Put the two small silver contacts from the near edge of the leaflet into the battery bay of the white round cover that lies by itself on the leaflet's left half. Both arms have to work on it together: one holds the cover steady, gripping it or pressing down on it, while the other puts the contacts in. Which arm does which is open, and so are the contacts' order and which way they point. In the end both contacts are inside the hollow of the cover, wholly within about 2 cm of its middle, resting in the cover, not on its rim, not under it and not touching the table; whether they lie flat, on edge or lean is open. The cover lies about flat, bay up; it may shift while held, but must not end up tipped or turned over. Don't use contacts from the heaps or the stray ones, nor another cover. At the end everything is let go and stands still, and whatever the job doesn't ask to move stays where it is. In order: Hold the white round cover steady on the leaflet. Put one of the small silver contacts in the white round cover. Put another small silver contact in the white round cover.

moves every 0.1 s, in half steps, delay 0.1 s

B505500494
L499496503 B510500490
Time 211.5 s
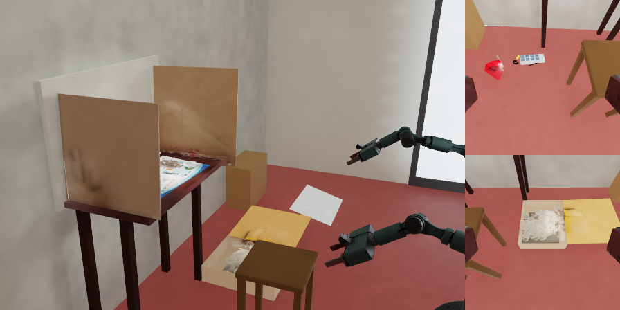C520 R643687743426559531540502592086e765663701 L579699554425558532538497593086e698668498 E500528

L499496503 B515500486
B518500485
L499496503 B518500484
L499496503 B518500483
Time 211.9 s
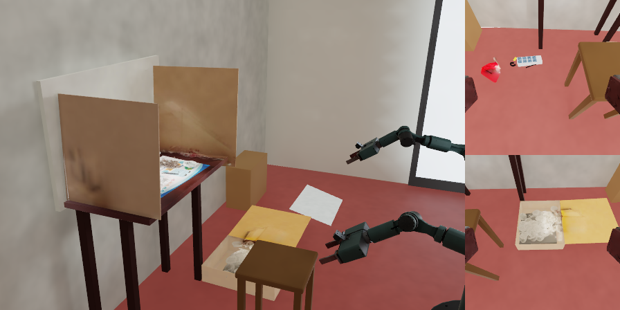C520 R643687749427559533543502590086e764663702 L573699561426558534540497591086e692668502 E500528

B518500483
B519500483
B519499484
B519499484
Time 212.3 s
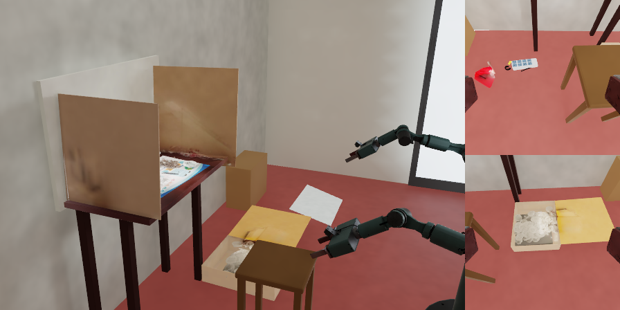C520 R644687754428559535545502589086e764663704 L569699568427558536543497590086e685668505 E500528

B519499484
B519499483
B519499483
B519499483
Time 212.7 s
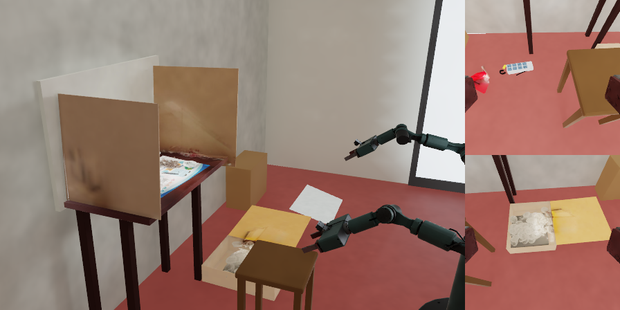C520 R645687759429559538548502588086e763663706 L563699576428558539546497589086e678668510 E500528

B519499484
B518499483
B518499483
B518500483
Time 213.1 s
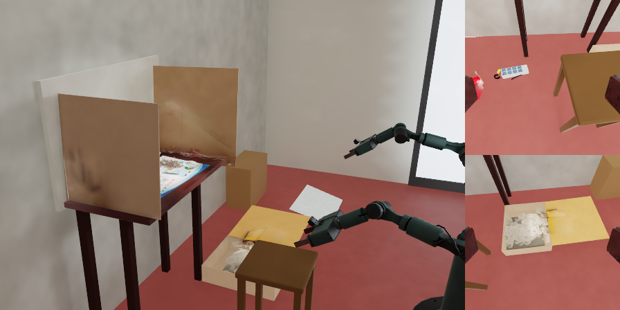C520 R646687765430559540551502586086e762663707 L558699585430558541549497587086e671668514 E500528

B519500484
B519500484
B519499484
B519499483
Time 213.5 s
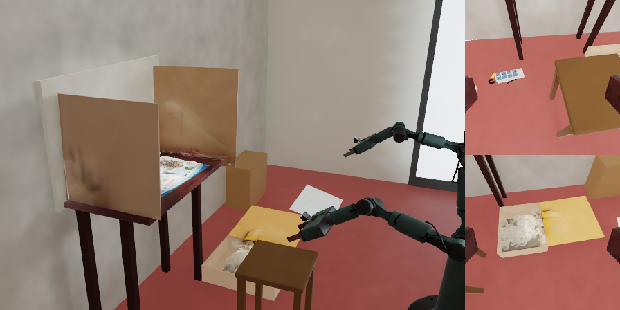C520 R647687771431559542554502584086e761663709 L554699593431558543552497586086e664668519 E500528

B519499483
B519499483
B519499484
B519499483
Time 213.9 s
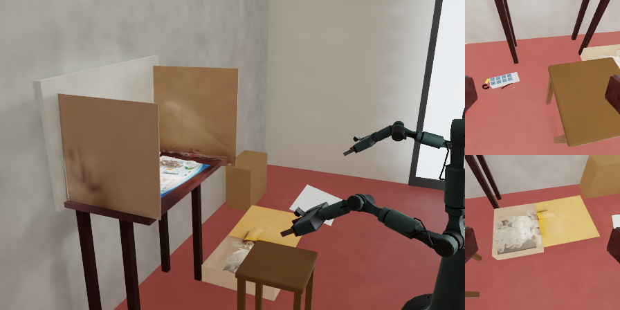C520 R649687777433559545557502582086e761663711 L549699604433558546555497583086e656668525 E500528

B519499484
B519499484
B519500483
B519500483
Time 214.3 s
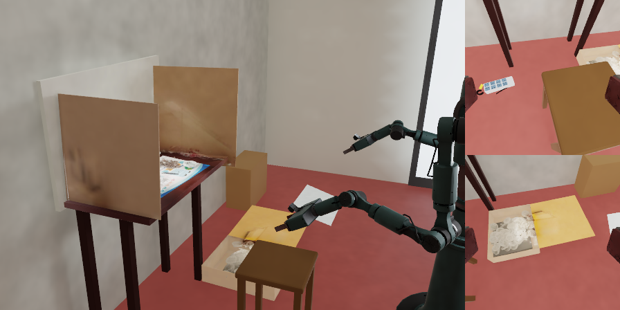C520 R651687783435559547560502580086e760663713 L545699612434558548558497582086e649668531 E500528

B519500483
B518499483
B518499484
B518499484
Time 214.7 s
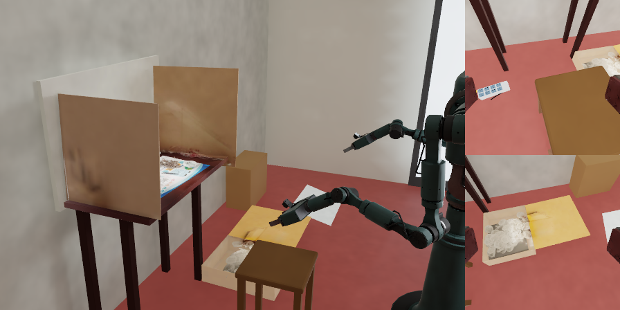C520 R653687787436559549562502578086e760663715 L542699620436558550560497580086e643668536 E500528

B519499484
B519499483
B519500483
B519500483
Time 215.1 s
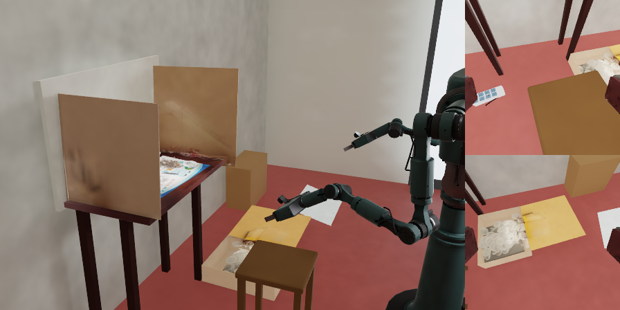C520 R655687793438559551565502576086e759663717 L538699630438558552563497578086e637668541 E500528

B519500483
B519499484
B519499484
B519500484
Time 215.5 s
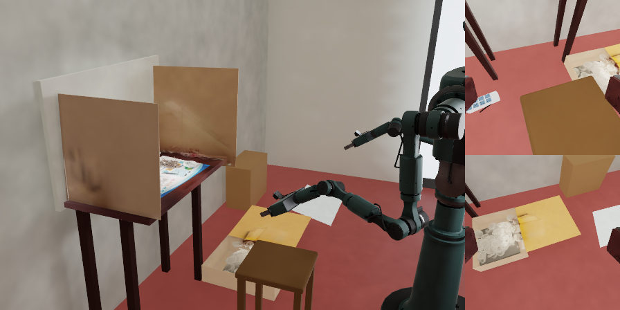C520 R657687799440559553567502574086e759663719 L535699640439558555566497576086e630668548 E500528

B519502483
B518503483
B518504483
B518504484
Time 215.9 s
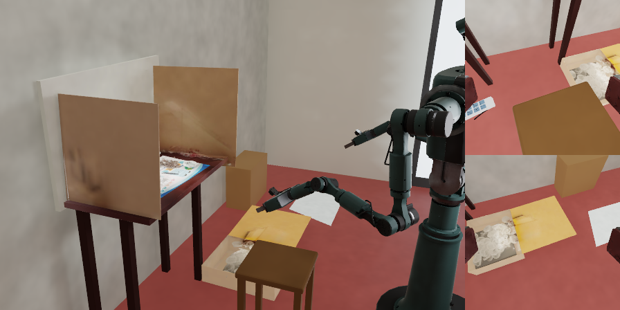C520 R659687803441559555570502572086e758663720 L532699648441558556568497574086e625668553 E500528

B518504484
B519504484
B519504484
B519503483
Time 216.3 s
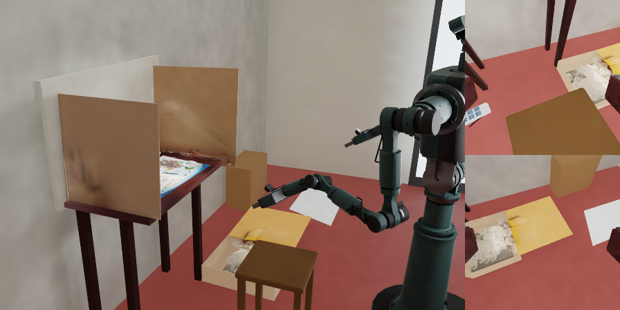C520 R661687807443559557572502569086e757663721 L529699656443558558570497571086e618668559 E500528

B519503483
B518503483
B518504483
B518504484
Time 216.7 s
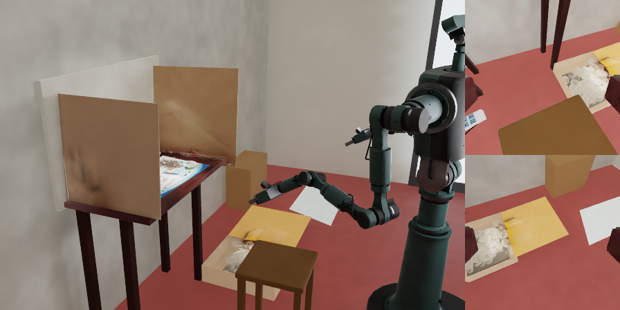C520 R663687812445559559575502567086e756663722 L526699666445558560573497569086e611668565 E500528

B518504484
B518504483
B518504483
B519504483
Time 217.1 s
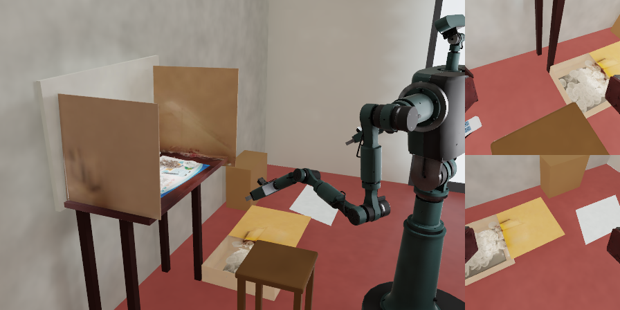C520 R665687815447559561576502564086e755663723 L523699673447558562575497566086e606668570 E500528

B519504484
B519504484
B519504484
B518504484
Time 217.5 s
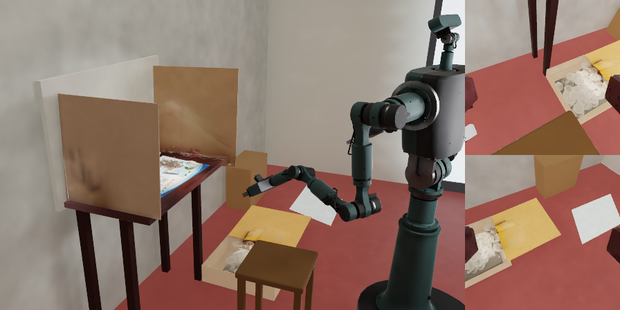C520 R667687819449559563579502562086e754663724 L520699683449558564577497564086e600668577 E500528

B518504483
B518504483
B518504483
B519504484
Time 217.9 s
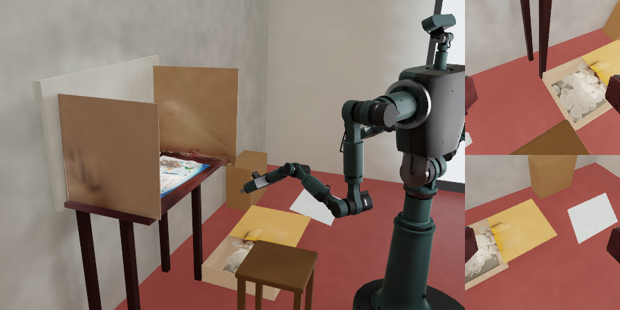C520 R669687823451559564581502559086e754663725 L519699691451558565579497561086e595668582 E500528

B519504484
B519504484
B518504483
B518504483
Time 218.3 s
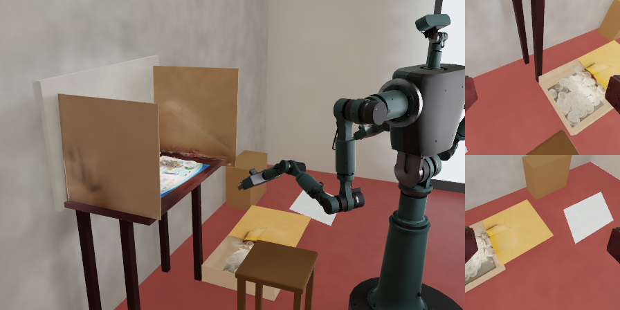C520 R672687827453559566582502557086e753663726 L517699700453558567581497559086e589668589 E500528

B518504483
B518504483
B519504484
B519504484
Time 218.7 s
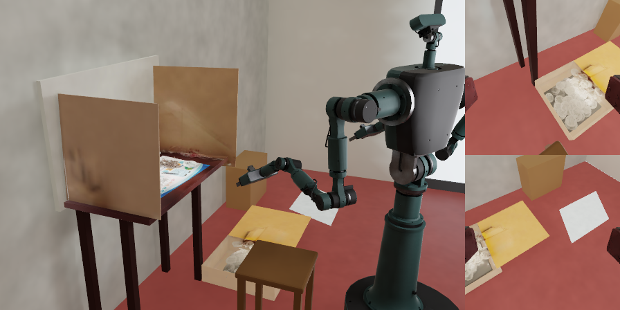C520 R675687831456559567584502553086e752663727 L515699710456558569583497556086e583668596 E500528

B519504484
B518504484
B518504483
B518504483
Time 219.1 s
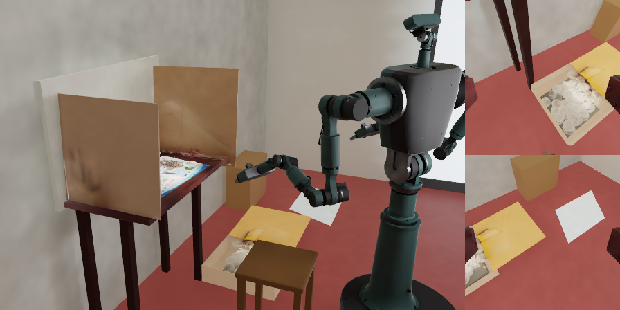C520 R677687834458559569586502551086e751663728 L514699717458558570585497553086e579668602 E500528

B518504483
B519504483
B519504484
B519504484
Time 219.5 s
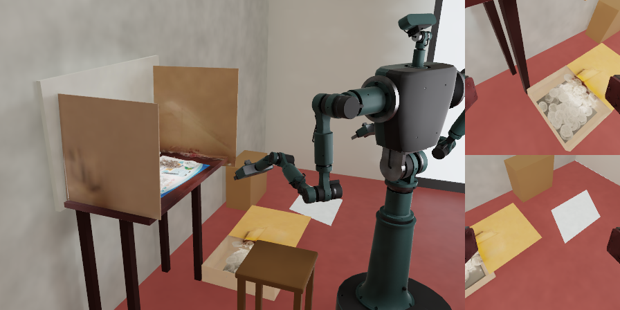C520 R681687838460559570588502548086e751663729 L513699728461558571587497550086e574668609 E500528

B514503488
B509502493
hold
hold
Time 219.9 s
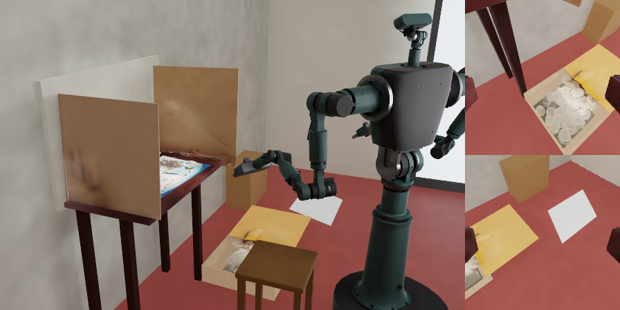C520 R682687840461559571589502546086e750663730 L513699732462558572587497549086e571668613 E500528

hold
hold
L483492493502498501500
L468484487502494501500
L436468471503488504500
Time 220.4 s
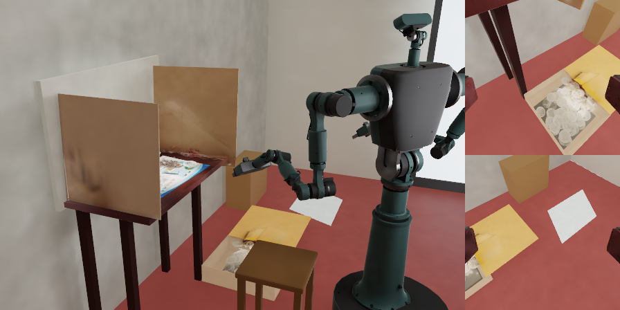C520 R682687840462559571589502546086e750663730 L510697731460557572587498550086e570668613 E500528

L409452461505484507500
L396452456505482507500
L391456454505482507500
L387468452505482507500
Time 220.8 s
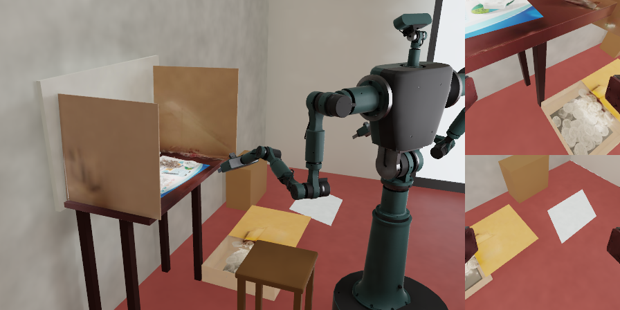C520 R682687840462559571589502546086e750663730 L488687722448552568579500561086e564666612 E500528

L387478452506482506500
L383488451506482506500
L381496450505482507500
L382500449505482507500
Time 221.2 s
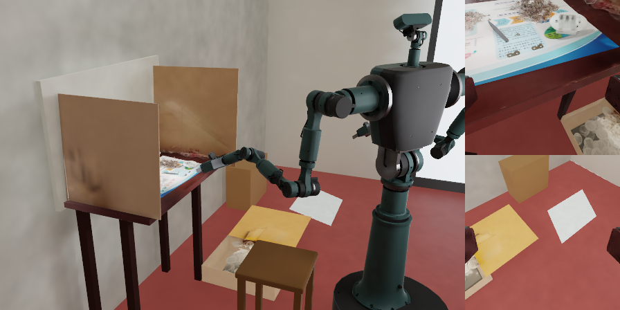C520 R682687840462559571589502546086e750663730 L463684711437547562570501571086e555663611 E500528

L380502448505484507500
L384502450504484505500
L387498452506484506500
L420500467504488505500
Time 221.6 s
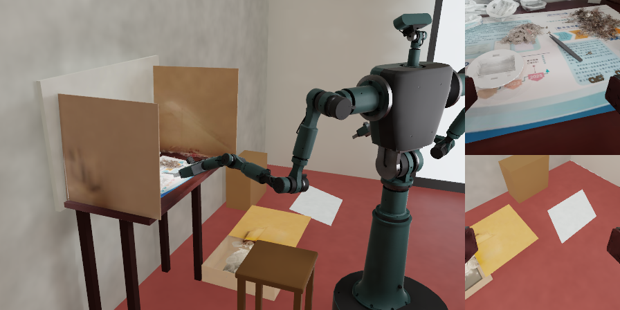C520 R682687840462559571589502546086e750663730 L436685699427541555560500580086e548660613 E500528

L452498480501492503500
L477498492
L494498499
hold
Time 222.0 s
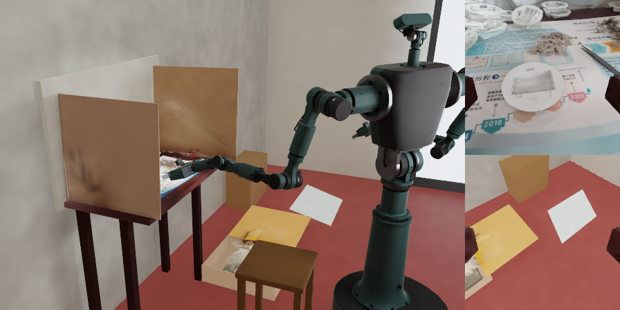C520 R682687840462559571589502546086e750663730 L431685698425540553558501581086e545658615 E500528

hold
L495506502
L489510503
L476520507
L464530512
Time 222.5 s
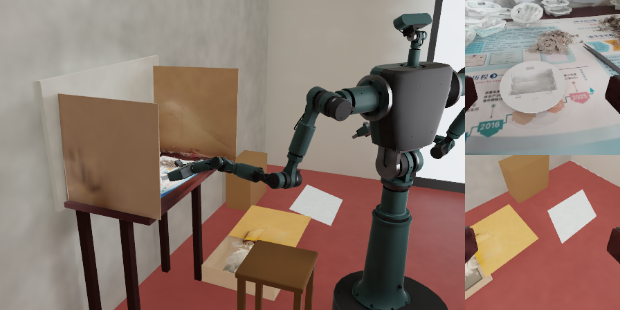C520 R682687840462559571589502546086e750663730 L429688698425540553558501581086e543657618 E500528

L465528513
L470520513502500501500
L478518511
L483516511
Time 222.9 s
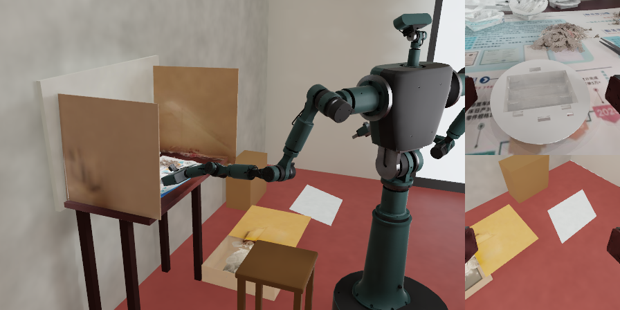C520 R682687840462559571589502546086e750663730 L422693701425540553558500582086e539654625 E500528

L488510509
L494504506
L497502501
hold
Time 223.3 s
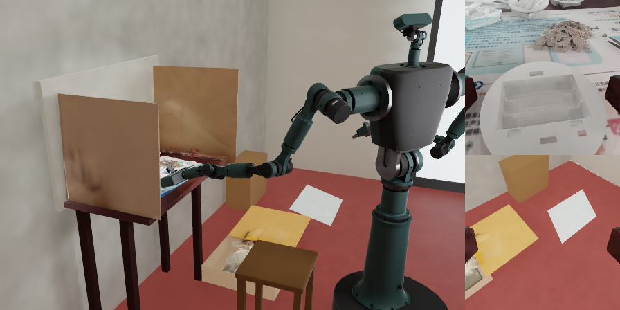C520 R682687840462559571589502546086e750663730 L420695702425540553558500582086e538652628 E500528

hold
hold
L500500500500500500472
L500502500500500500472
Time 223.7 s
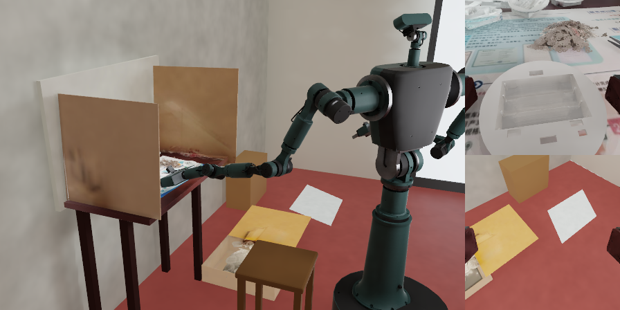C520 R682687840462559571589502546086e750663730 L420695702425540553558500582072e538652628 E500528

L499502497500500500486
L499500497500500500490
L500500500500500500490
L500500500500500500490
L501490498
L505480496
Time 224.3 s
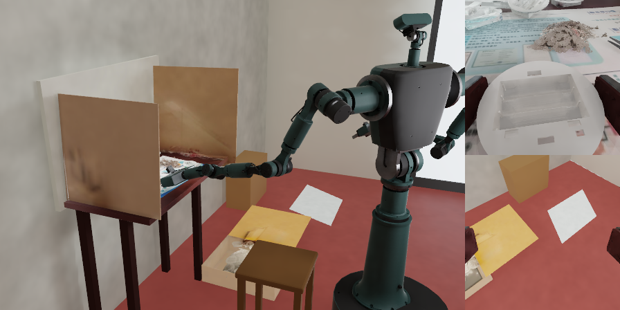C520 R682687840462559571589502546086e750663730 L420694702425539553558501581068e538652627 E500528

L511464492
L516448493
L540454502500506500490
L564462512500510500490
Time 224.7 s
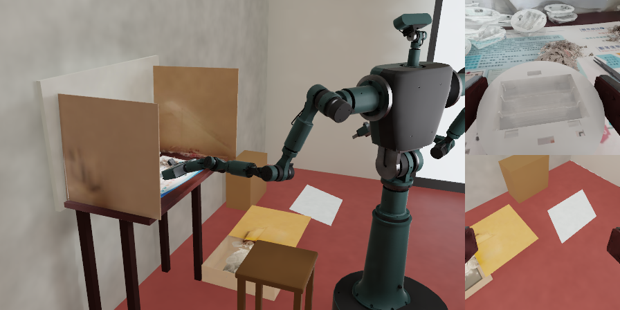C520 R682687840462559571589502546086e750663730 L425683702426538555559501580068e540655620 E500528

L591476525500512500490
L612492532498516499490
L617490540500518500490
L618492538500518500490
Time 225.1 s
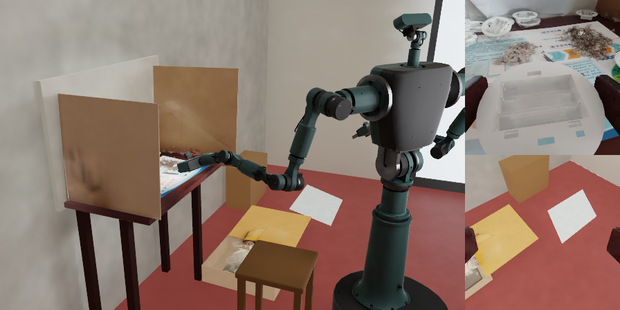C520 R682687840462559571589502546086e750663730 L446678709432538563568500573068e547660611 E500528

L618488538500518500490
L618492538498518499490
L617490540498516499490
L616490539500516500490
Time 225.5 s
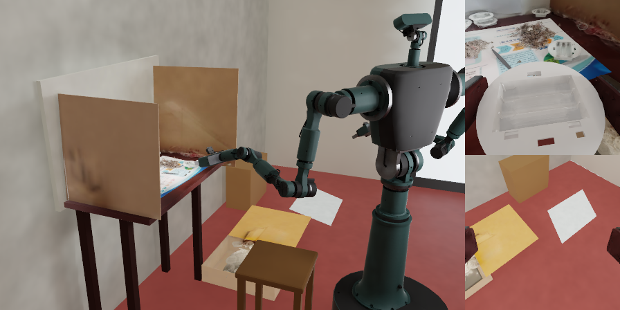C520 R682687840462559571589502546086e750663730 L472676718441539571577500564068e556664607 E500528

L617492540501518498490
L618492538500518500490
L619488541500518500490
L617490540499516497490
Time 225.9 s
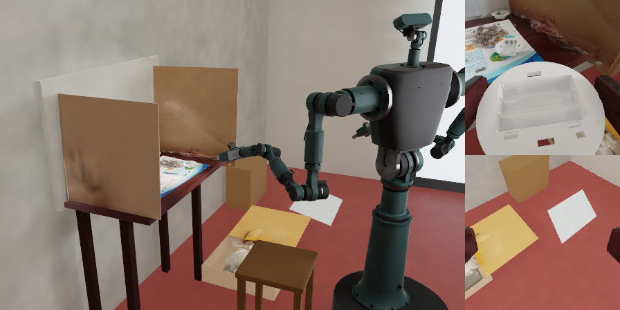C520 R682687840462559571589502546086e750663730 L501673728453539579586500551068e567667608 E500528

L617488540500516500490
L619488541500518500490
L617488540500518500490
L616488539500518500490
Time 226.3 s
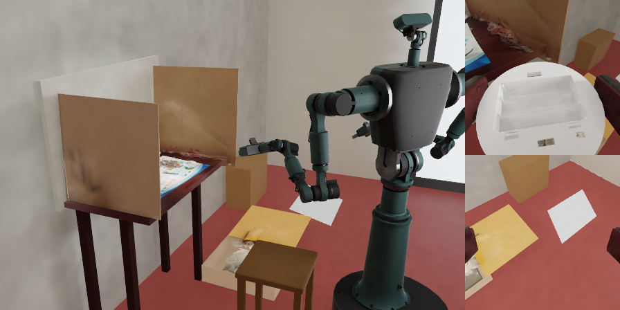C520 R682687840462559571589502546086e750663730 L524670736462539584591501541068e575669610 E500528

L612488537501516498490
L608488537501516498490
L581492527500512500490
L549494515500506500490
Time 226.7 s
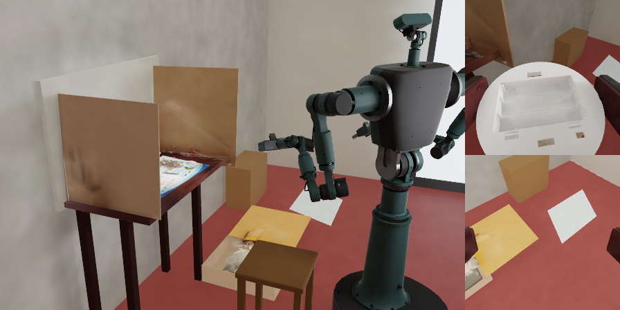C520 R682687840462559571589502546086e750663730 L546668744472539588595500530068e583669614 E500528

L521498507
L504500500
hold
hold
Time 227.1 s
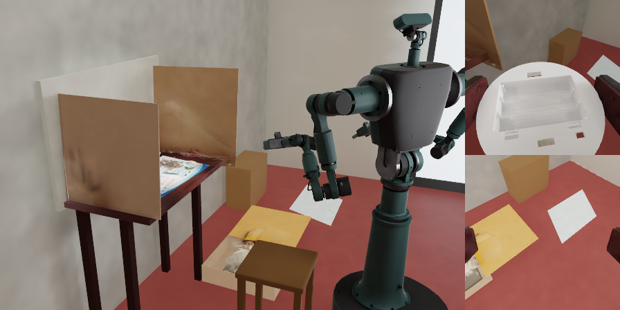C520 R682687840462559571589502546086e750663730 L549667744473539588596500529068e585669614 E500528

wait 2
B499502506
B498504511
B497506516
B497508518
B497509520
B497509520
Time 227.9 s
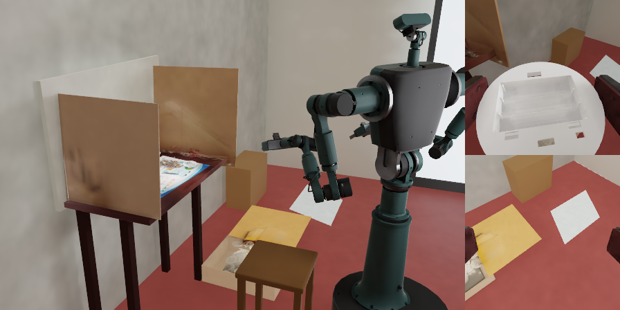C520 R676687838460559570587502549086e747663730 L545667739471539588595500532068e585669611 E500528

B497509520
B497509520
B496510520
B496510520
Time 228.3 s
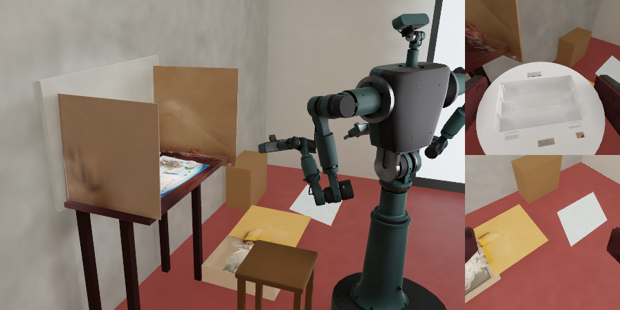C520 R665687836456559568585502553086e741663731 L539667731467539586593500536068e585669604 E500528

B496510521
B497509521
B497509521
B497509520
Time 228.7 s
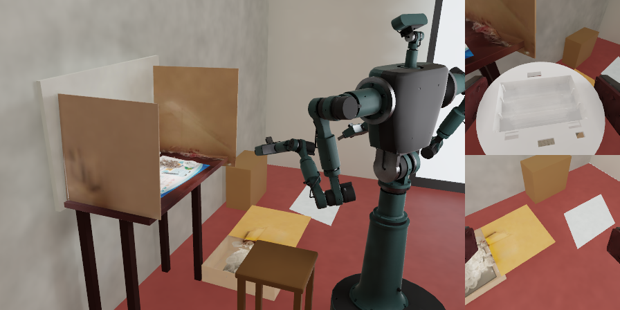C520 R657687834454559566583502556086e737663732 L535667724464539585592500539068e585669599 E500528

B497509520
B497509520
B497509520
B496509520
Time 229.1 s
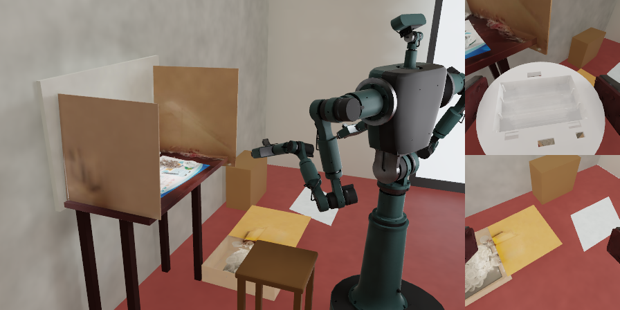C520 R648687831451559564581502559086e731663732 L530667716460539583590500543068e585669594 E500528

B496509520
B496509520
B497509521
B497509521
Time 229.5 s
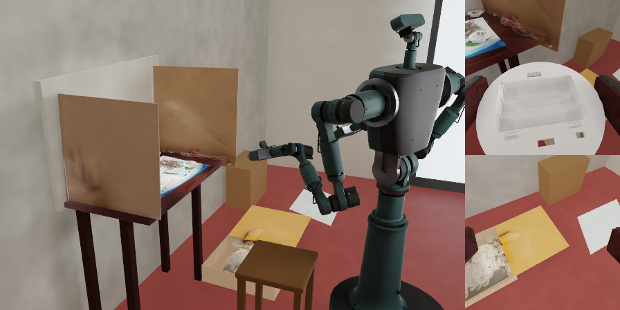C520 R638687827449559562578502562086e726663732 L526667707457539581588500547068e586669587 E500528

B497510521
B497510520
B497510520
B497509520
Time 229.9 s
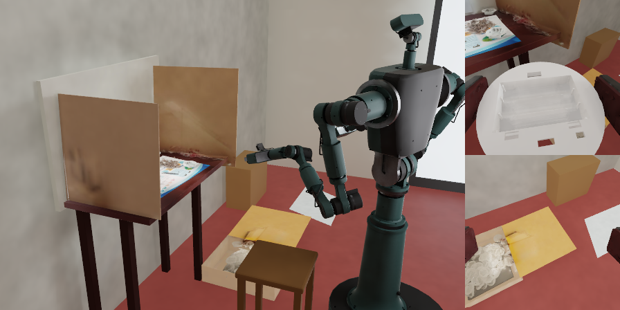C520 R630687823446559560576502565086e721663732 L522667700454539580587500550068e587669582 E500528

B497509520
B497509520
B497509521
B496509520
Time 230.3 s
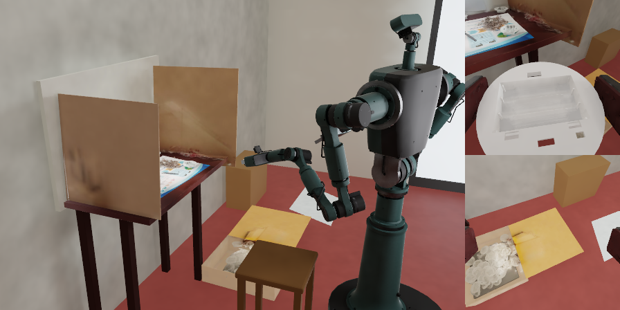C520 R621687819444559558573502568086e716663732 L518667692451539578584500554068e588669577 E500528

B496509520
B496509521
B496509520
B496509520
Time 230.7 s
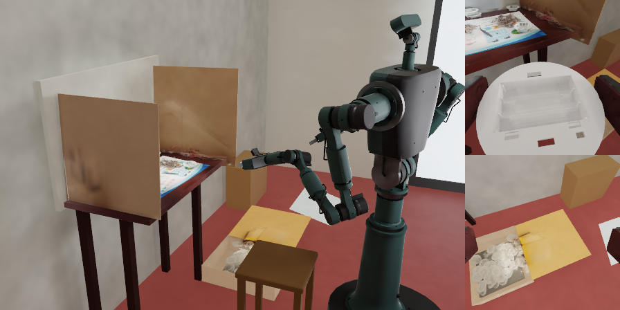C520 R611687814442559555570502571086e710663731 L515667682447539576582500557068e589669570 E500528

B496509521
B496509520
B496508520
B496508520
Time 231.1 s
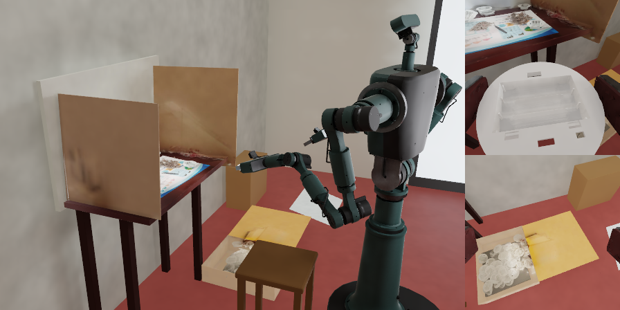C520 R604687810440559553567502574086e706663730 L512667675445539574580500560068e590669566 E500528

B496508520
B495509520
B495509521
B495509521
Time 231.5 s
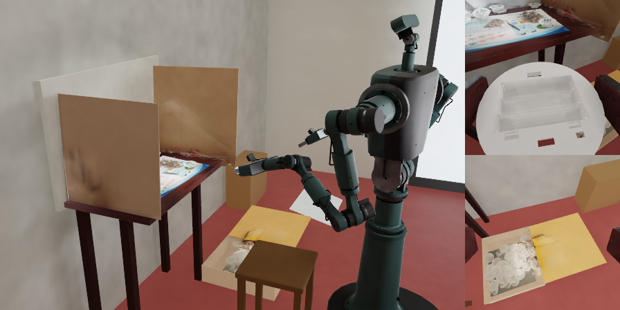C520 R596687805438559551564502576086e701663730 L509667666442539571577500563068e592669560 E500528

B495508521
B495508520
B495508520
B495509520
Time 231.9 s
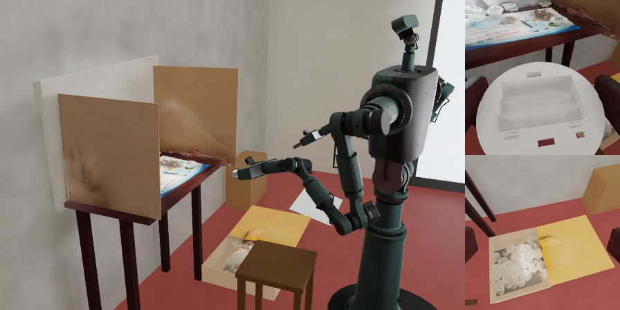C520 R587687799435559548561502579086e695663728 L507667656438539569574500567068e594669554 E500528

B495509520
B495509520
B496509520
B496509521
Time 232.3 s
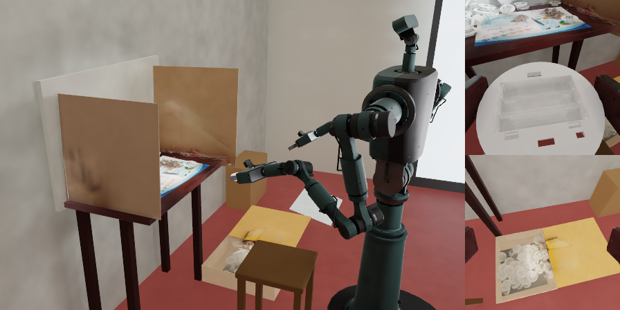C520 R580687794434559546558502581086e691663727 L505667649436539567572500569068e596669549 E500528

B496509521
B495508521
B495508520
B495508520
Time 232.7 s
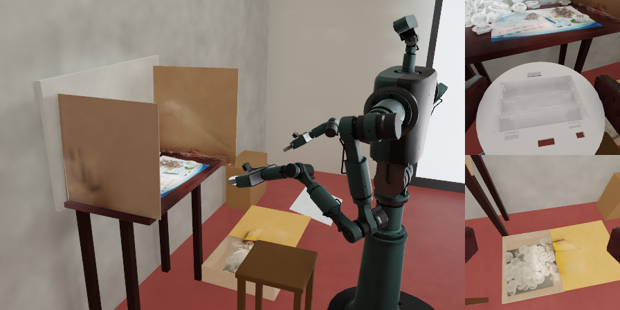C520 R572687787432559543554502584086e685663725 L503667638433539564569500573068e599669544 E500528

B495509520
B495509520
B495509520
B495509520
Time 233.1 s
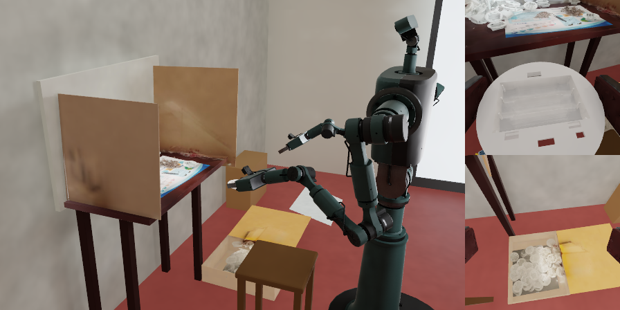C520 R565687782430559540551502586086e681663724 L502667631431539561566500575068e601669539 E500528

B495509520
B495509521
B497509521
B499510521
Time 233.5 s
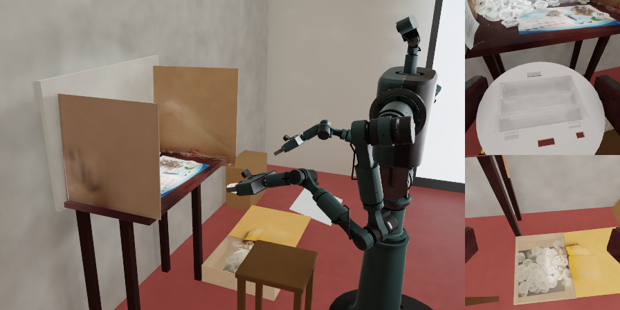C520 R558687775429559537548502588086e676663722 L501667621429539558563500578068e604669534 E500528

B501510520
B502511520
B503511520
B503512520
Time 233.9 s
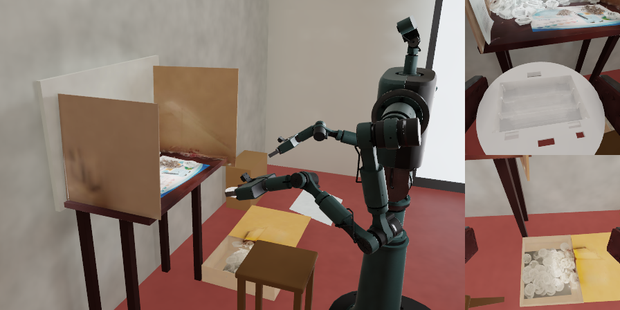C520 R550687768427559534544502590086e670663720 L500667613426539555560500580068e605669529 E500528

B503512521
B503512520
B503511520
B503511520
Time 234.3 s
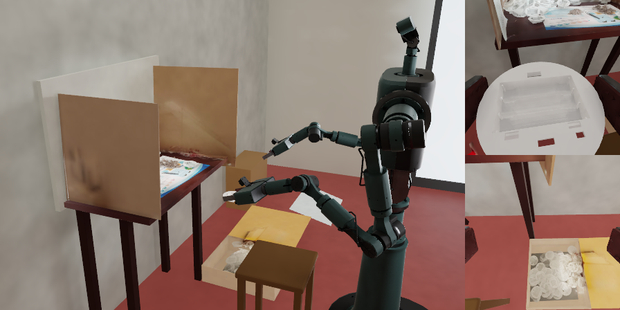C520 R542687761426559531541502591086e664663718 L498667603424539552557500582068e607669525 E500528

B503511520
B504511521
B504512521
B504511521
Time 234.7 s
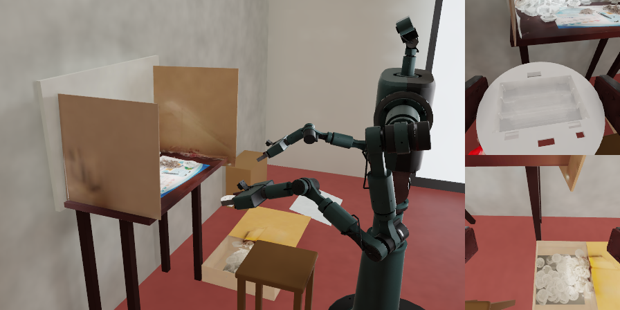C520 R533687753424559528536502593086e657663715 L496667593422539549553500585068e608669519 E500528

B503511520
B503511520
B503511520
B504512520
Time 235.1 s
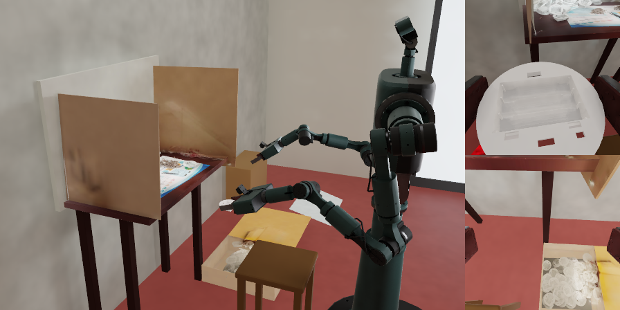C520 R525687745423559525533502595086e650663712 L494667584420539546549500587068e610669515 E500528

B504512521
B504512520
B503511520
B503511520
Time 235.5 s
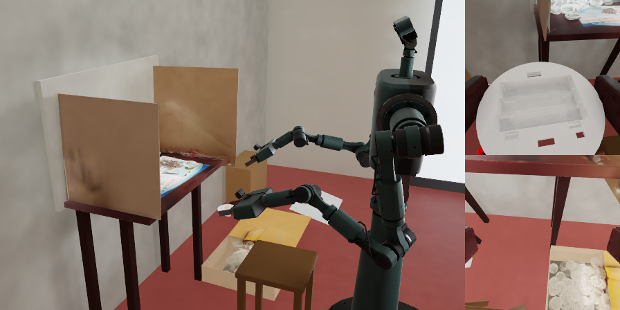C520 R519687738423559522529502596086e645663709 L493667576418539543546500589068e611669511 E500528

B503511521
B504511521
B504511521
B504511520
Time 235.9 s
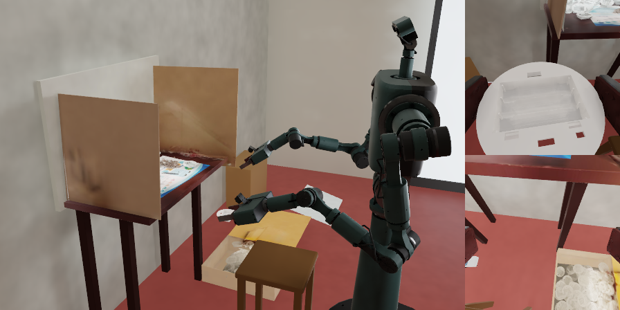C520 R512687730422559519525502597086e639663706 L493667567417539539543500590068e613669507 E500528

B503511520
B503511520
B503511520
B504511520
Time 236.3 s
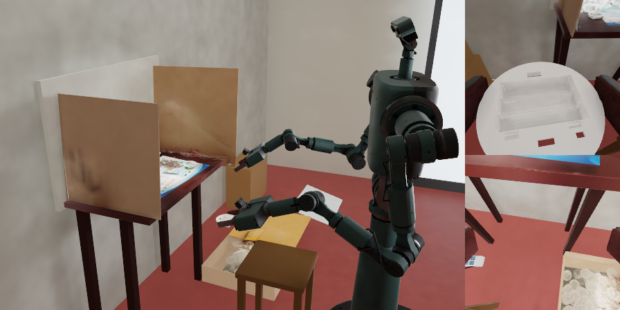C520 R504687720421559516521502598086e632663702 L493667557415539536539500592068e616669502 E500528

B504511520
B504511521
B503511521
B503511521
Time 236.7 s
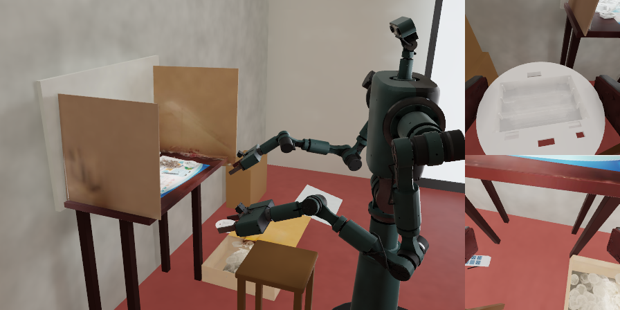C520 R498687711420559512517502599086e626663699 L493667547414539532535500594068e618669498 E500528

B503511520
B503512520
B503512520
B503512520
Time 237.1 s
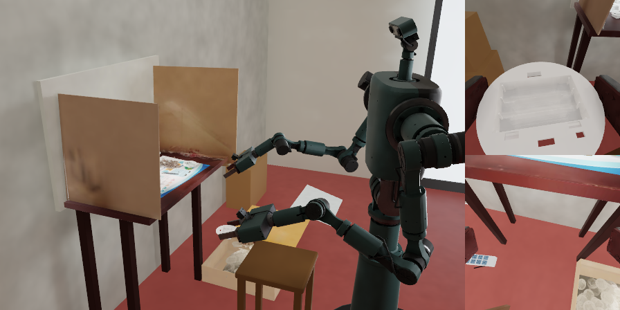C520 R492687703420559509513502599086e621663695 L493667539412539529531500595068e620669494 E500528

B503511520
B503511520
B503511521
B503511521
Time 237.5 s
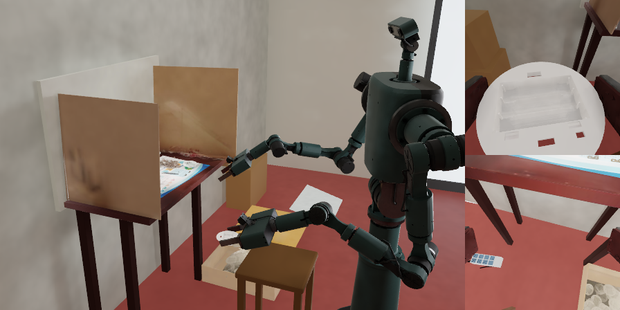C520 R486687693420559506509502600086e615663691 L494667529411539525527500596068e623669490 E500528

B503512520
B502511520
B502512520
B502512520
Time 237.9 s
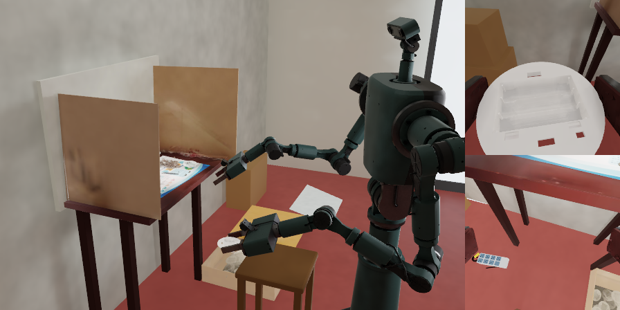C520 R481687684420559503505502600086e610663687 L495667521410539522524500597068e625669486 E500528

B502512521
B502512521
B502511521
B502511520
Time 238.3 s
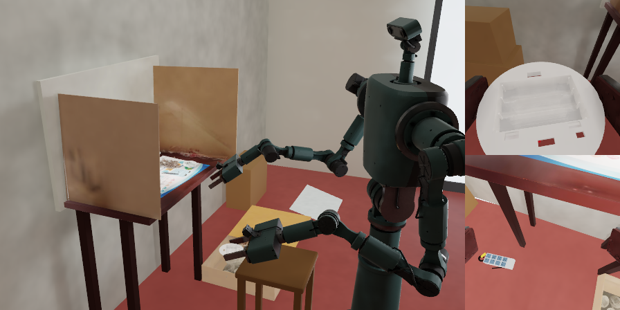C520 R475687673419559499501502600086e604663682 L497667511410539518519500598068e629669482 E500528

B502511520
B502512520
B502512520
B502512520
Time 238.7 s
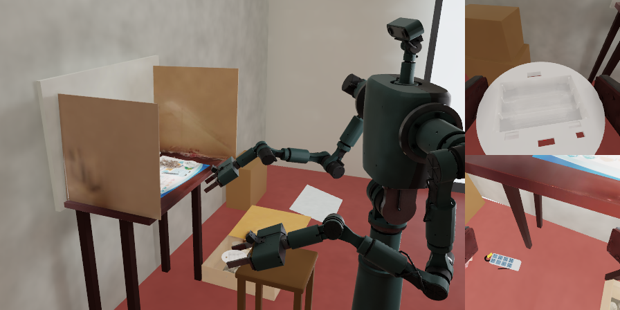C520 R471687664420559497497502600086e600663678 L499667503409539515516500599068e631669479 E500528

B502512521
B502512521
B502512521
B502512520
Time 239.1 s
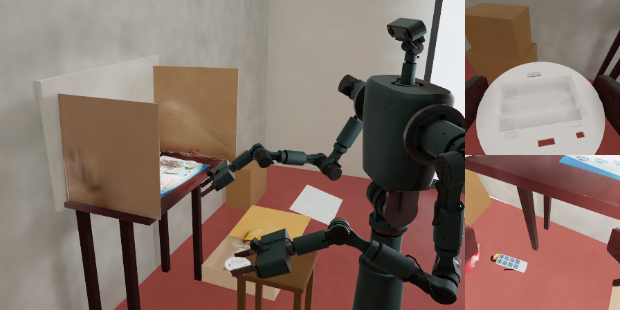C520 R467687654420559493493502600086e595663672 L501667494408539511512500599068e634669475 E500528

B502511520
B502511520
B501508514
B500506509
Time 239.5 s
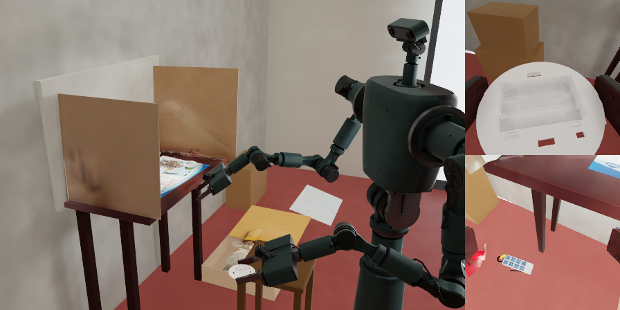C520 R463687644420559490489502599086e591663668 L504667485408539507508500600068e638669472 E500528

hold
hold
hold
hold
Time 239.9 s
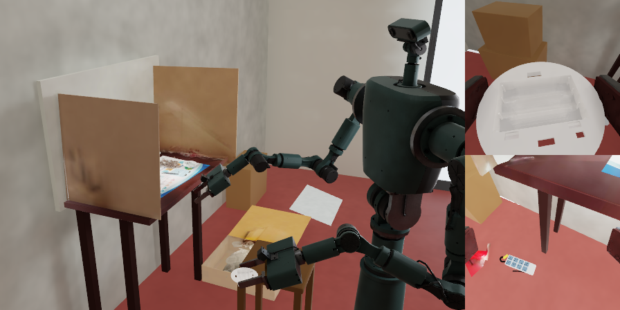C520 R463687642420560490489502599086e589663668 L505667484408539507507500600068e639669471 E500528

hold
R496498518500504498500
R491494537501508496500
R481482576499514492495e466480554
R475474610500520488495e453468574
R471472623500524488493
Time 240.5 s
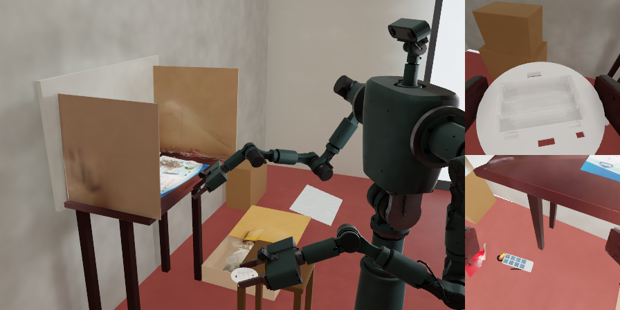C520 R460684657423564497499503600083e584659674 L505667484408539507507500600068e639669471 E500528

R467470631500526488494
R468472627500524488493e446454553
R470474627500524486494e446446555
R472490627500524486495
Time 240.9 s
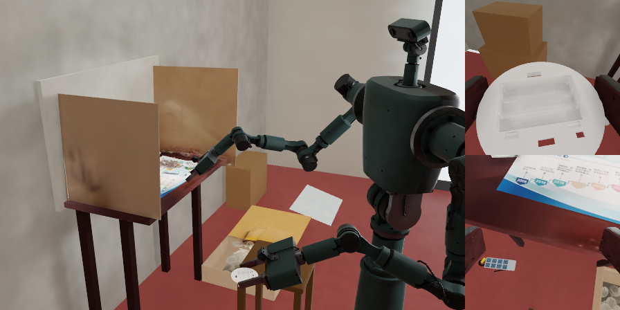C520 R453679684431572510518503598074e573651684 L505667484408539507507500600068e639669471 E500528

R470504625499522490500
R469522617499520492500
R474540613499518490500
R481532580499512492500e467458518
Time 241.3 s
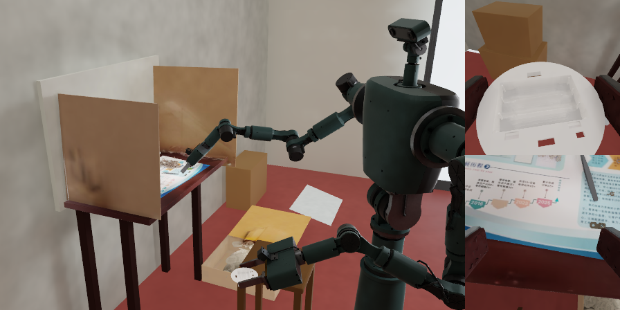C520 R447685710440577520532501595072e564642689 L505667484408539507507500600068e639669471 E500528

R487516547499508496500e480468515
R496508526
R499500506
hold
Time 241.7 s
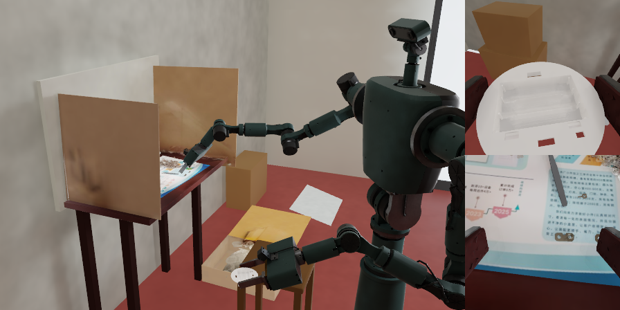C520 R445687716443579522536501593072e560637691 L505667484408539507507500600068e639669471 E500528

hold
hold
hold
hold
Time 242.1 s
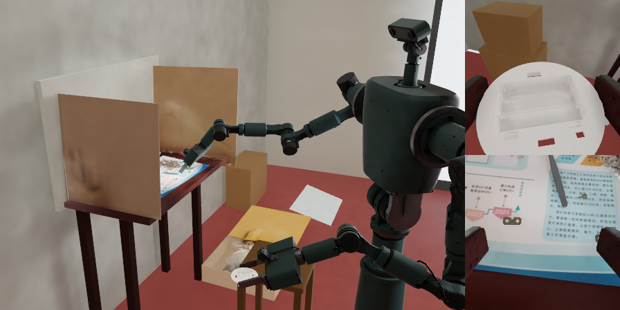C520 R445687716442579522536501593072e560637691 L505667484408539507507500600068e639669471 E500528

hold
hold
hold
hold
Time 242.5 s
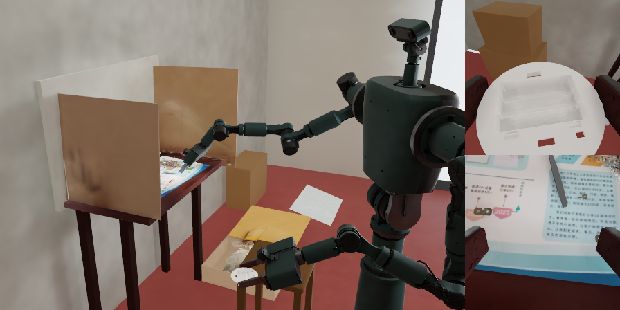C520 R445687716442579522536501593072e559636691 L505667484408539507507500600068e639669471 E500528

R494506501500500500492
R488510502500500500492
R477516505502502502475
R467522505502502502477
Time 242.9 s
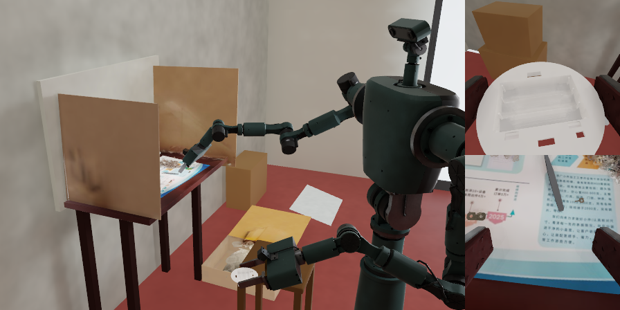C520 R443689718442578523537501593052e557635689 L505667484408539507507500600068e639669471 E500528

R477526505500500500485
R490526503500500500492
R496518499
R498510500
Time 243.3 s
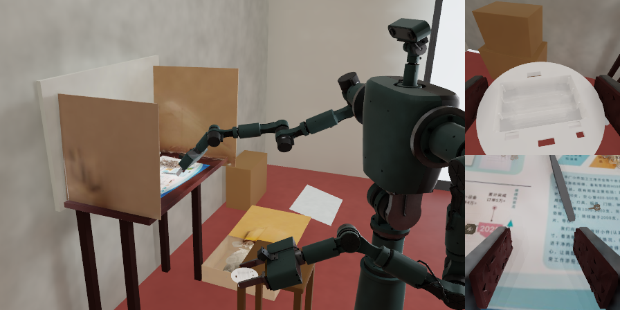C520 R439694718442578523537501593039e553632686 L505667484408539507507500600068e639669471 E500528

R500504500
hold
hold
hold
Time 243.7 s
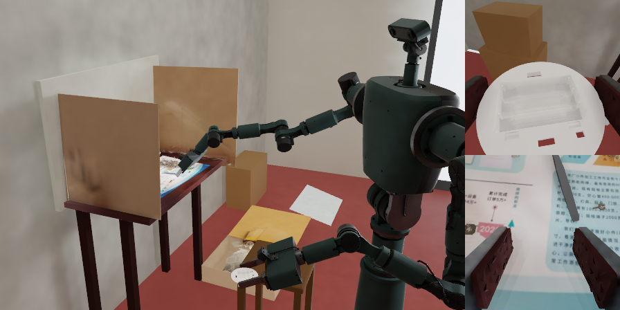C520 R439694718442578523537501593039e553631685 L505667484408539507507500600068e639669471 E500528

hold
R500492500
R500484500
R490472488503502507500
R478462473504502513500
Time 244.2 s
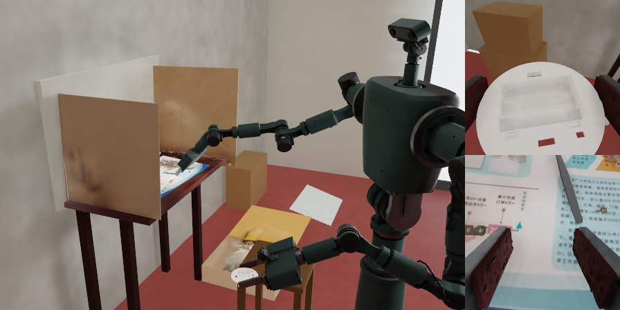C520 R438690716440576524538501593039e553632684 L505667484408539507507500600068e639669471 E500528

R463478450509500521500
R452500437512502528500
R469528447508500517500
R485542476503500506500
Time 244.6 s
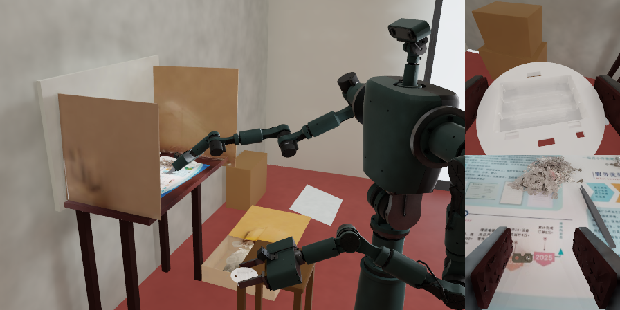C520 R430691705429564529539502592039e554635680 L505667484408539507507500600068e639669471 E500528

R493532489
R497516495
R500506500
hold
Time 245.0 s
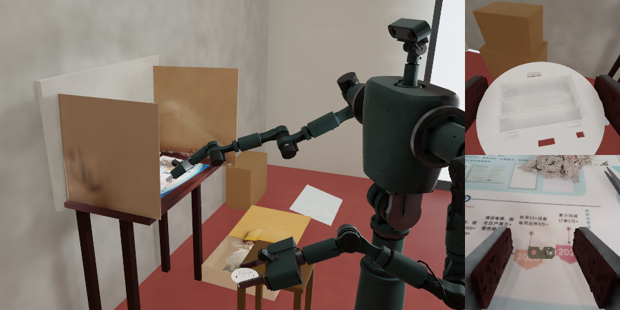C520 R429694705429564530539501592039e553635677 L505667483408539506507500600068e639669471 E500528

hold
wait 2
R500504500
R500506498
R502506500
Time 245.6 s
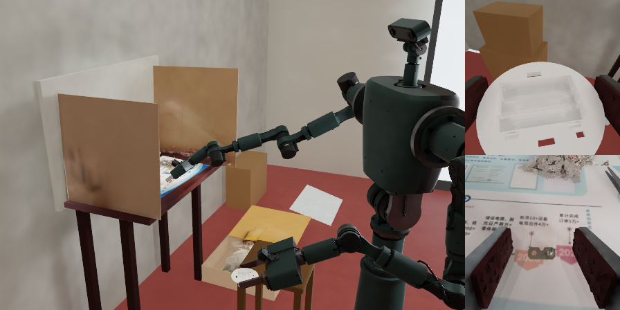C520 R429695705429564530540501592039e553635676 L505667483408539506507500600068e639669471 E500528

R502508500
R500508500
R500506500
R500502498500500500472
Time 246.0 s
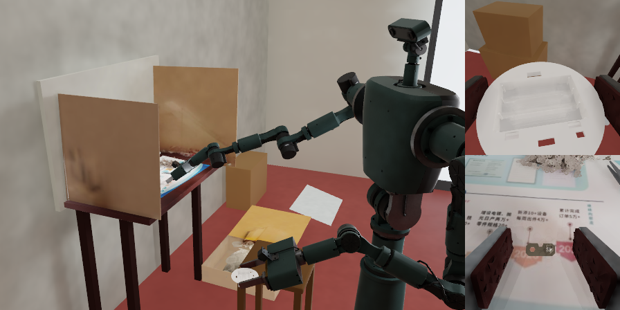C520 R429696705429564530539501592039e553635676 L505667483408539506507500600068e639669471 E500528

R500502498500500500472
R500502500500500500485
R500500500500500500493
R502500500500500498493
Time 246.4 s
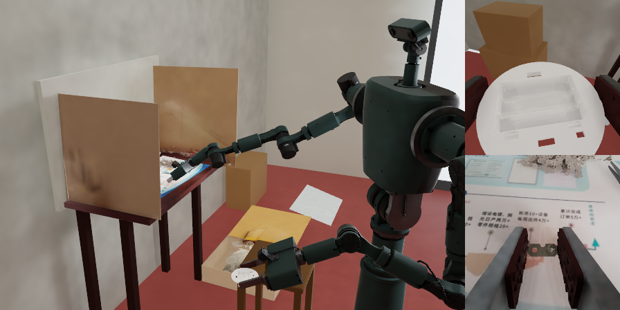C520 R429696705429564530539501592018e553635676 L505667483408539506507500600068e639669471 E500528

R500502500500500498493
R502490500
R504480499
R511464493 L497500520500504500490
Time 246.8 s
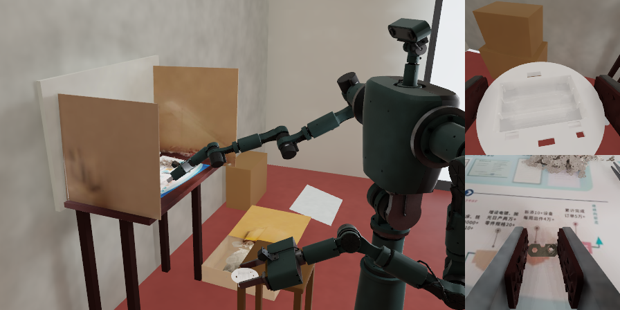C520 R429693703429564529539501592018e554637677 L505667484408539507507500600068e638669472 E500528

R516446486 L495502538500506500490
R531448454495502491490 L489504573500512500490
R545458428490504482490 L485504605500518500490
R552460408489504478490 L483502619500520500490
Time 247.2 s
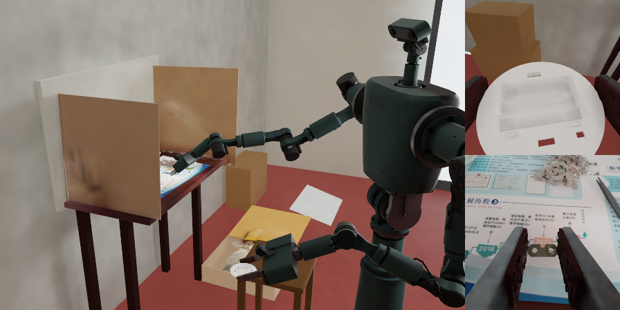C520 R436683696434569529541501591018e557639679 L503669498409539514516500599068e636669475 E500528

R555464399487504478490 L484504625500520500490
R557466395487504478490 L484502625500520500490
R557466395487504476490 L484506625500520500490
R555466395487504476490 L482502625500520500490
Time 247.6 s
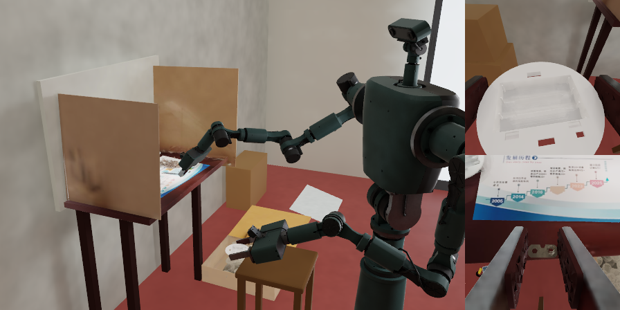C520 R449677674449583524545502589018e555639671 L500670525413540528531500595068e629667483 E500528

R557464395489504476490 L482504627500520500490
R557464395489504478490 L482504625500520500490
R555464395487504478490 L484502625500520500490
R555466395487504476490 L484502627500520500490
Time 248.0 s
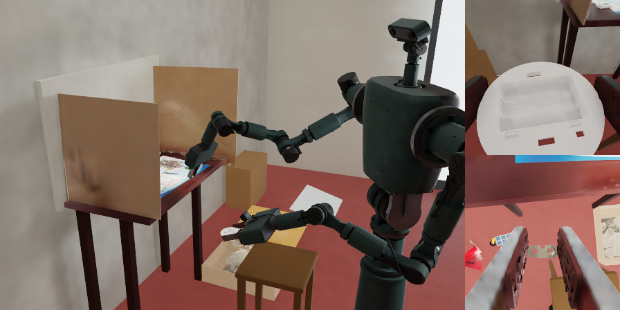C520 R462669651464592517549503587018e550634660 L496672553418540541545502589068e619662491 E500528

R555464395487504478490 L482500625502520502490
R558468393487504478490 L482500627502520500490
R557474397489504478490 L484502627500520500490
R555484399491502480490 L484500623500520500490
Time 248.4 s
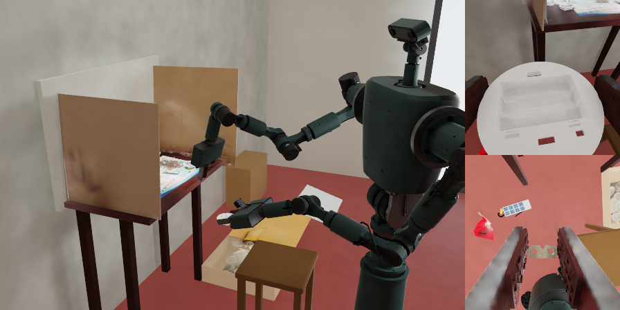C520 R474663629481598510553502585018e547629647 L493673581425540553558501581068e608654501 E500528

R552492402490502482490 L483496617502520500490
R554500405490502484490 L486496583500514500490
R554506405490500484490 L491496551500508502490
R546514418492500485490 L496496526
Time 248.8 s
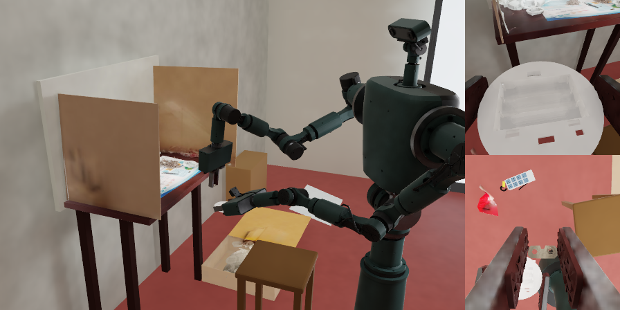C520 R486663608493600502556502583018e548626635 L490673600432539561567501574068e599644509 E500528

R538516431495502489490 L499494506
R524522457497500493490
R510528483
R505522495
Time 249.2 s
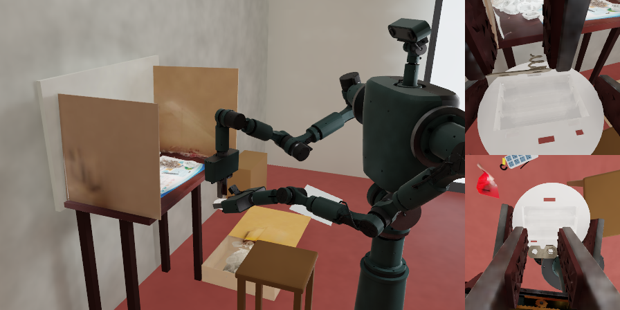C520 R491668597499600499556501583018e551626629 L490672601432539562567500574068e598643510 E500528

R502514498
R500506498
hold
hold
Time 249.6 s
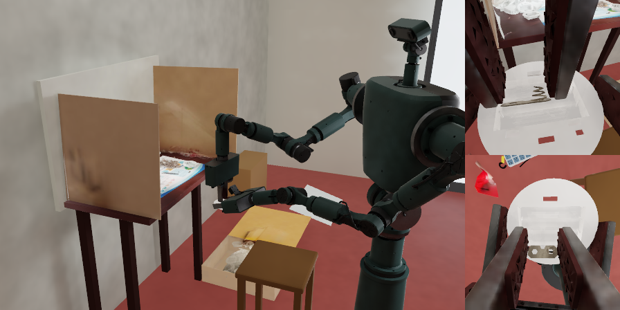C520 R492669597499600499556501583018e551627629 L490672601432539562567500574068e598643510 E500528

hold
R502502502
R501506504
R499512508
R498516512
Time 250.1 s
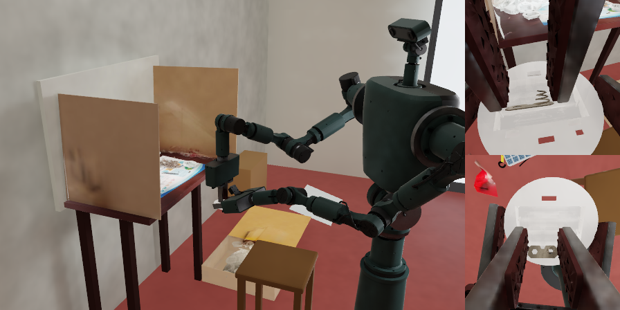C520 R492670598499600499556501583018e552628630 L490672600432539562567500574068e598643510 E500528

R499514510
R499510506
R500504502500500498514
R500500500500500498511
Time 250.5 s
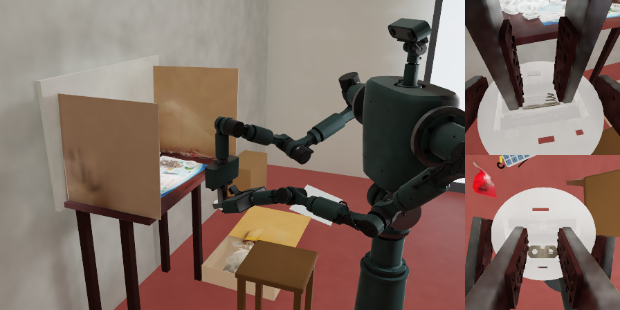C520 R491673600500600500556500583027e552629631 L490672601432539562567500574068e598643510 E500528

hold
hold
hold
hold
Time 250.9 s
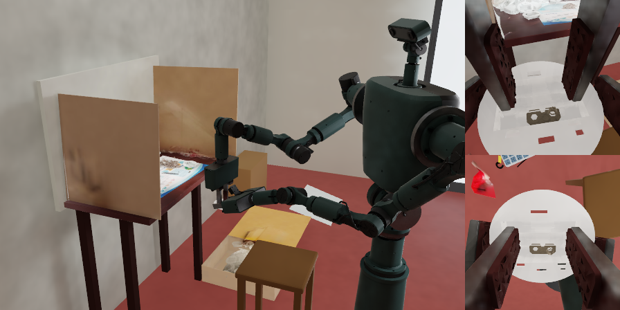C520 R491673600500600500556500583029e552629631 L490672601432539562567500574068e598643510 E500528

hold
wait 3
R498490502
R497480504
R492464513
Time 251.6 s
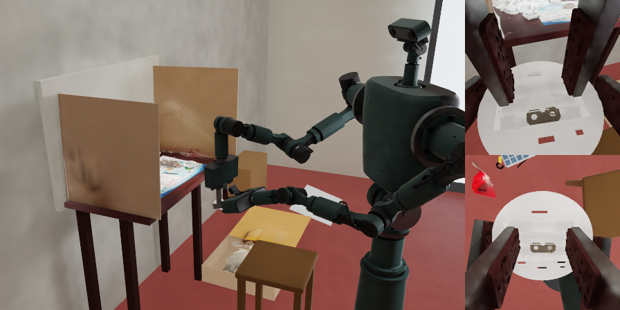C520 R491671600500600500556500583029e551627631 L490672601432539562567500574068e598643510 E500528

R485450520
R478460555501498504500
R473476587505498509500
R470490609506498511504
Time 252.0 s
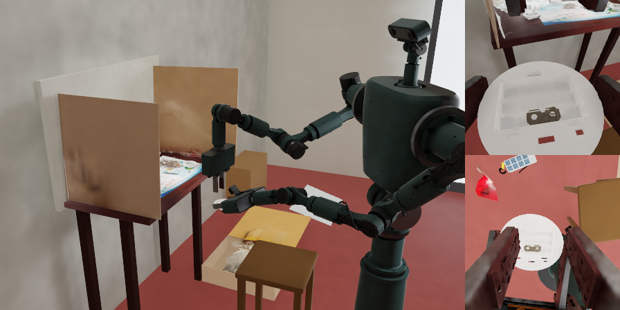C520 R487662611497600501554501584029e548626637 L490672600431539562567500574068e598643510 E500528

R471498619505496511500
R470504623506498511500
R468508621508498511500
R468516621508496513505
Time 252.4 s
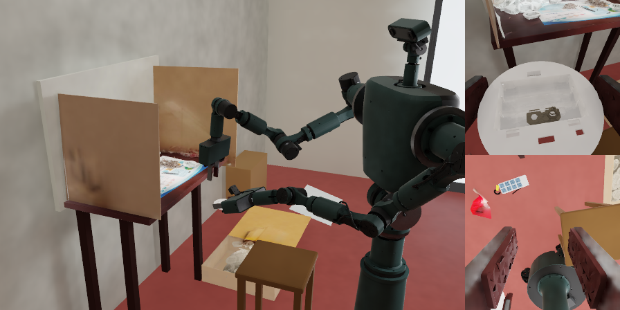C520 R480662637488599505552502586032e548631652 L490672600432539562567500574068e598643510 E500528

R467522618508496515505
R467528618508496515500
R467532618508496515500
R467532616508496517500
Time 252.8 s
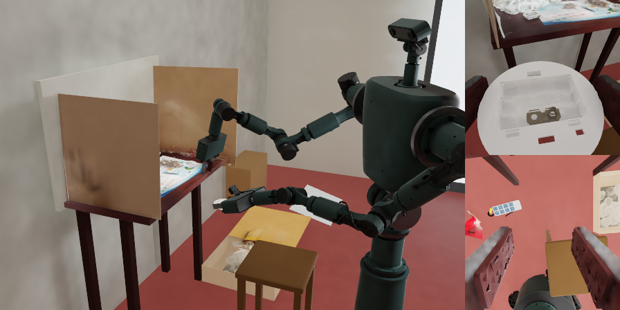C520 R472668662475596510548503588037e551636668 L490672600432539562567500574068e598643510 E500528

R467532616510494518500
R467534616510494516506
R469534617510496516506
R469534617510496516500
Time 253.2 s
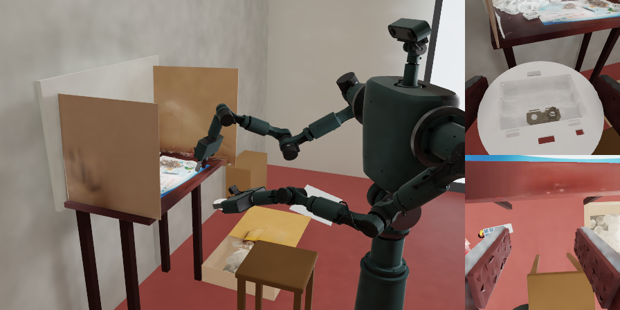C520 R464675687462591515543503590042e558639681 L490673600432539562567500574068e598643510 E500528

R465532616508496517500
R465532616508494517505
R469534617510494516505
R470532613508496515500
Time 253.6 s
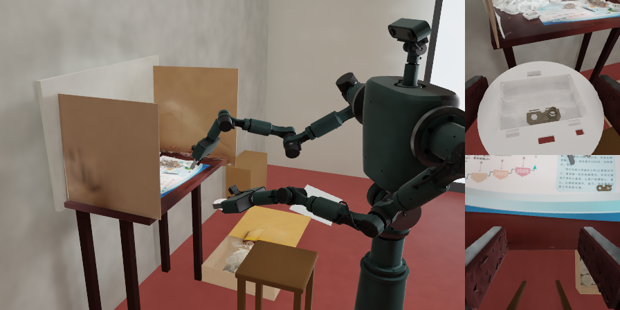C520 R456682713450584520539501592047e563640691 L490673600432539562567500574068e598643510 E500528

R468530607508496515500
R477522577506498511500
R489514549503498507500e504484527
R495506523e505488521
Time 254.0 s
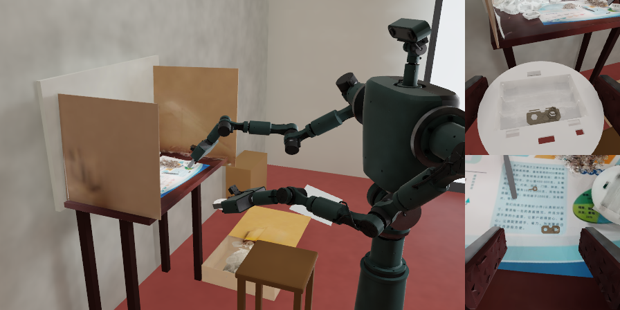C520 R451687730442579522536501593047e565638697 L490673601432539562567500574068e598643510 E500528

R499502506
hold
hold
hold
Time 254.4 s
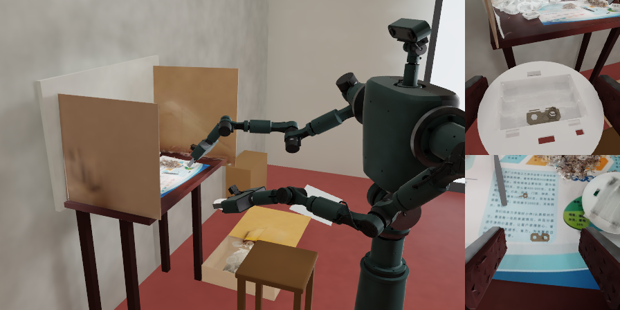C520 R452687732442578522537501593047e564637699 L490673601432539562567500574068e598643510 E500528

R492508501500500500495
R485514504500502500495
R483526506500502500492
R479534505500500500494
R488526502e488484498
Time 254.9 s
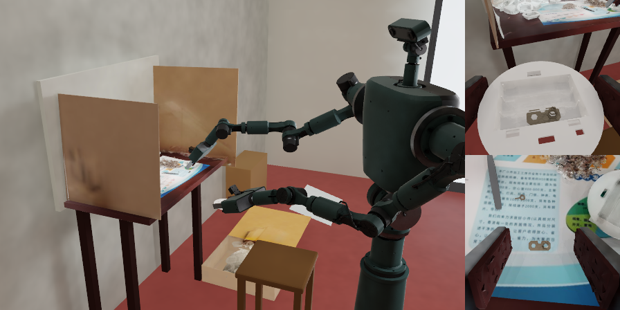C520 R448692733442578523538501593039e562635697 L490673601432539562567500574068e598643510 E500528

R498516500e499490508
R500508498
hold
hold
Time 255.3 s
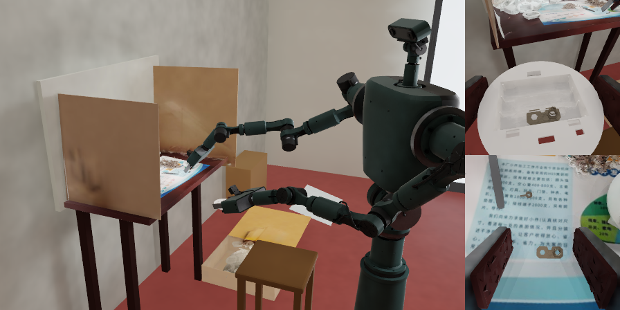C520 R447694732442578522537501593039e560633696 L490672601432539562567500574068e598643510 E500528

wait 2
R502504500
R504506501
R504508501
R502510500
R500510500
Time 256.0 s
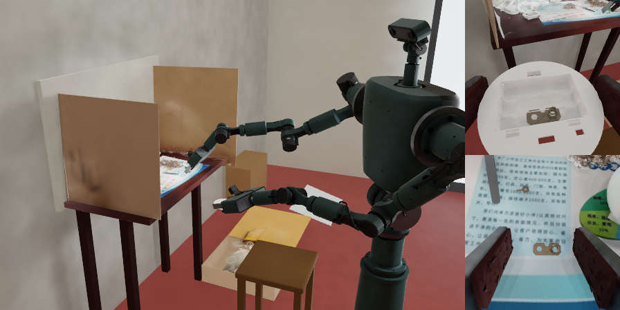C520 R448695732442578523537501593039e560634697 L490673601432539562567500574068e598643510 E500528

R500508500
R500504500500500500471e503494510
R500502500500500500471e505494511
R502500502502500500485
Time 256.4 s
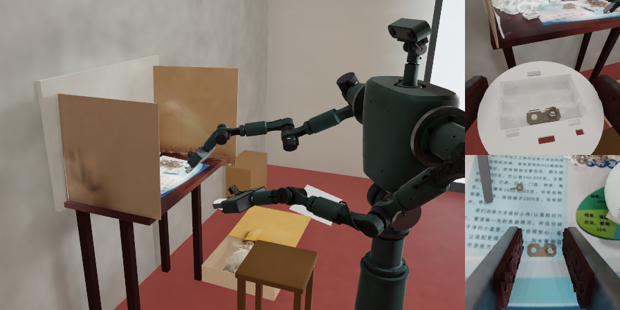C520 R448696733442578523537501593018e561633698 L490672601432539562567500574068e598643510 E500528

R502500500500500500493
R500500500500500500493
R500500500500500500493
R502490500
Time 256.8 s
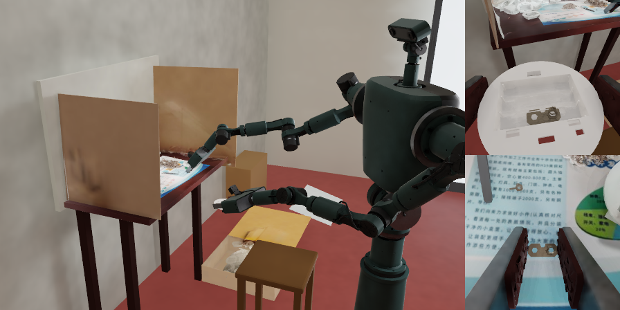C520 R448696733442578523537501593018e561633698 L490672601432539562567500574068e598643510 E500528

R504480499
R508462489
R514446484498500498490
R520448448497502493490
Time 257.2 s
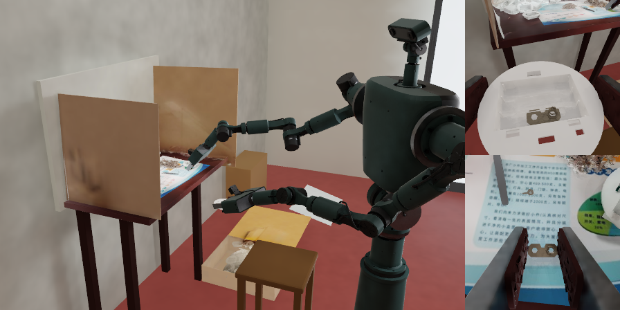C520 R450689730443579522537501593018e563633700 L490673601432539562567500574068e598643510 E500528

R528460419495504489490
R529462397494504487490e497500495
R534468388492506485490e486498484
R532470385492504485490
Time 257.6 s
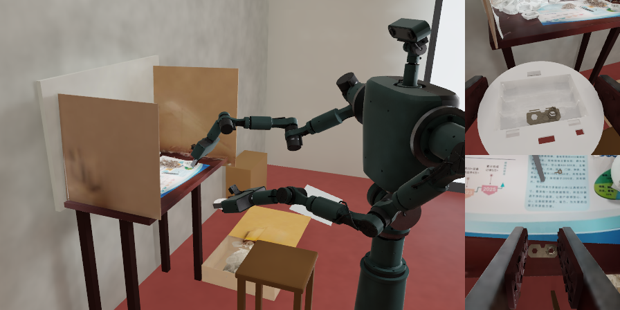C520 R458681711452585520542502591018e564634700 L490673601432539562567500574068e598643510 E500528

R532468383492504485490
R532468383492504483490
R532468383492504485490
R530468383492504487490
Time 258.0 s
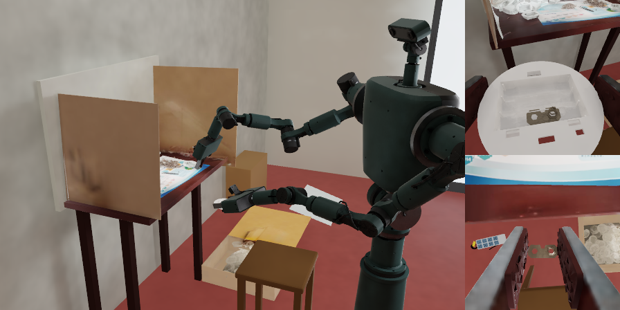C520 R465674686463592517546502589018e558633691 L490673601432539562567500574068e598643510 E500528

R533468381492504485490
R532468383490504482490
R532468383490504484490
R532468383492504487490e471490415
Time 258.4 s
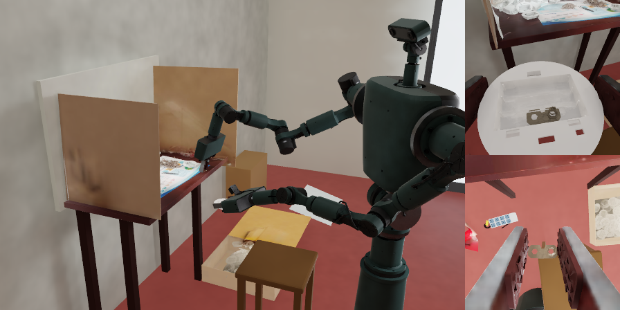C520 R472667661475596511550503587018e551630677 L490673601432539562567500574068e598643510 E500528

R532470383492504485490e474488410
R532476383492504485490
R532480387494504487490
R531490391493504489490
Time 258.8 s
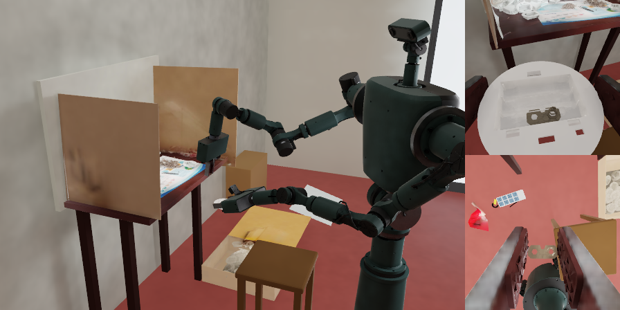C520 R479662636487599506554502584018e546627660 L490673601432539562567500574068e598643510 E500528

R529496393493502489490
R531502395493502489490
R531506395493502489490
R527514409495502491490e509492433
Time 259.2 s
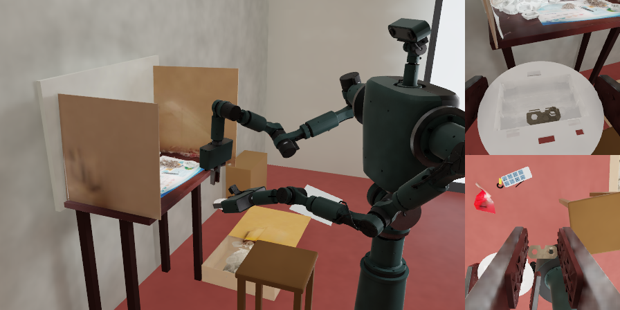C520 R486663611496600501556501583018e546624645 L490673601432539562567500574068e598643510 E500528

R523518422497502494490e512496441
R515524454
R507528481498500498490
R503520494
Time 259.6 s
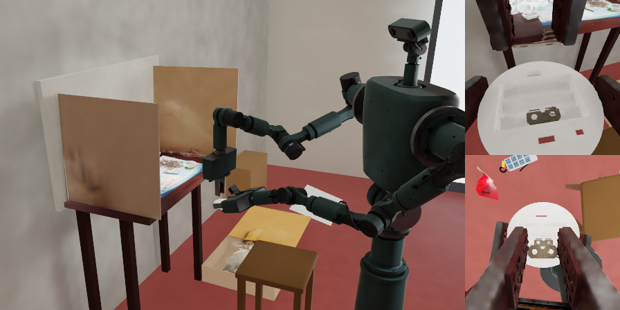C520 R489667601499600499556501583018e547624637 L490672601432539562567500574068e598643510 E500528

R500514500
R500508500
hold
hold
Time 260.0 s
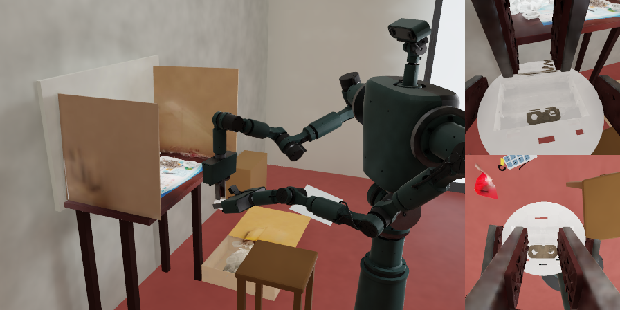C520 R489669601499600499556501583018e548625637 L490672601432539562567500574068e598643510 E500528

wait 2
R500502500
R500506500
R500512502
R498518502
R498514502
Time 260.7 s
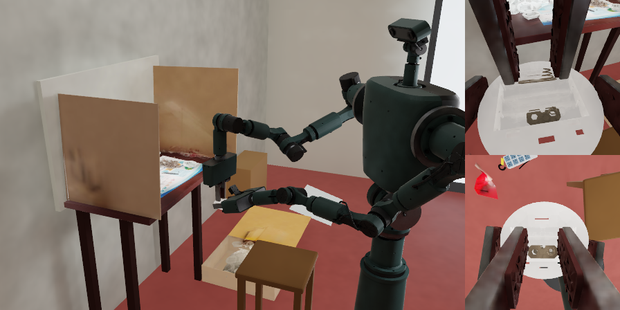C520 R489671601499600499556501583018e548626637 L490672601432539562567500574068e598643510 E500528

R500510502
R500504500500500500514
R500502500500500500511
hold
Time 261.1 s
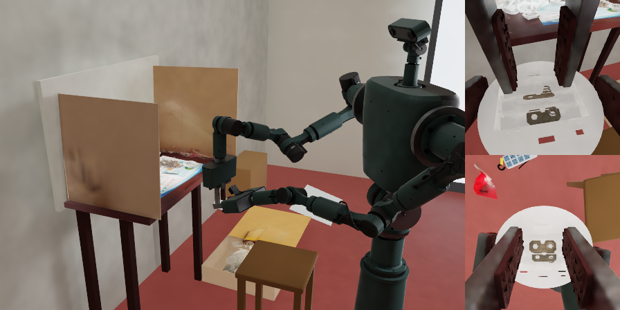C520 R489672601499600499556501583030e548626637 L490672601432539562567500574068e598643510 E500528

hold
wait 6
R498490502
R495478503
R492462511
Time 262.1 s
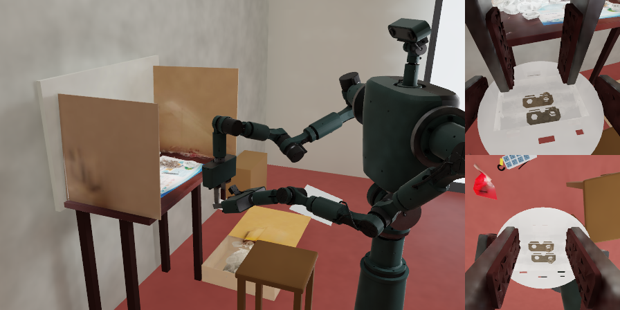C520 R489669602499600500556501583029e547625638 L490672601432539562567500574068e598643510 E500528

R491448519
R497458546 L501500482500496500490
R504474573 L503498464500494500490
R508484586 L511498427500488498490
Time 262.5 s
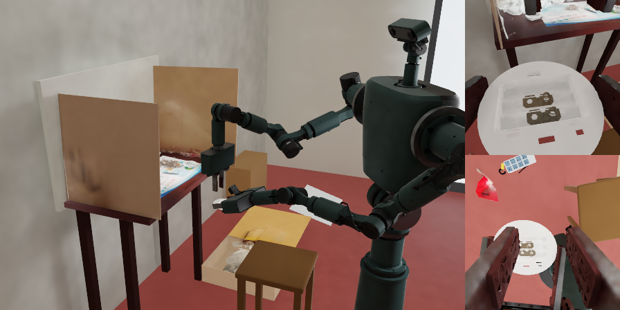C520 R488662611499600499556501583029e545624643 L490672596430538560565501576068e601646507 E500528

R511490591 L515500393498482498490
R509492566 L517498379500480500490
R505496539e504510515 L518502373500480500490
R501500518e504506501 L518504375500480498490
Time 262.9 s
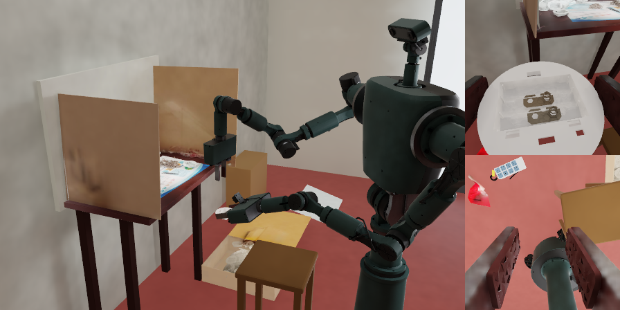C520 R490660627499600499557501582029e546628652 L493670572422539550554500584068e611657498 E500528

L516498375500480500490
L517496375500480500490
L517500375498480498490
L518500373498480500490
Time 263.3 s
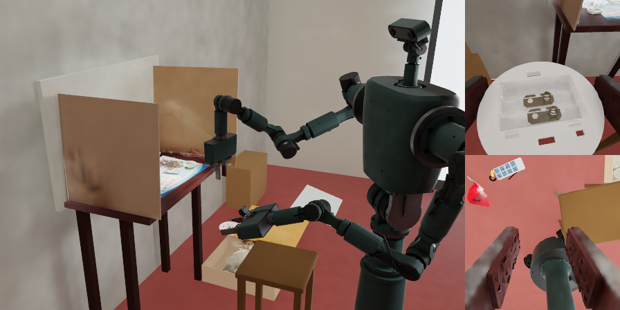C520 R490660628499600500557501582029e546628652 L497669545416539537540500591068e622664489 E500528

L517498375500480500490
L518500373500480498490
L517500375500480500490
L517498377500480500490
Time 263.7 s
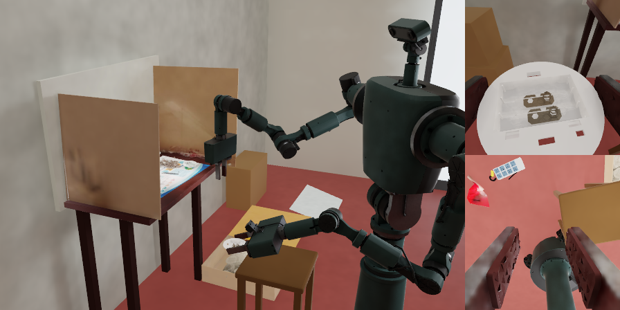C520 R490660628499600500557501582029e546628652 L500668517411539524526500597068e630668481 E500528

L515498377498480498490
L515498379498480500490
L516498383500482500490
L511498419500488500490
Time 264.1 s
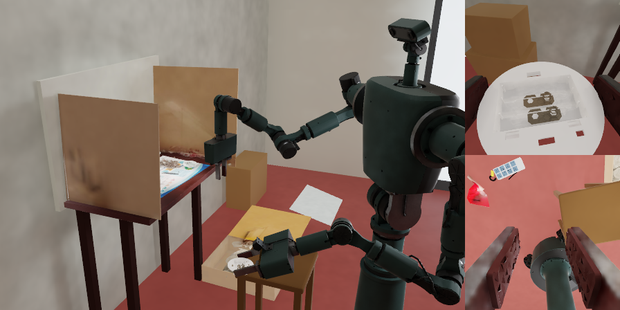C520 R490660627499600500557501582029e546628652 L504667488408539508510501600068e636669473 E500528

L507498450500492500490
L503500478
L501502496
hold
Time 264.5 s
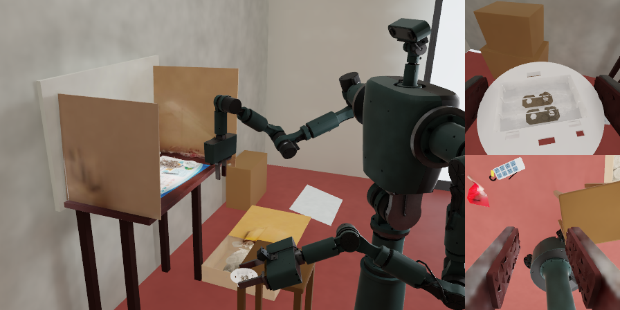C520 R490660627499600500557501582029e547628653 L504667483408539506507501600068e638669471 E500528

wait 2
B499497494
B498493489
B497490483
B496487482
B496487480
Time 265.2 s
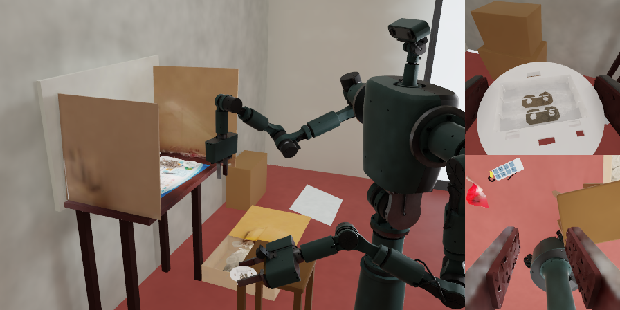C520 R491660632499600500558501581029e549628656 L503667487408539508509501600068e637669473 E500528

B496486480
B496486480
B496486480
B496486480
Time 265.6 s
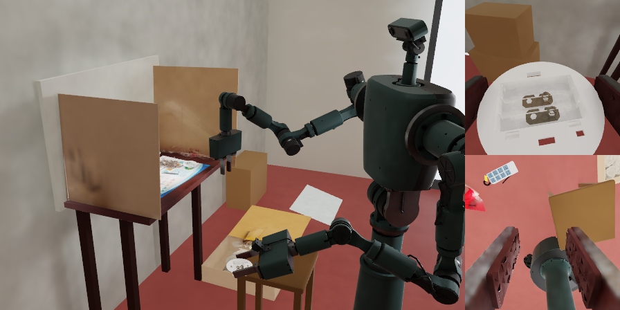C520 R495660642499600500561501579029e553628663 L501667497409539511513501599068e634669477 E500528

B496487479
B496487479
B496487479
B496487480
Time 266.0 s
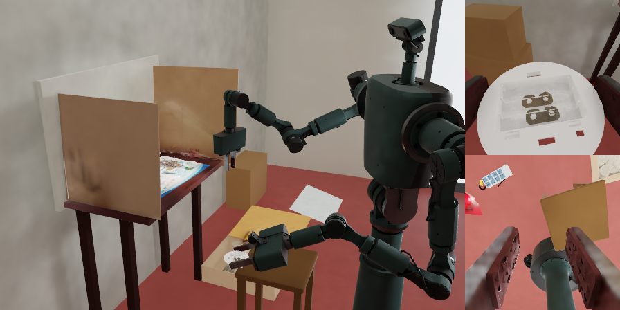C520 R499660652499600500565501576029e558628671 L499667506409539515517501599068e631669481 E500528

B497486480
B497486480
B497486480
B496487480
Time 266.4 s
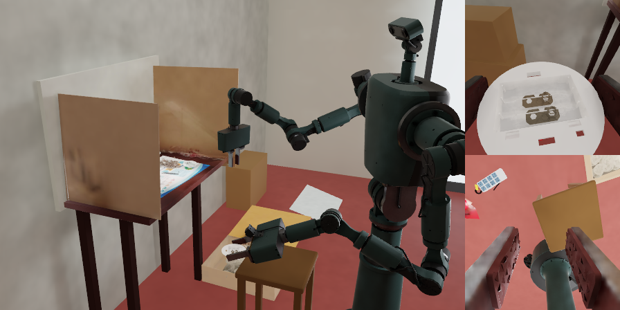C520 R504660662499600500568501573029e564628679 L498667517410539519521501598068e628669486 E500528

B496487480
B496487480
B496487480
B496487480
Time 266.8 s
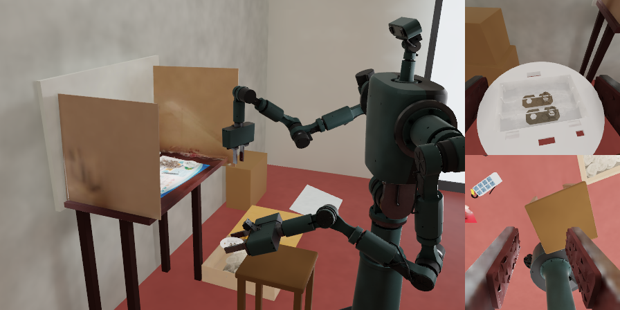C520 R508660670499600500571501571029e568628685 L497667525411539522524501597068e626669490 E500528

B496487479
B497486479
B497486480
B497486480
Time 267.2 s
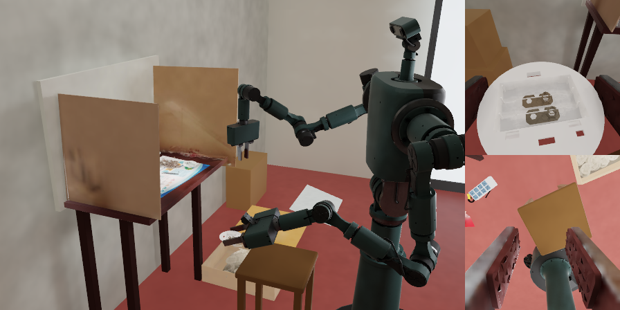C520 R514660680499600500574501568029e574628692 L496667536412539526529501596068e624669495 E500528

B496487480
B496487480
B496487480
B496487480
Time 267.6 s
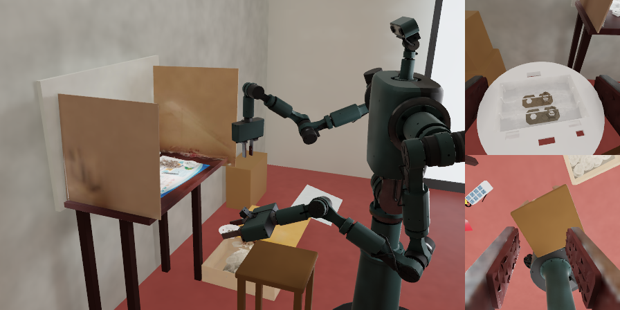C520 R518660688499600500576501565029e579628698 L495667545413539529532501595068e622669499 E500528

B496487479
B496487479
B495487480
B495487480
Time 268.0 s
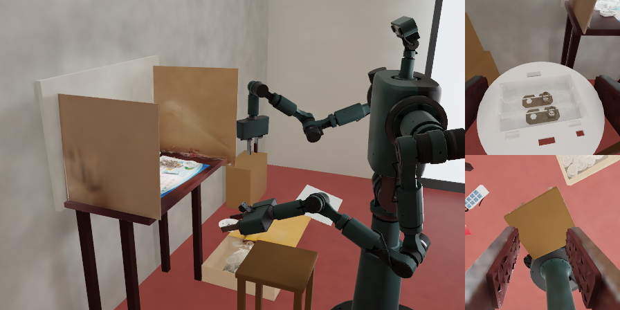C520 R524660697499600500579501562029e585628704 L495667555414539533536501593068e619669504 E500528

B495487480
B495487480
B495487479
B495487479
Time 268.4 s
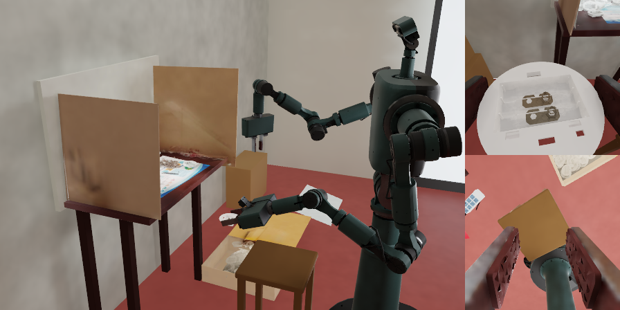C520 R530660705499600500581501559029e592628710 L496667564415539536540501592068e618669508 E500528

B494487479
B494487480
B494487480
B495487480
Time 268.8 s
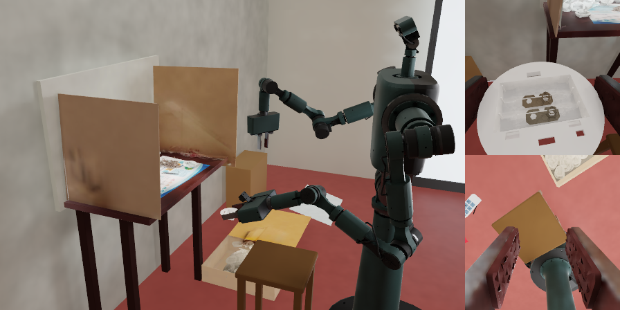C520 R537660714499600500584501555029e599628716 L497667575417539540544501590068e616669514 E500528

B495487480
B495487480
B495487480
B495487480
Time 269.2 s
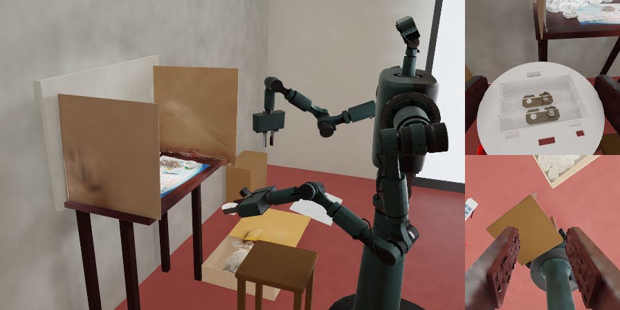C520 R543660721499600500585501552029e605628721 L498667583419539543547501588068e615669518 E500528

B495487480
B495487480
B495487480
B494487480
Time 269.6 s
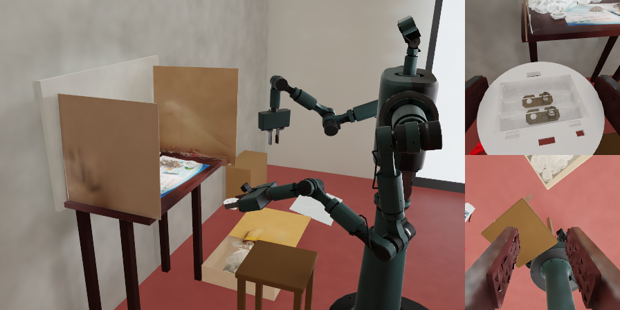C520 R551660730499600500588501548029e613628727 L499667594421539546551501586068e614669523 E500528

B494487479
B494487479
B495487480
B495487480
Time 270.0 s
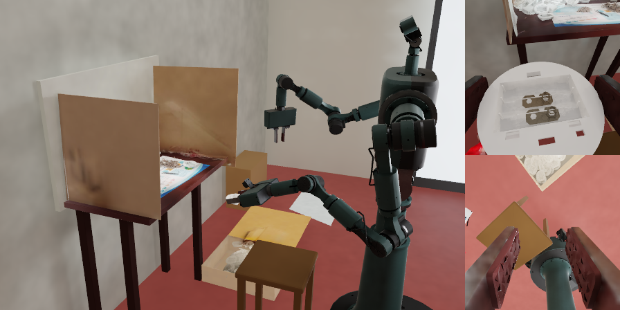C520 R558660736499600500589501545029e619628731 L501667603422539549554501584068e613669528 E500528

B495487480
B495487480
B495487480
B495487480
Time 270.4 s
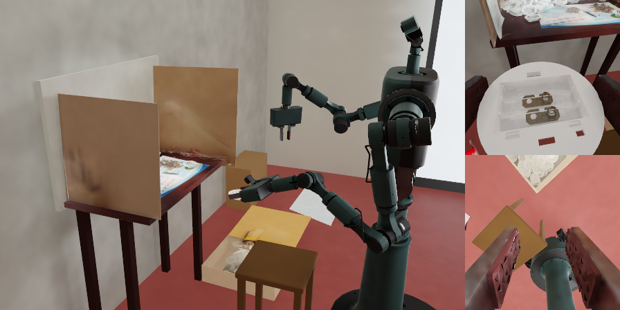C520 R565660743499600500591501541029e627628735 L504667612424539552557501582068e612669533 E500528

B495487480
B495487480
B495487479
B497487479
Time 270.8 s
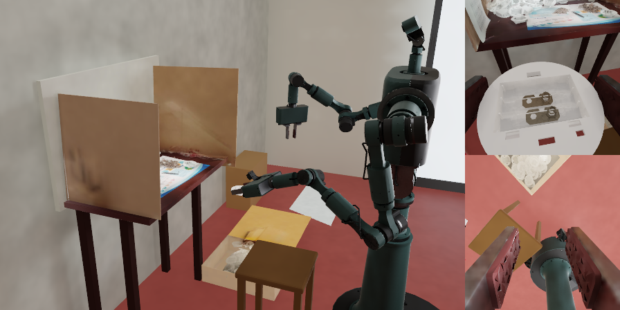C520 R574660751499600500593501537029e635628740 L507667622427539556561501579068e611669538 E500528

B500487479
B502488480
B503488480
B504489480
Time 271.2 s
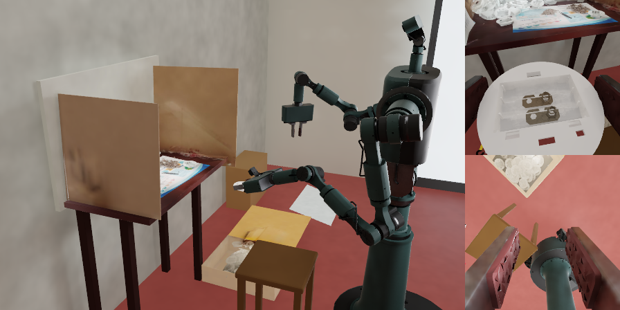C520 R580660757499600500594501534029e641628744 L508667631429539558564501577068e610669543 E500528

B505489480
B505489480
B505488480
B505488480
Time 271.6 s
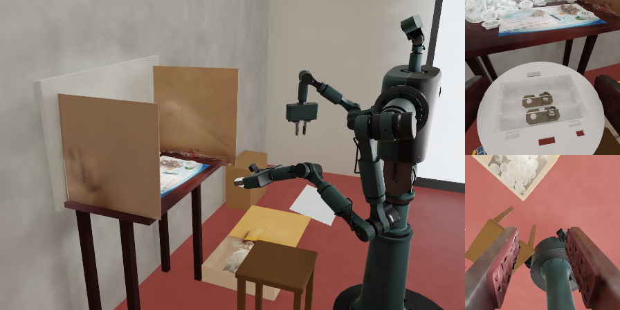C520 R586660763499600500595501530029e647628748 L509667640431539561567501575068e607669549 E500528

B505488479
B506489479
B506489479
B506489480
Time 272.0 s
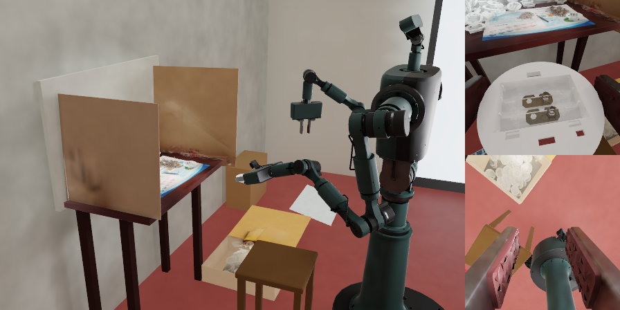C520 R593660770499600500597501526029e652628752 L511667650434539564570501572068e605669555 E500528

B505489480
B505488480
B505488480
B506488480
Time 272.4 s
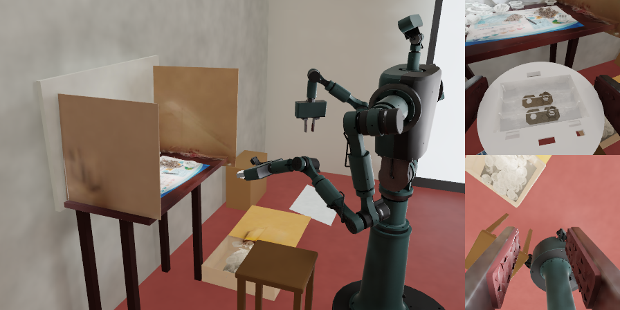C520 R599660776499600500597501522029e658628756 L513667660436539566572501569068e603669561 E500528

B506489480
B506489479
B505489480
B505489480
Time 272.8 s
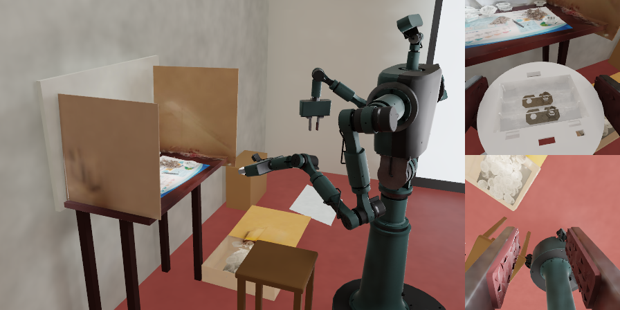C520 R606660782499600500598501518029e664628760 L515667669439539569575501566068e601669567 E500528

B505488480
B506489479
B506489479
B506489479
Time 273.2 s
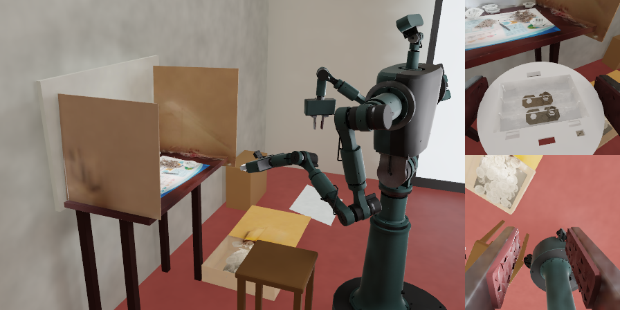C520 R613660788499600500599501514029e670628763 L517667679442539571578501563068e600669573 E500528

B505489480
B505489480
B505489480
B506489480
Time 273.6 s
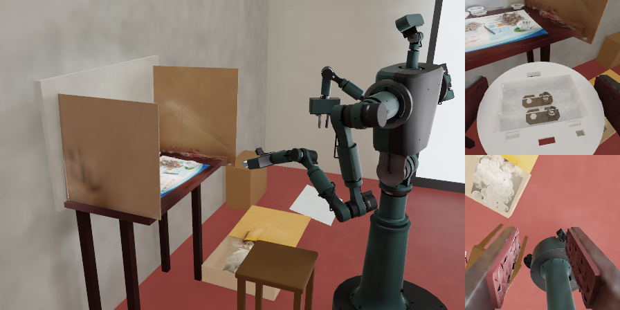C520 R620660793499600500599501510029e676628767 L520667688445539574580501560068e598669579 E500528

B506488480
B506488480
B506488480
B505489479
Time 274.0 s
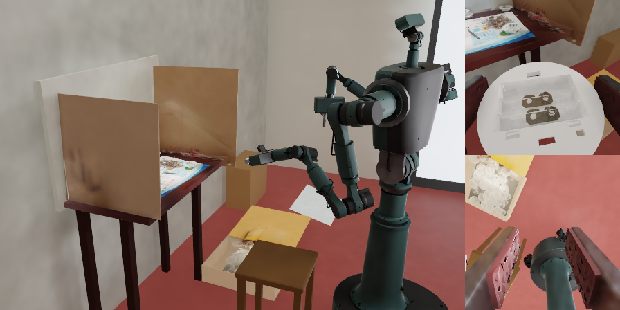C520 R628660799499600501600501506029e683628770 L524667698448539576583501556068e597669585 E500528

B505489479
B505489479
B505489480
B505489480
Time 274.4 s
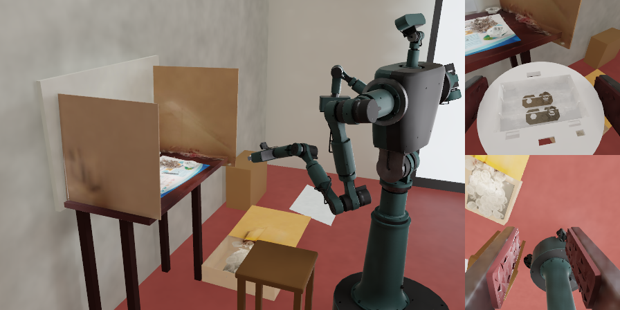C520 R636660804499600501600501502029e689628772 L527667707451539578585501553068e596669592 E500528

B505489480
B505489480
B505489480
B505489480
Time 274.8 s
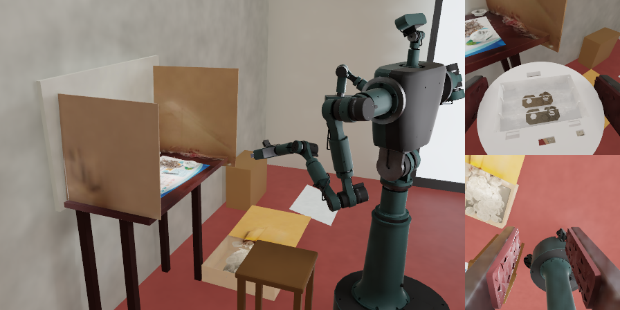C520 R643660808499600501600501498029e696628775 L531667716454539580587501550068e595669598 E500528

B505489480
B505488480
B505488479
B505488479
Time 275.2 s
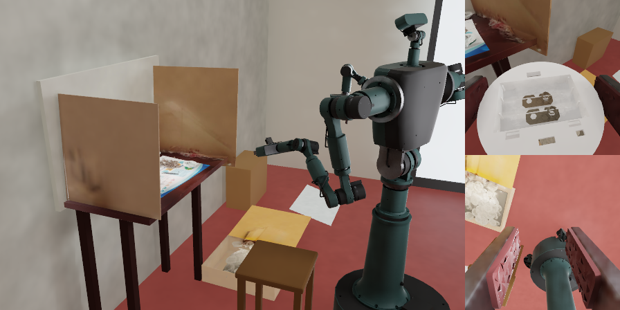C520 R651660812499600501600501494029e702628777 L535667725457539581589501546068e595669604 E500528

B504488479
B504488480
B504488480
B504488480
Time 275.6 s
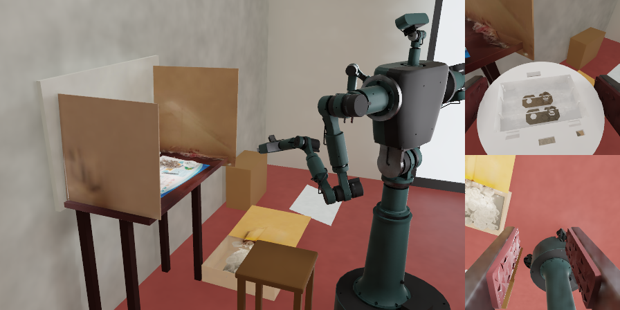C520 R659660817499600501600501490029e709628779 L540667734461539583591501542068e595669611 E500528

B504488480
B504488480
B504488480
B504488479
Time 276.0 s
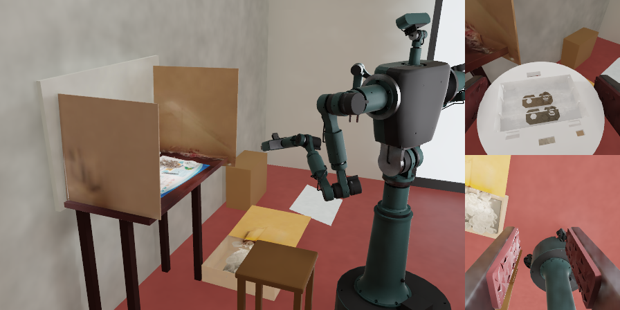C520 R668660820499600501599501486029e716628781 L545667742464539585592501539068e595669617 E500528

B504488480
B504489479
B504489480
B504488480
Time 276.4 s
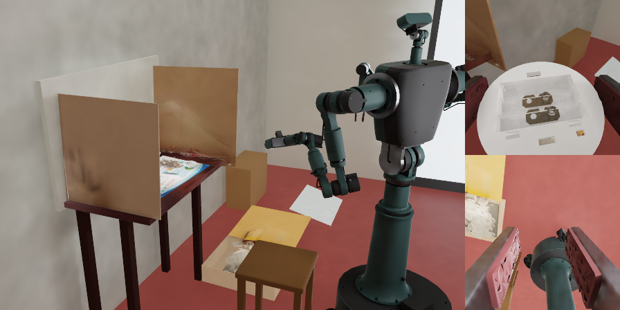C520 R676660823499600501598501482029e722628782 L551667750467539586594501535068e595669623 E500528

B503491485
B502494491
hold
hold
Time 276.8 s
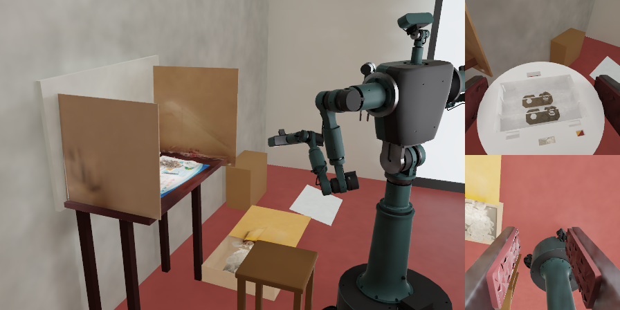C520 R682660825499600501598501480029e727628783 L555667756470539587595501532068e595669628 E500528

hold
hold
hold
L482502494500498500490
L464504486500494500490
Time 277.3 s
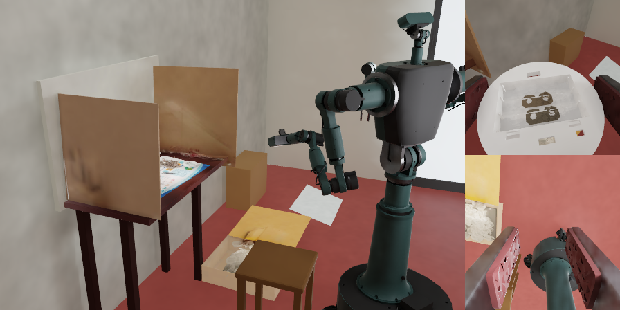C520 R682660825499600501598501479029e727628783 L554668756470539587595501533068e594669627 E500528

L427510473500488500490
L397514462500484500490
L383514454499482502490
L380514452500482500490
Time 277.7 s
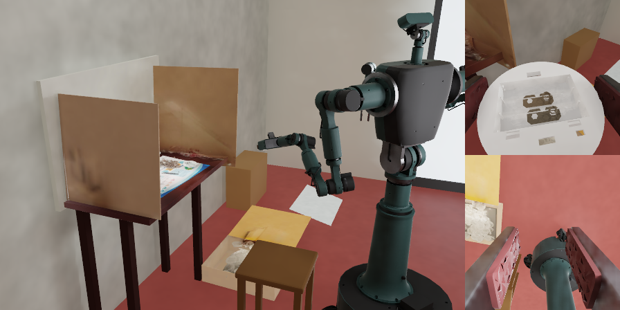C520 R682660825499600501598501479029e727628783 L534671748460540583590501543068e588669624 E500528

L377514453500482500490
L379516454499482502490
L377516453499480502490
L377514453500480500490
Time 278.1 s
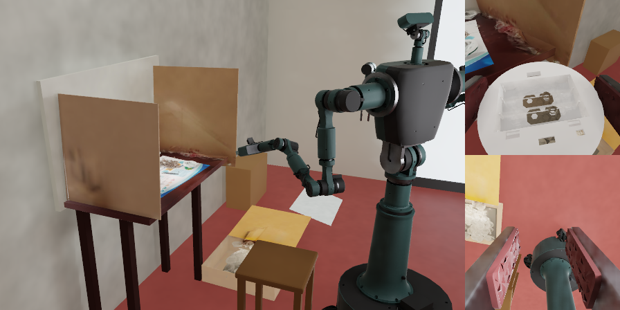C520 R682660825499600501598501479029e727628783 L507674737449540576583501556068e579667620 E500528

L378512455500482500490
L374512453500482500490
L377512453502482501490
L379514454502482501490
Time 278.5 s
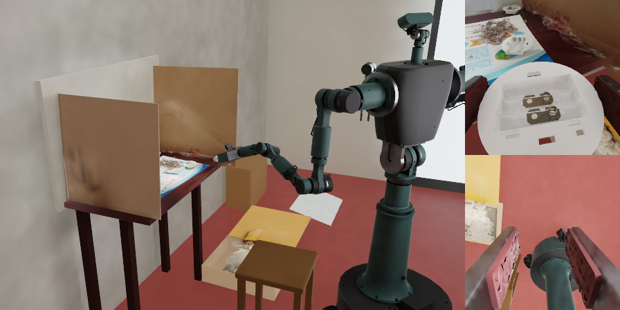C520 R682660825499600501598501479029e727628783 L480678727439540568575501567068e569665620 E500528

L379514454500480500490
L377514453500480500490
L377514453500482500490
L377514453499482502490
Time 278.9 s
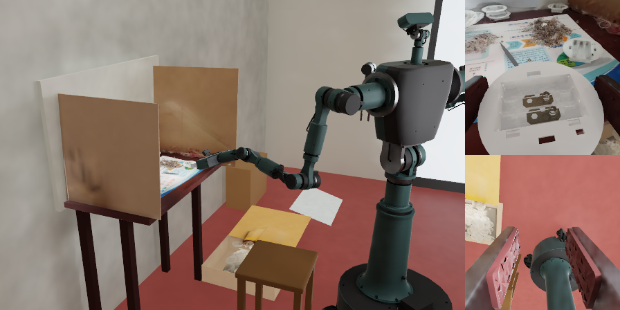C520 R682660825499600501598501479029e727628783 L450682715428540557563501578068e558660625 E500528

L382512456499482502490
L386508458500482500490
L418504470500488500490
L450504482500492500490
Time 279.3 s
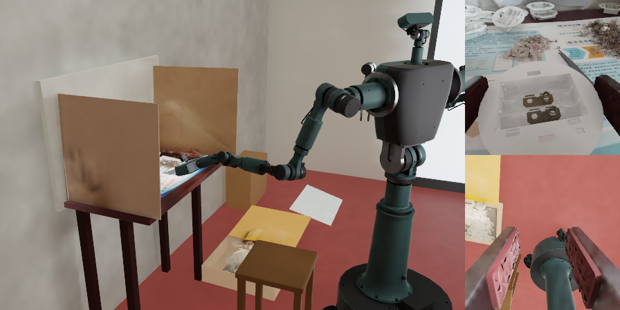C520 R682660825499600501598501479029e727628783 L431684707423540549554501584068e550655631 E500528

L476500493
L496498500
hold
hold
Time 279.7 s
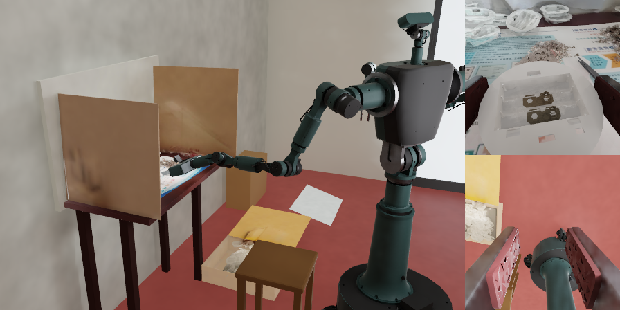C520 R682660825499600501598501479029e727628783 L428685706422540548553501585068e547653633 E500528

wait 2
L495506497
L489510496
L479520492
L472530488
L473530486
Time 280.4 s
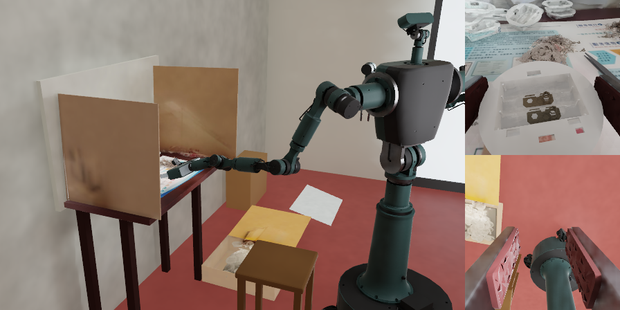C520 R682660825499600501598501479029e727628783 L424690704422540548553501585068e546651635 E500528

L474526489502500501490
L482520494
L493516496
L498508499
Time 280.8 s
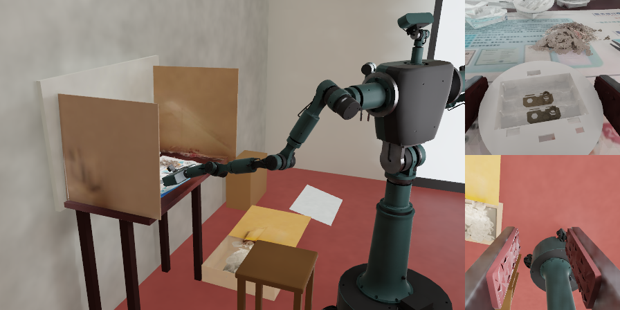C520 R682660825499600501598501479029e727628783 L420694702422539548553500585068e543648638 E500528

L499504502
hold
hold
hold
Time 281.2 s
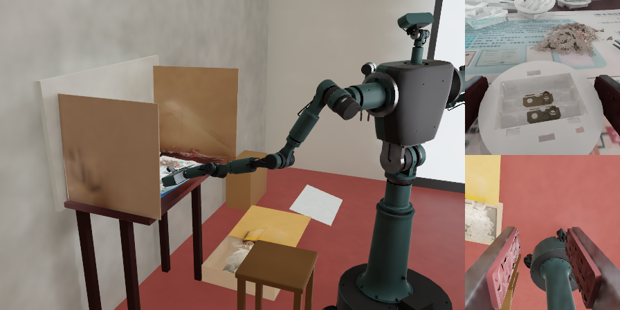C520 R682660825499600501598501479029e727628783 L420695702422539548553500585068e542648639 E500528

hold
L500500500500500500519
L500500500500500500519
L500500500500500500509
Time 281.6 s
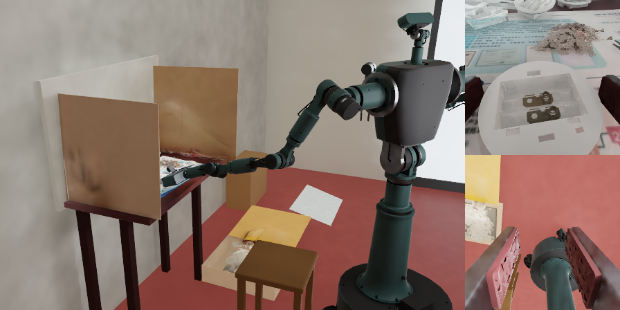C520 R682660825499600501598501479029e727628783 L420695702422539548553500585086e543648639 E500528

hold
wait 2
L506494497
L512488491
L527476481
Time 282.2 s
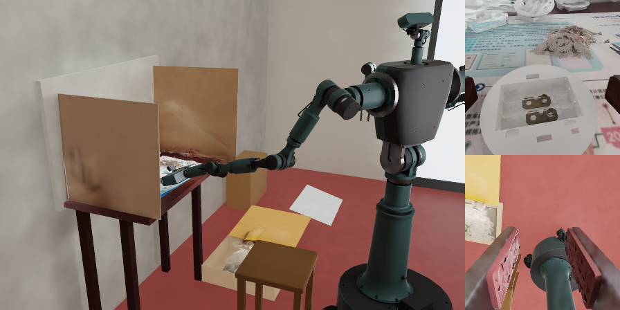C520 R682660825499600501598501479029e727628783 L422692702422539549553500585086e545651633 E500528

L541470473
L562464462
L576470450
L583468447
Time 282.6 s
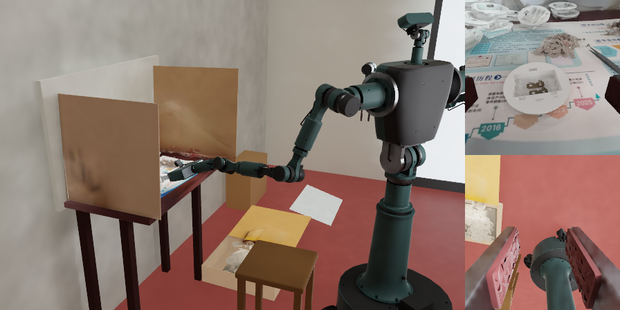C520 R683660825499600501598501479029e727628783 L433684695422538549553501585086e552656620 E500528

L586474444
L565480461
L539494474
L517500487
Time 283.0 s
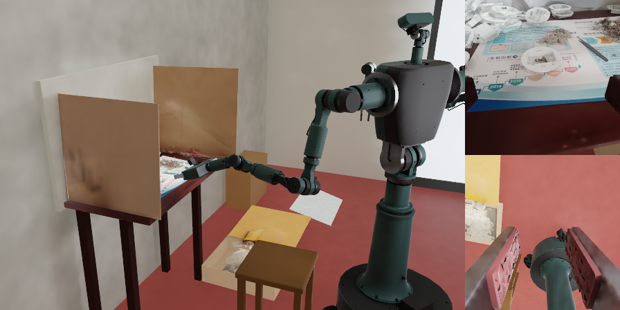C520 R682660825499600501598501479029e727628783 L447679686421539548553501585086e562660607 E500528

L504500498
hold
hold
hold
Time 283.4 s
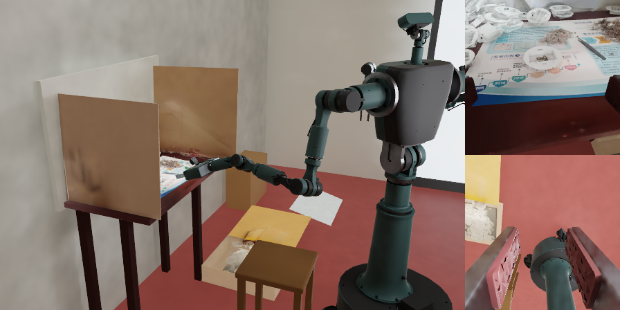C520 R682660825499600501598501480029e727628783 L447679685421539548553501585086e563660606 E500528

hold
hold
hold
hold
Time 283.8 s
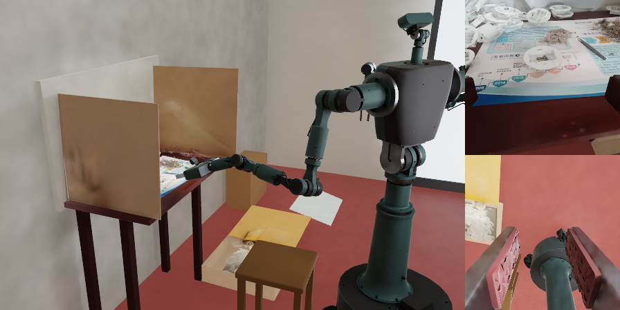C520 R682660825499600501598501480029e727628783 L447679685421539548553501585086e563660606 E500528

hold
hold
hold
hold
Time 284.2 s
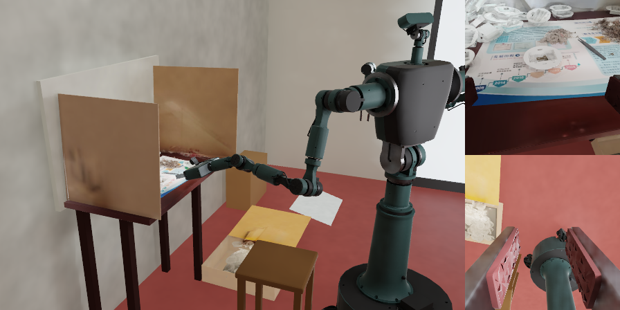C520 R682660825499600501598501480029e727628783 L447679685421539548553501585086e563660606 E500528

hold
hold
hold
hold
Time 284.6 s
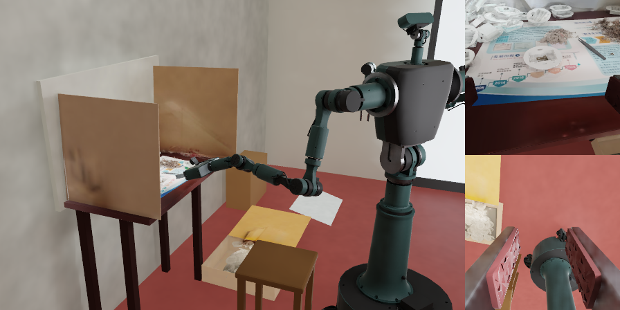C520 R682660825499600501598501480029e727628783 L447679685421539548553501585086e563660606 E500528

done
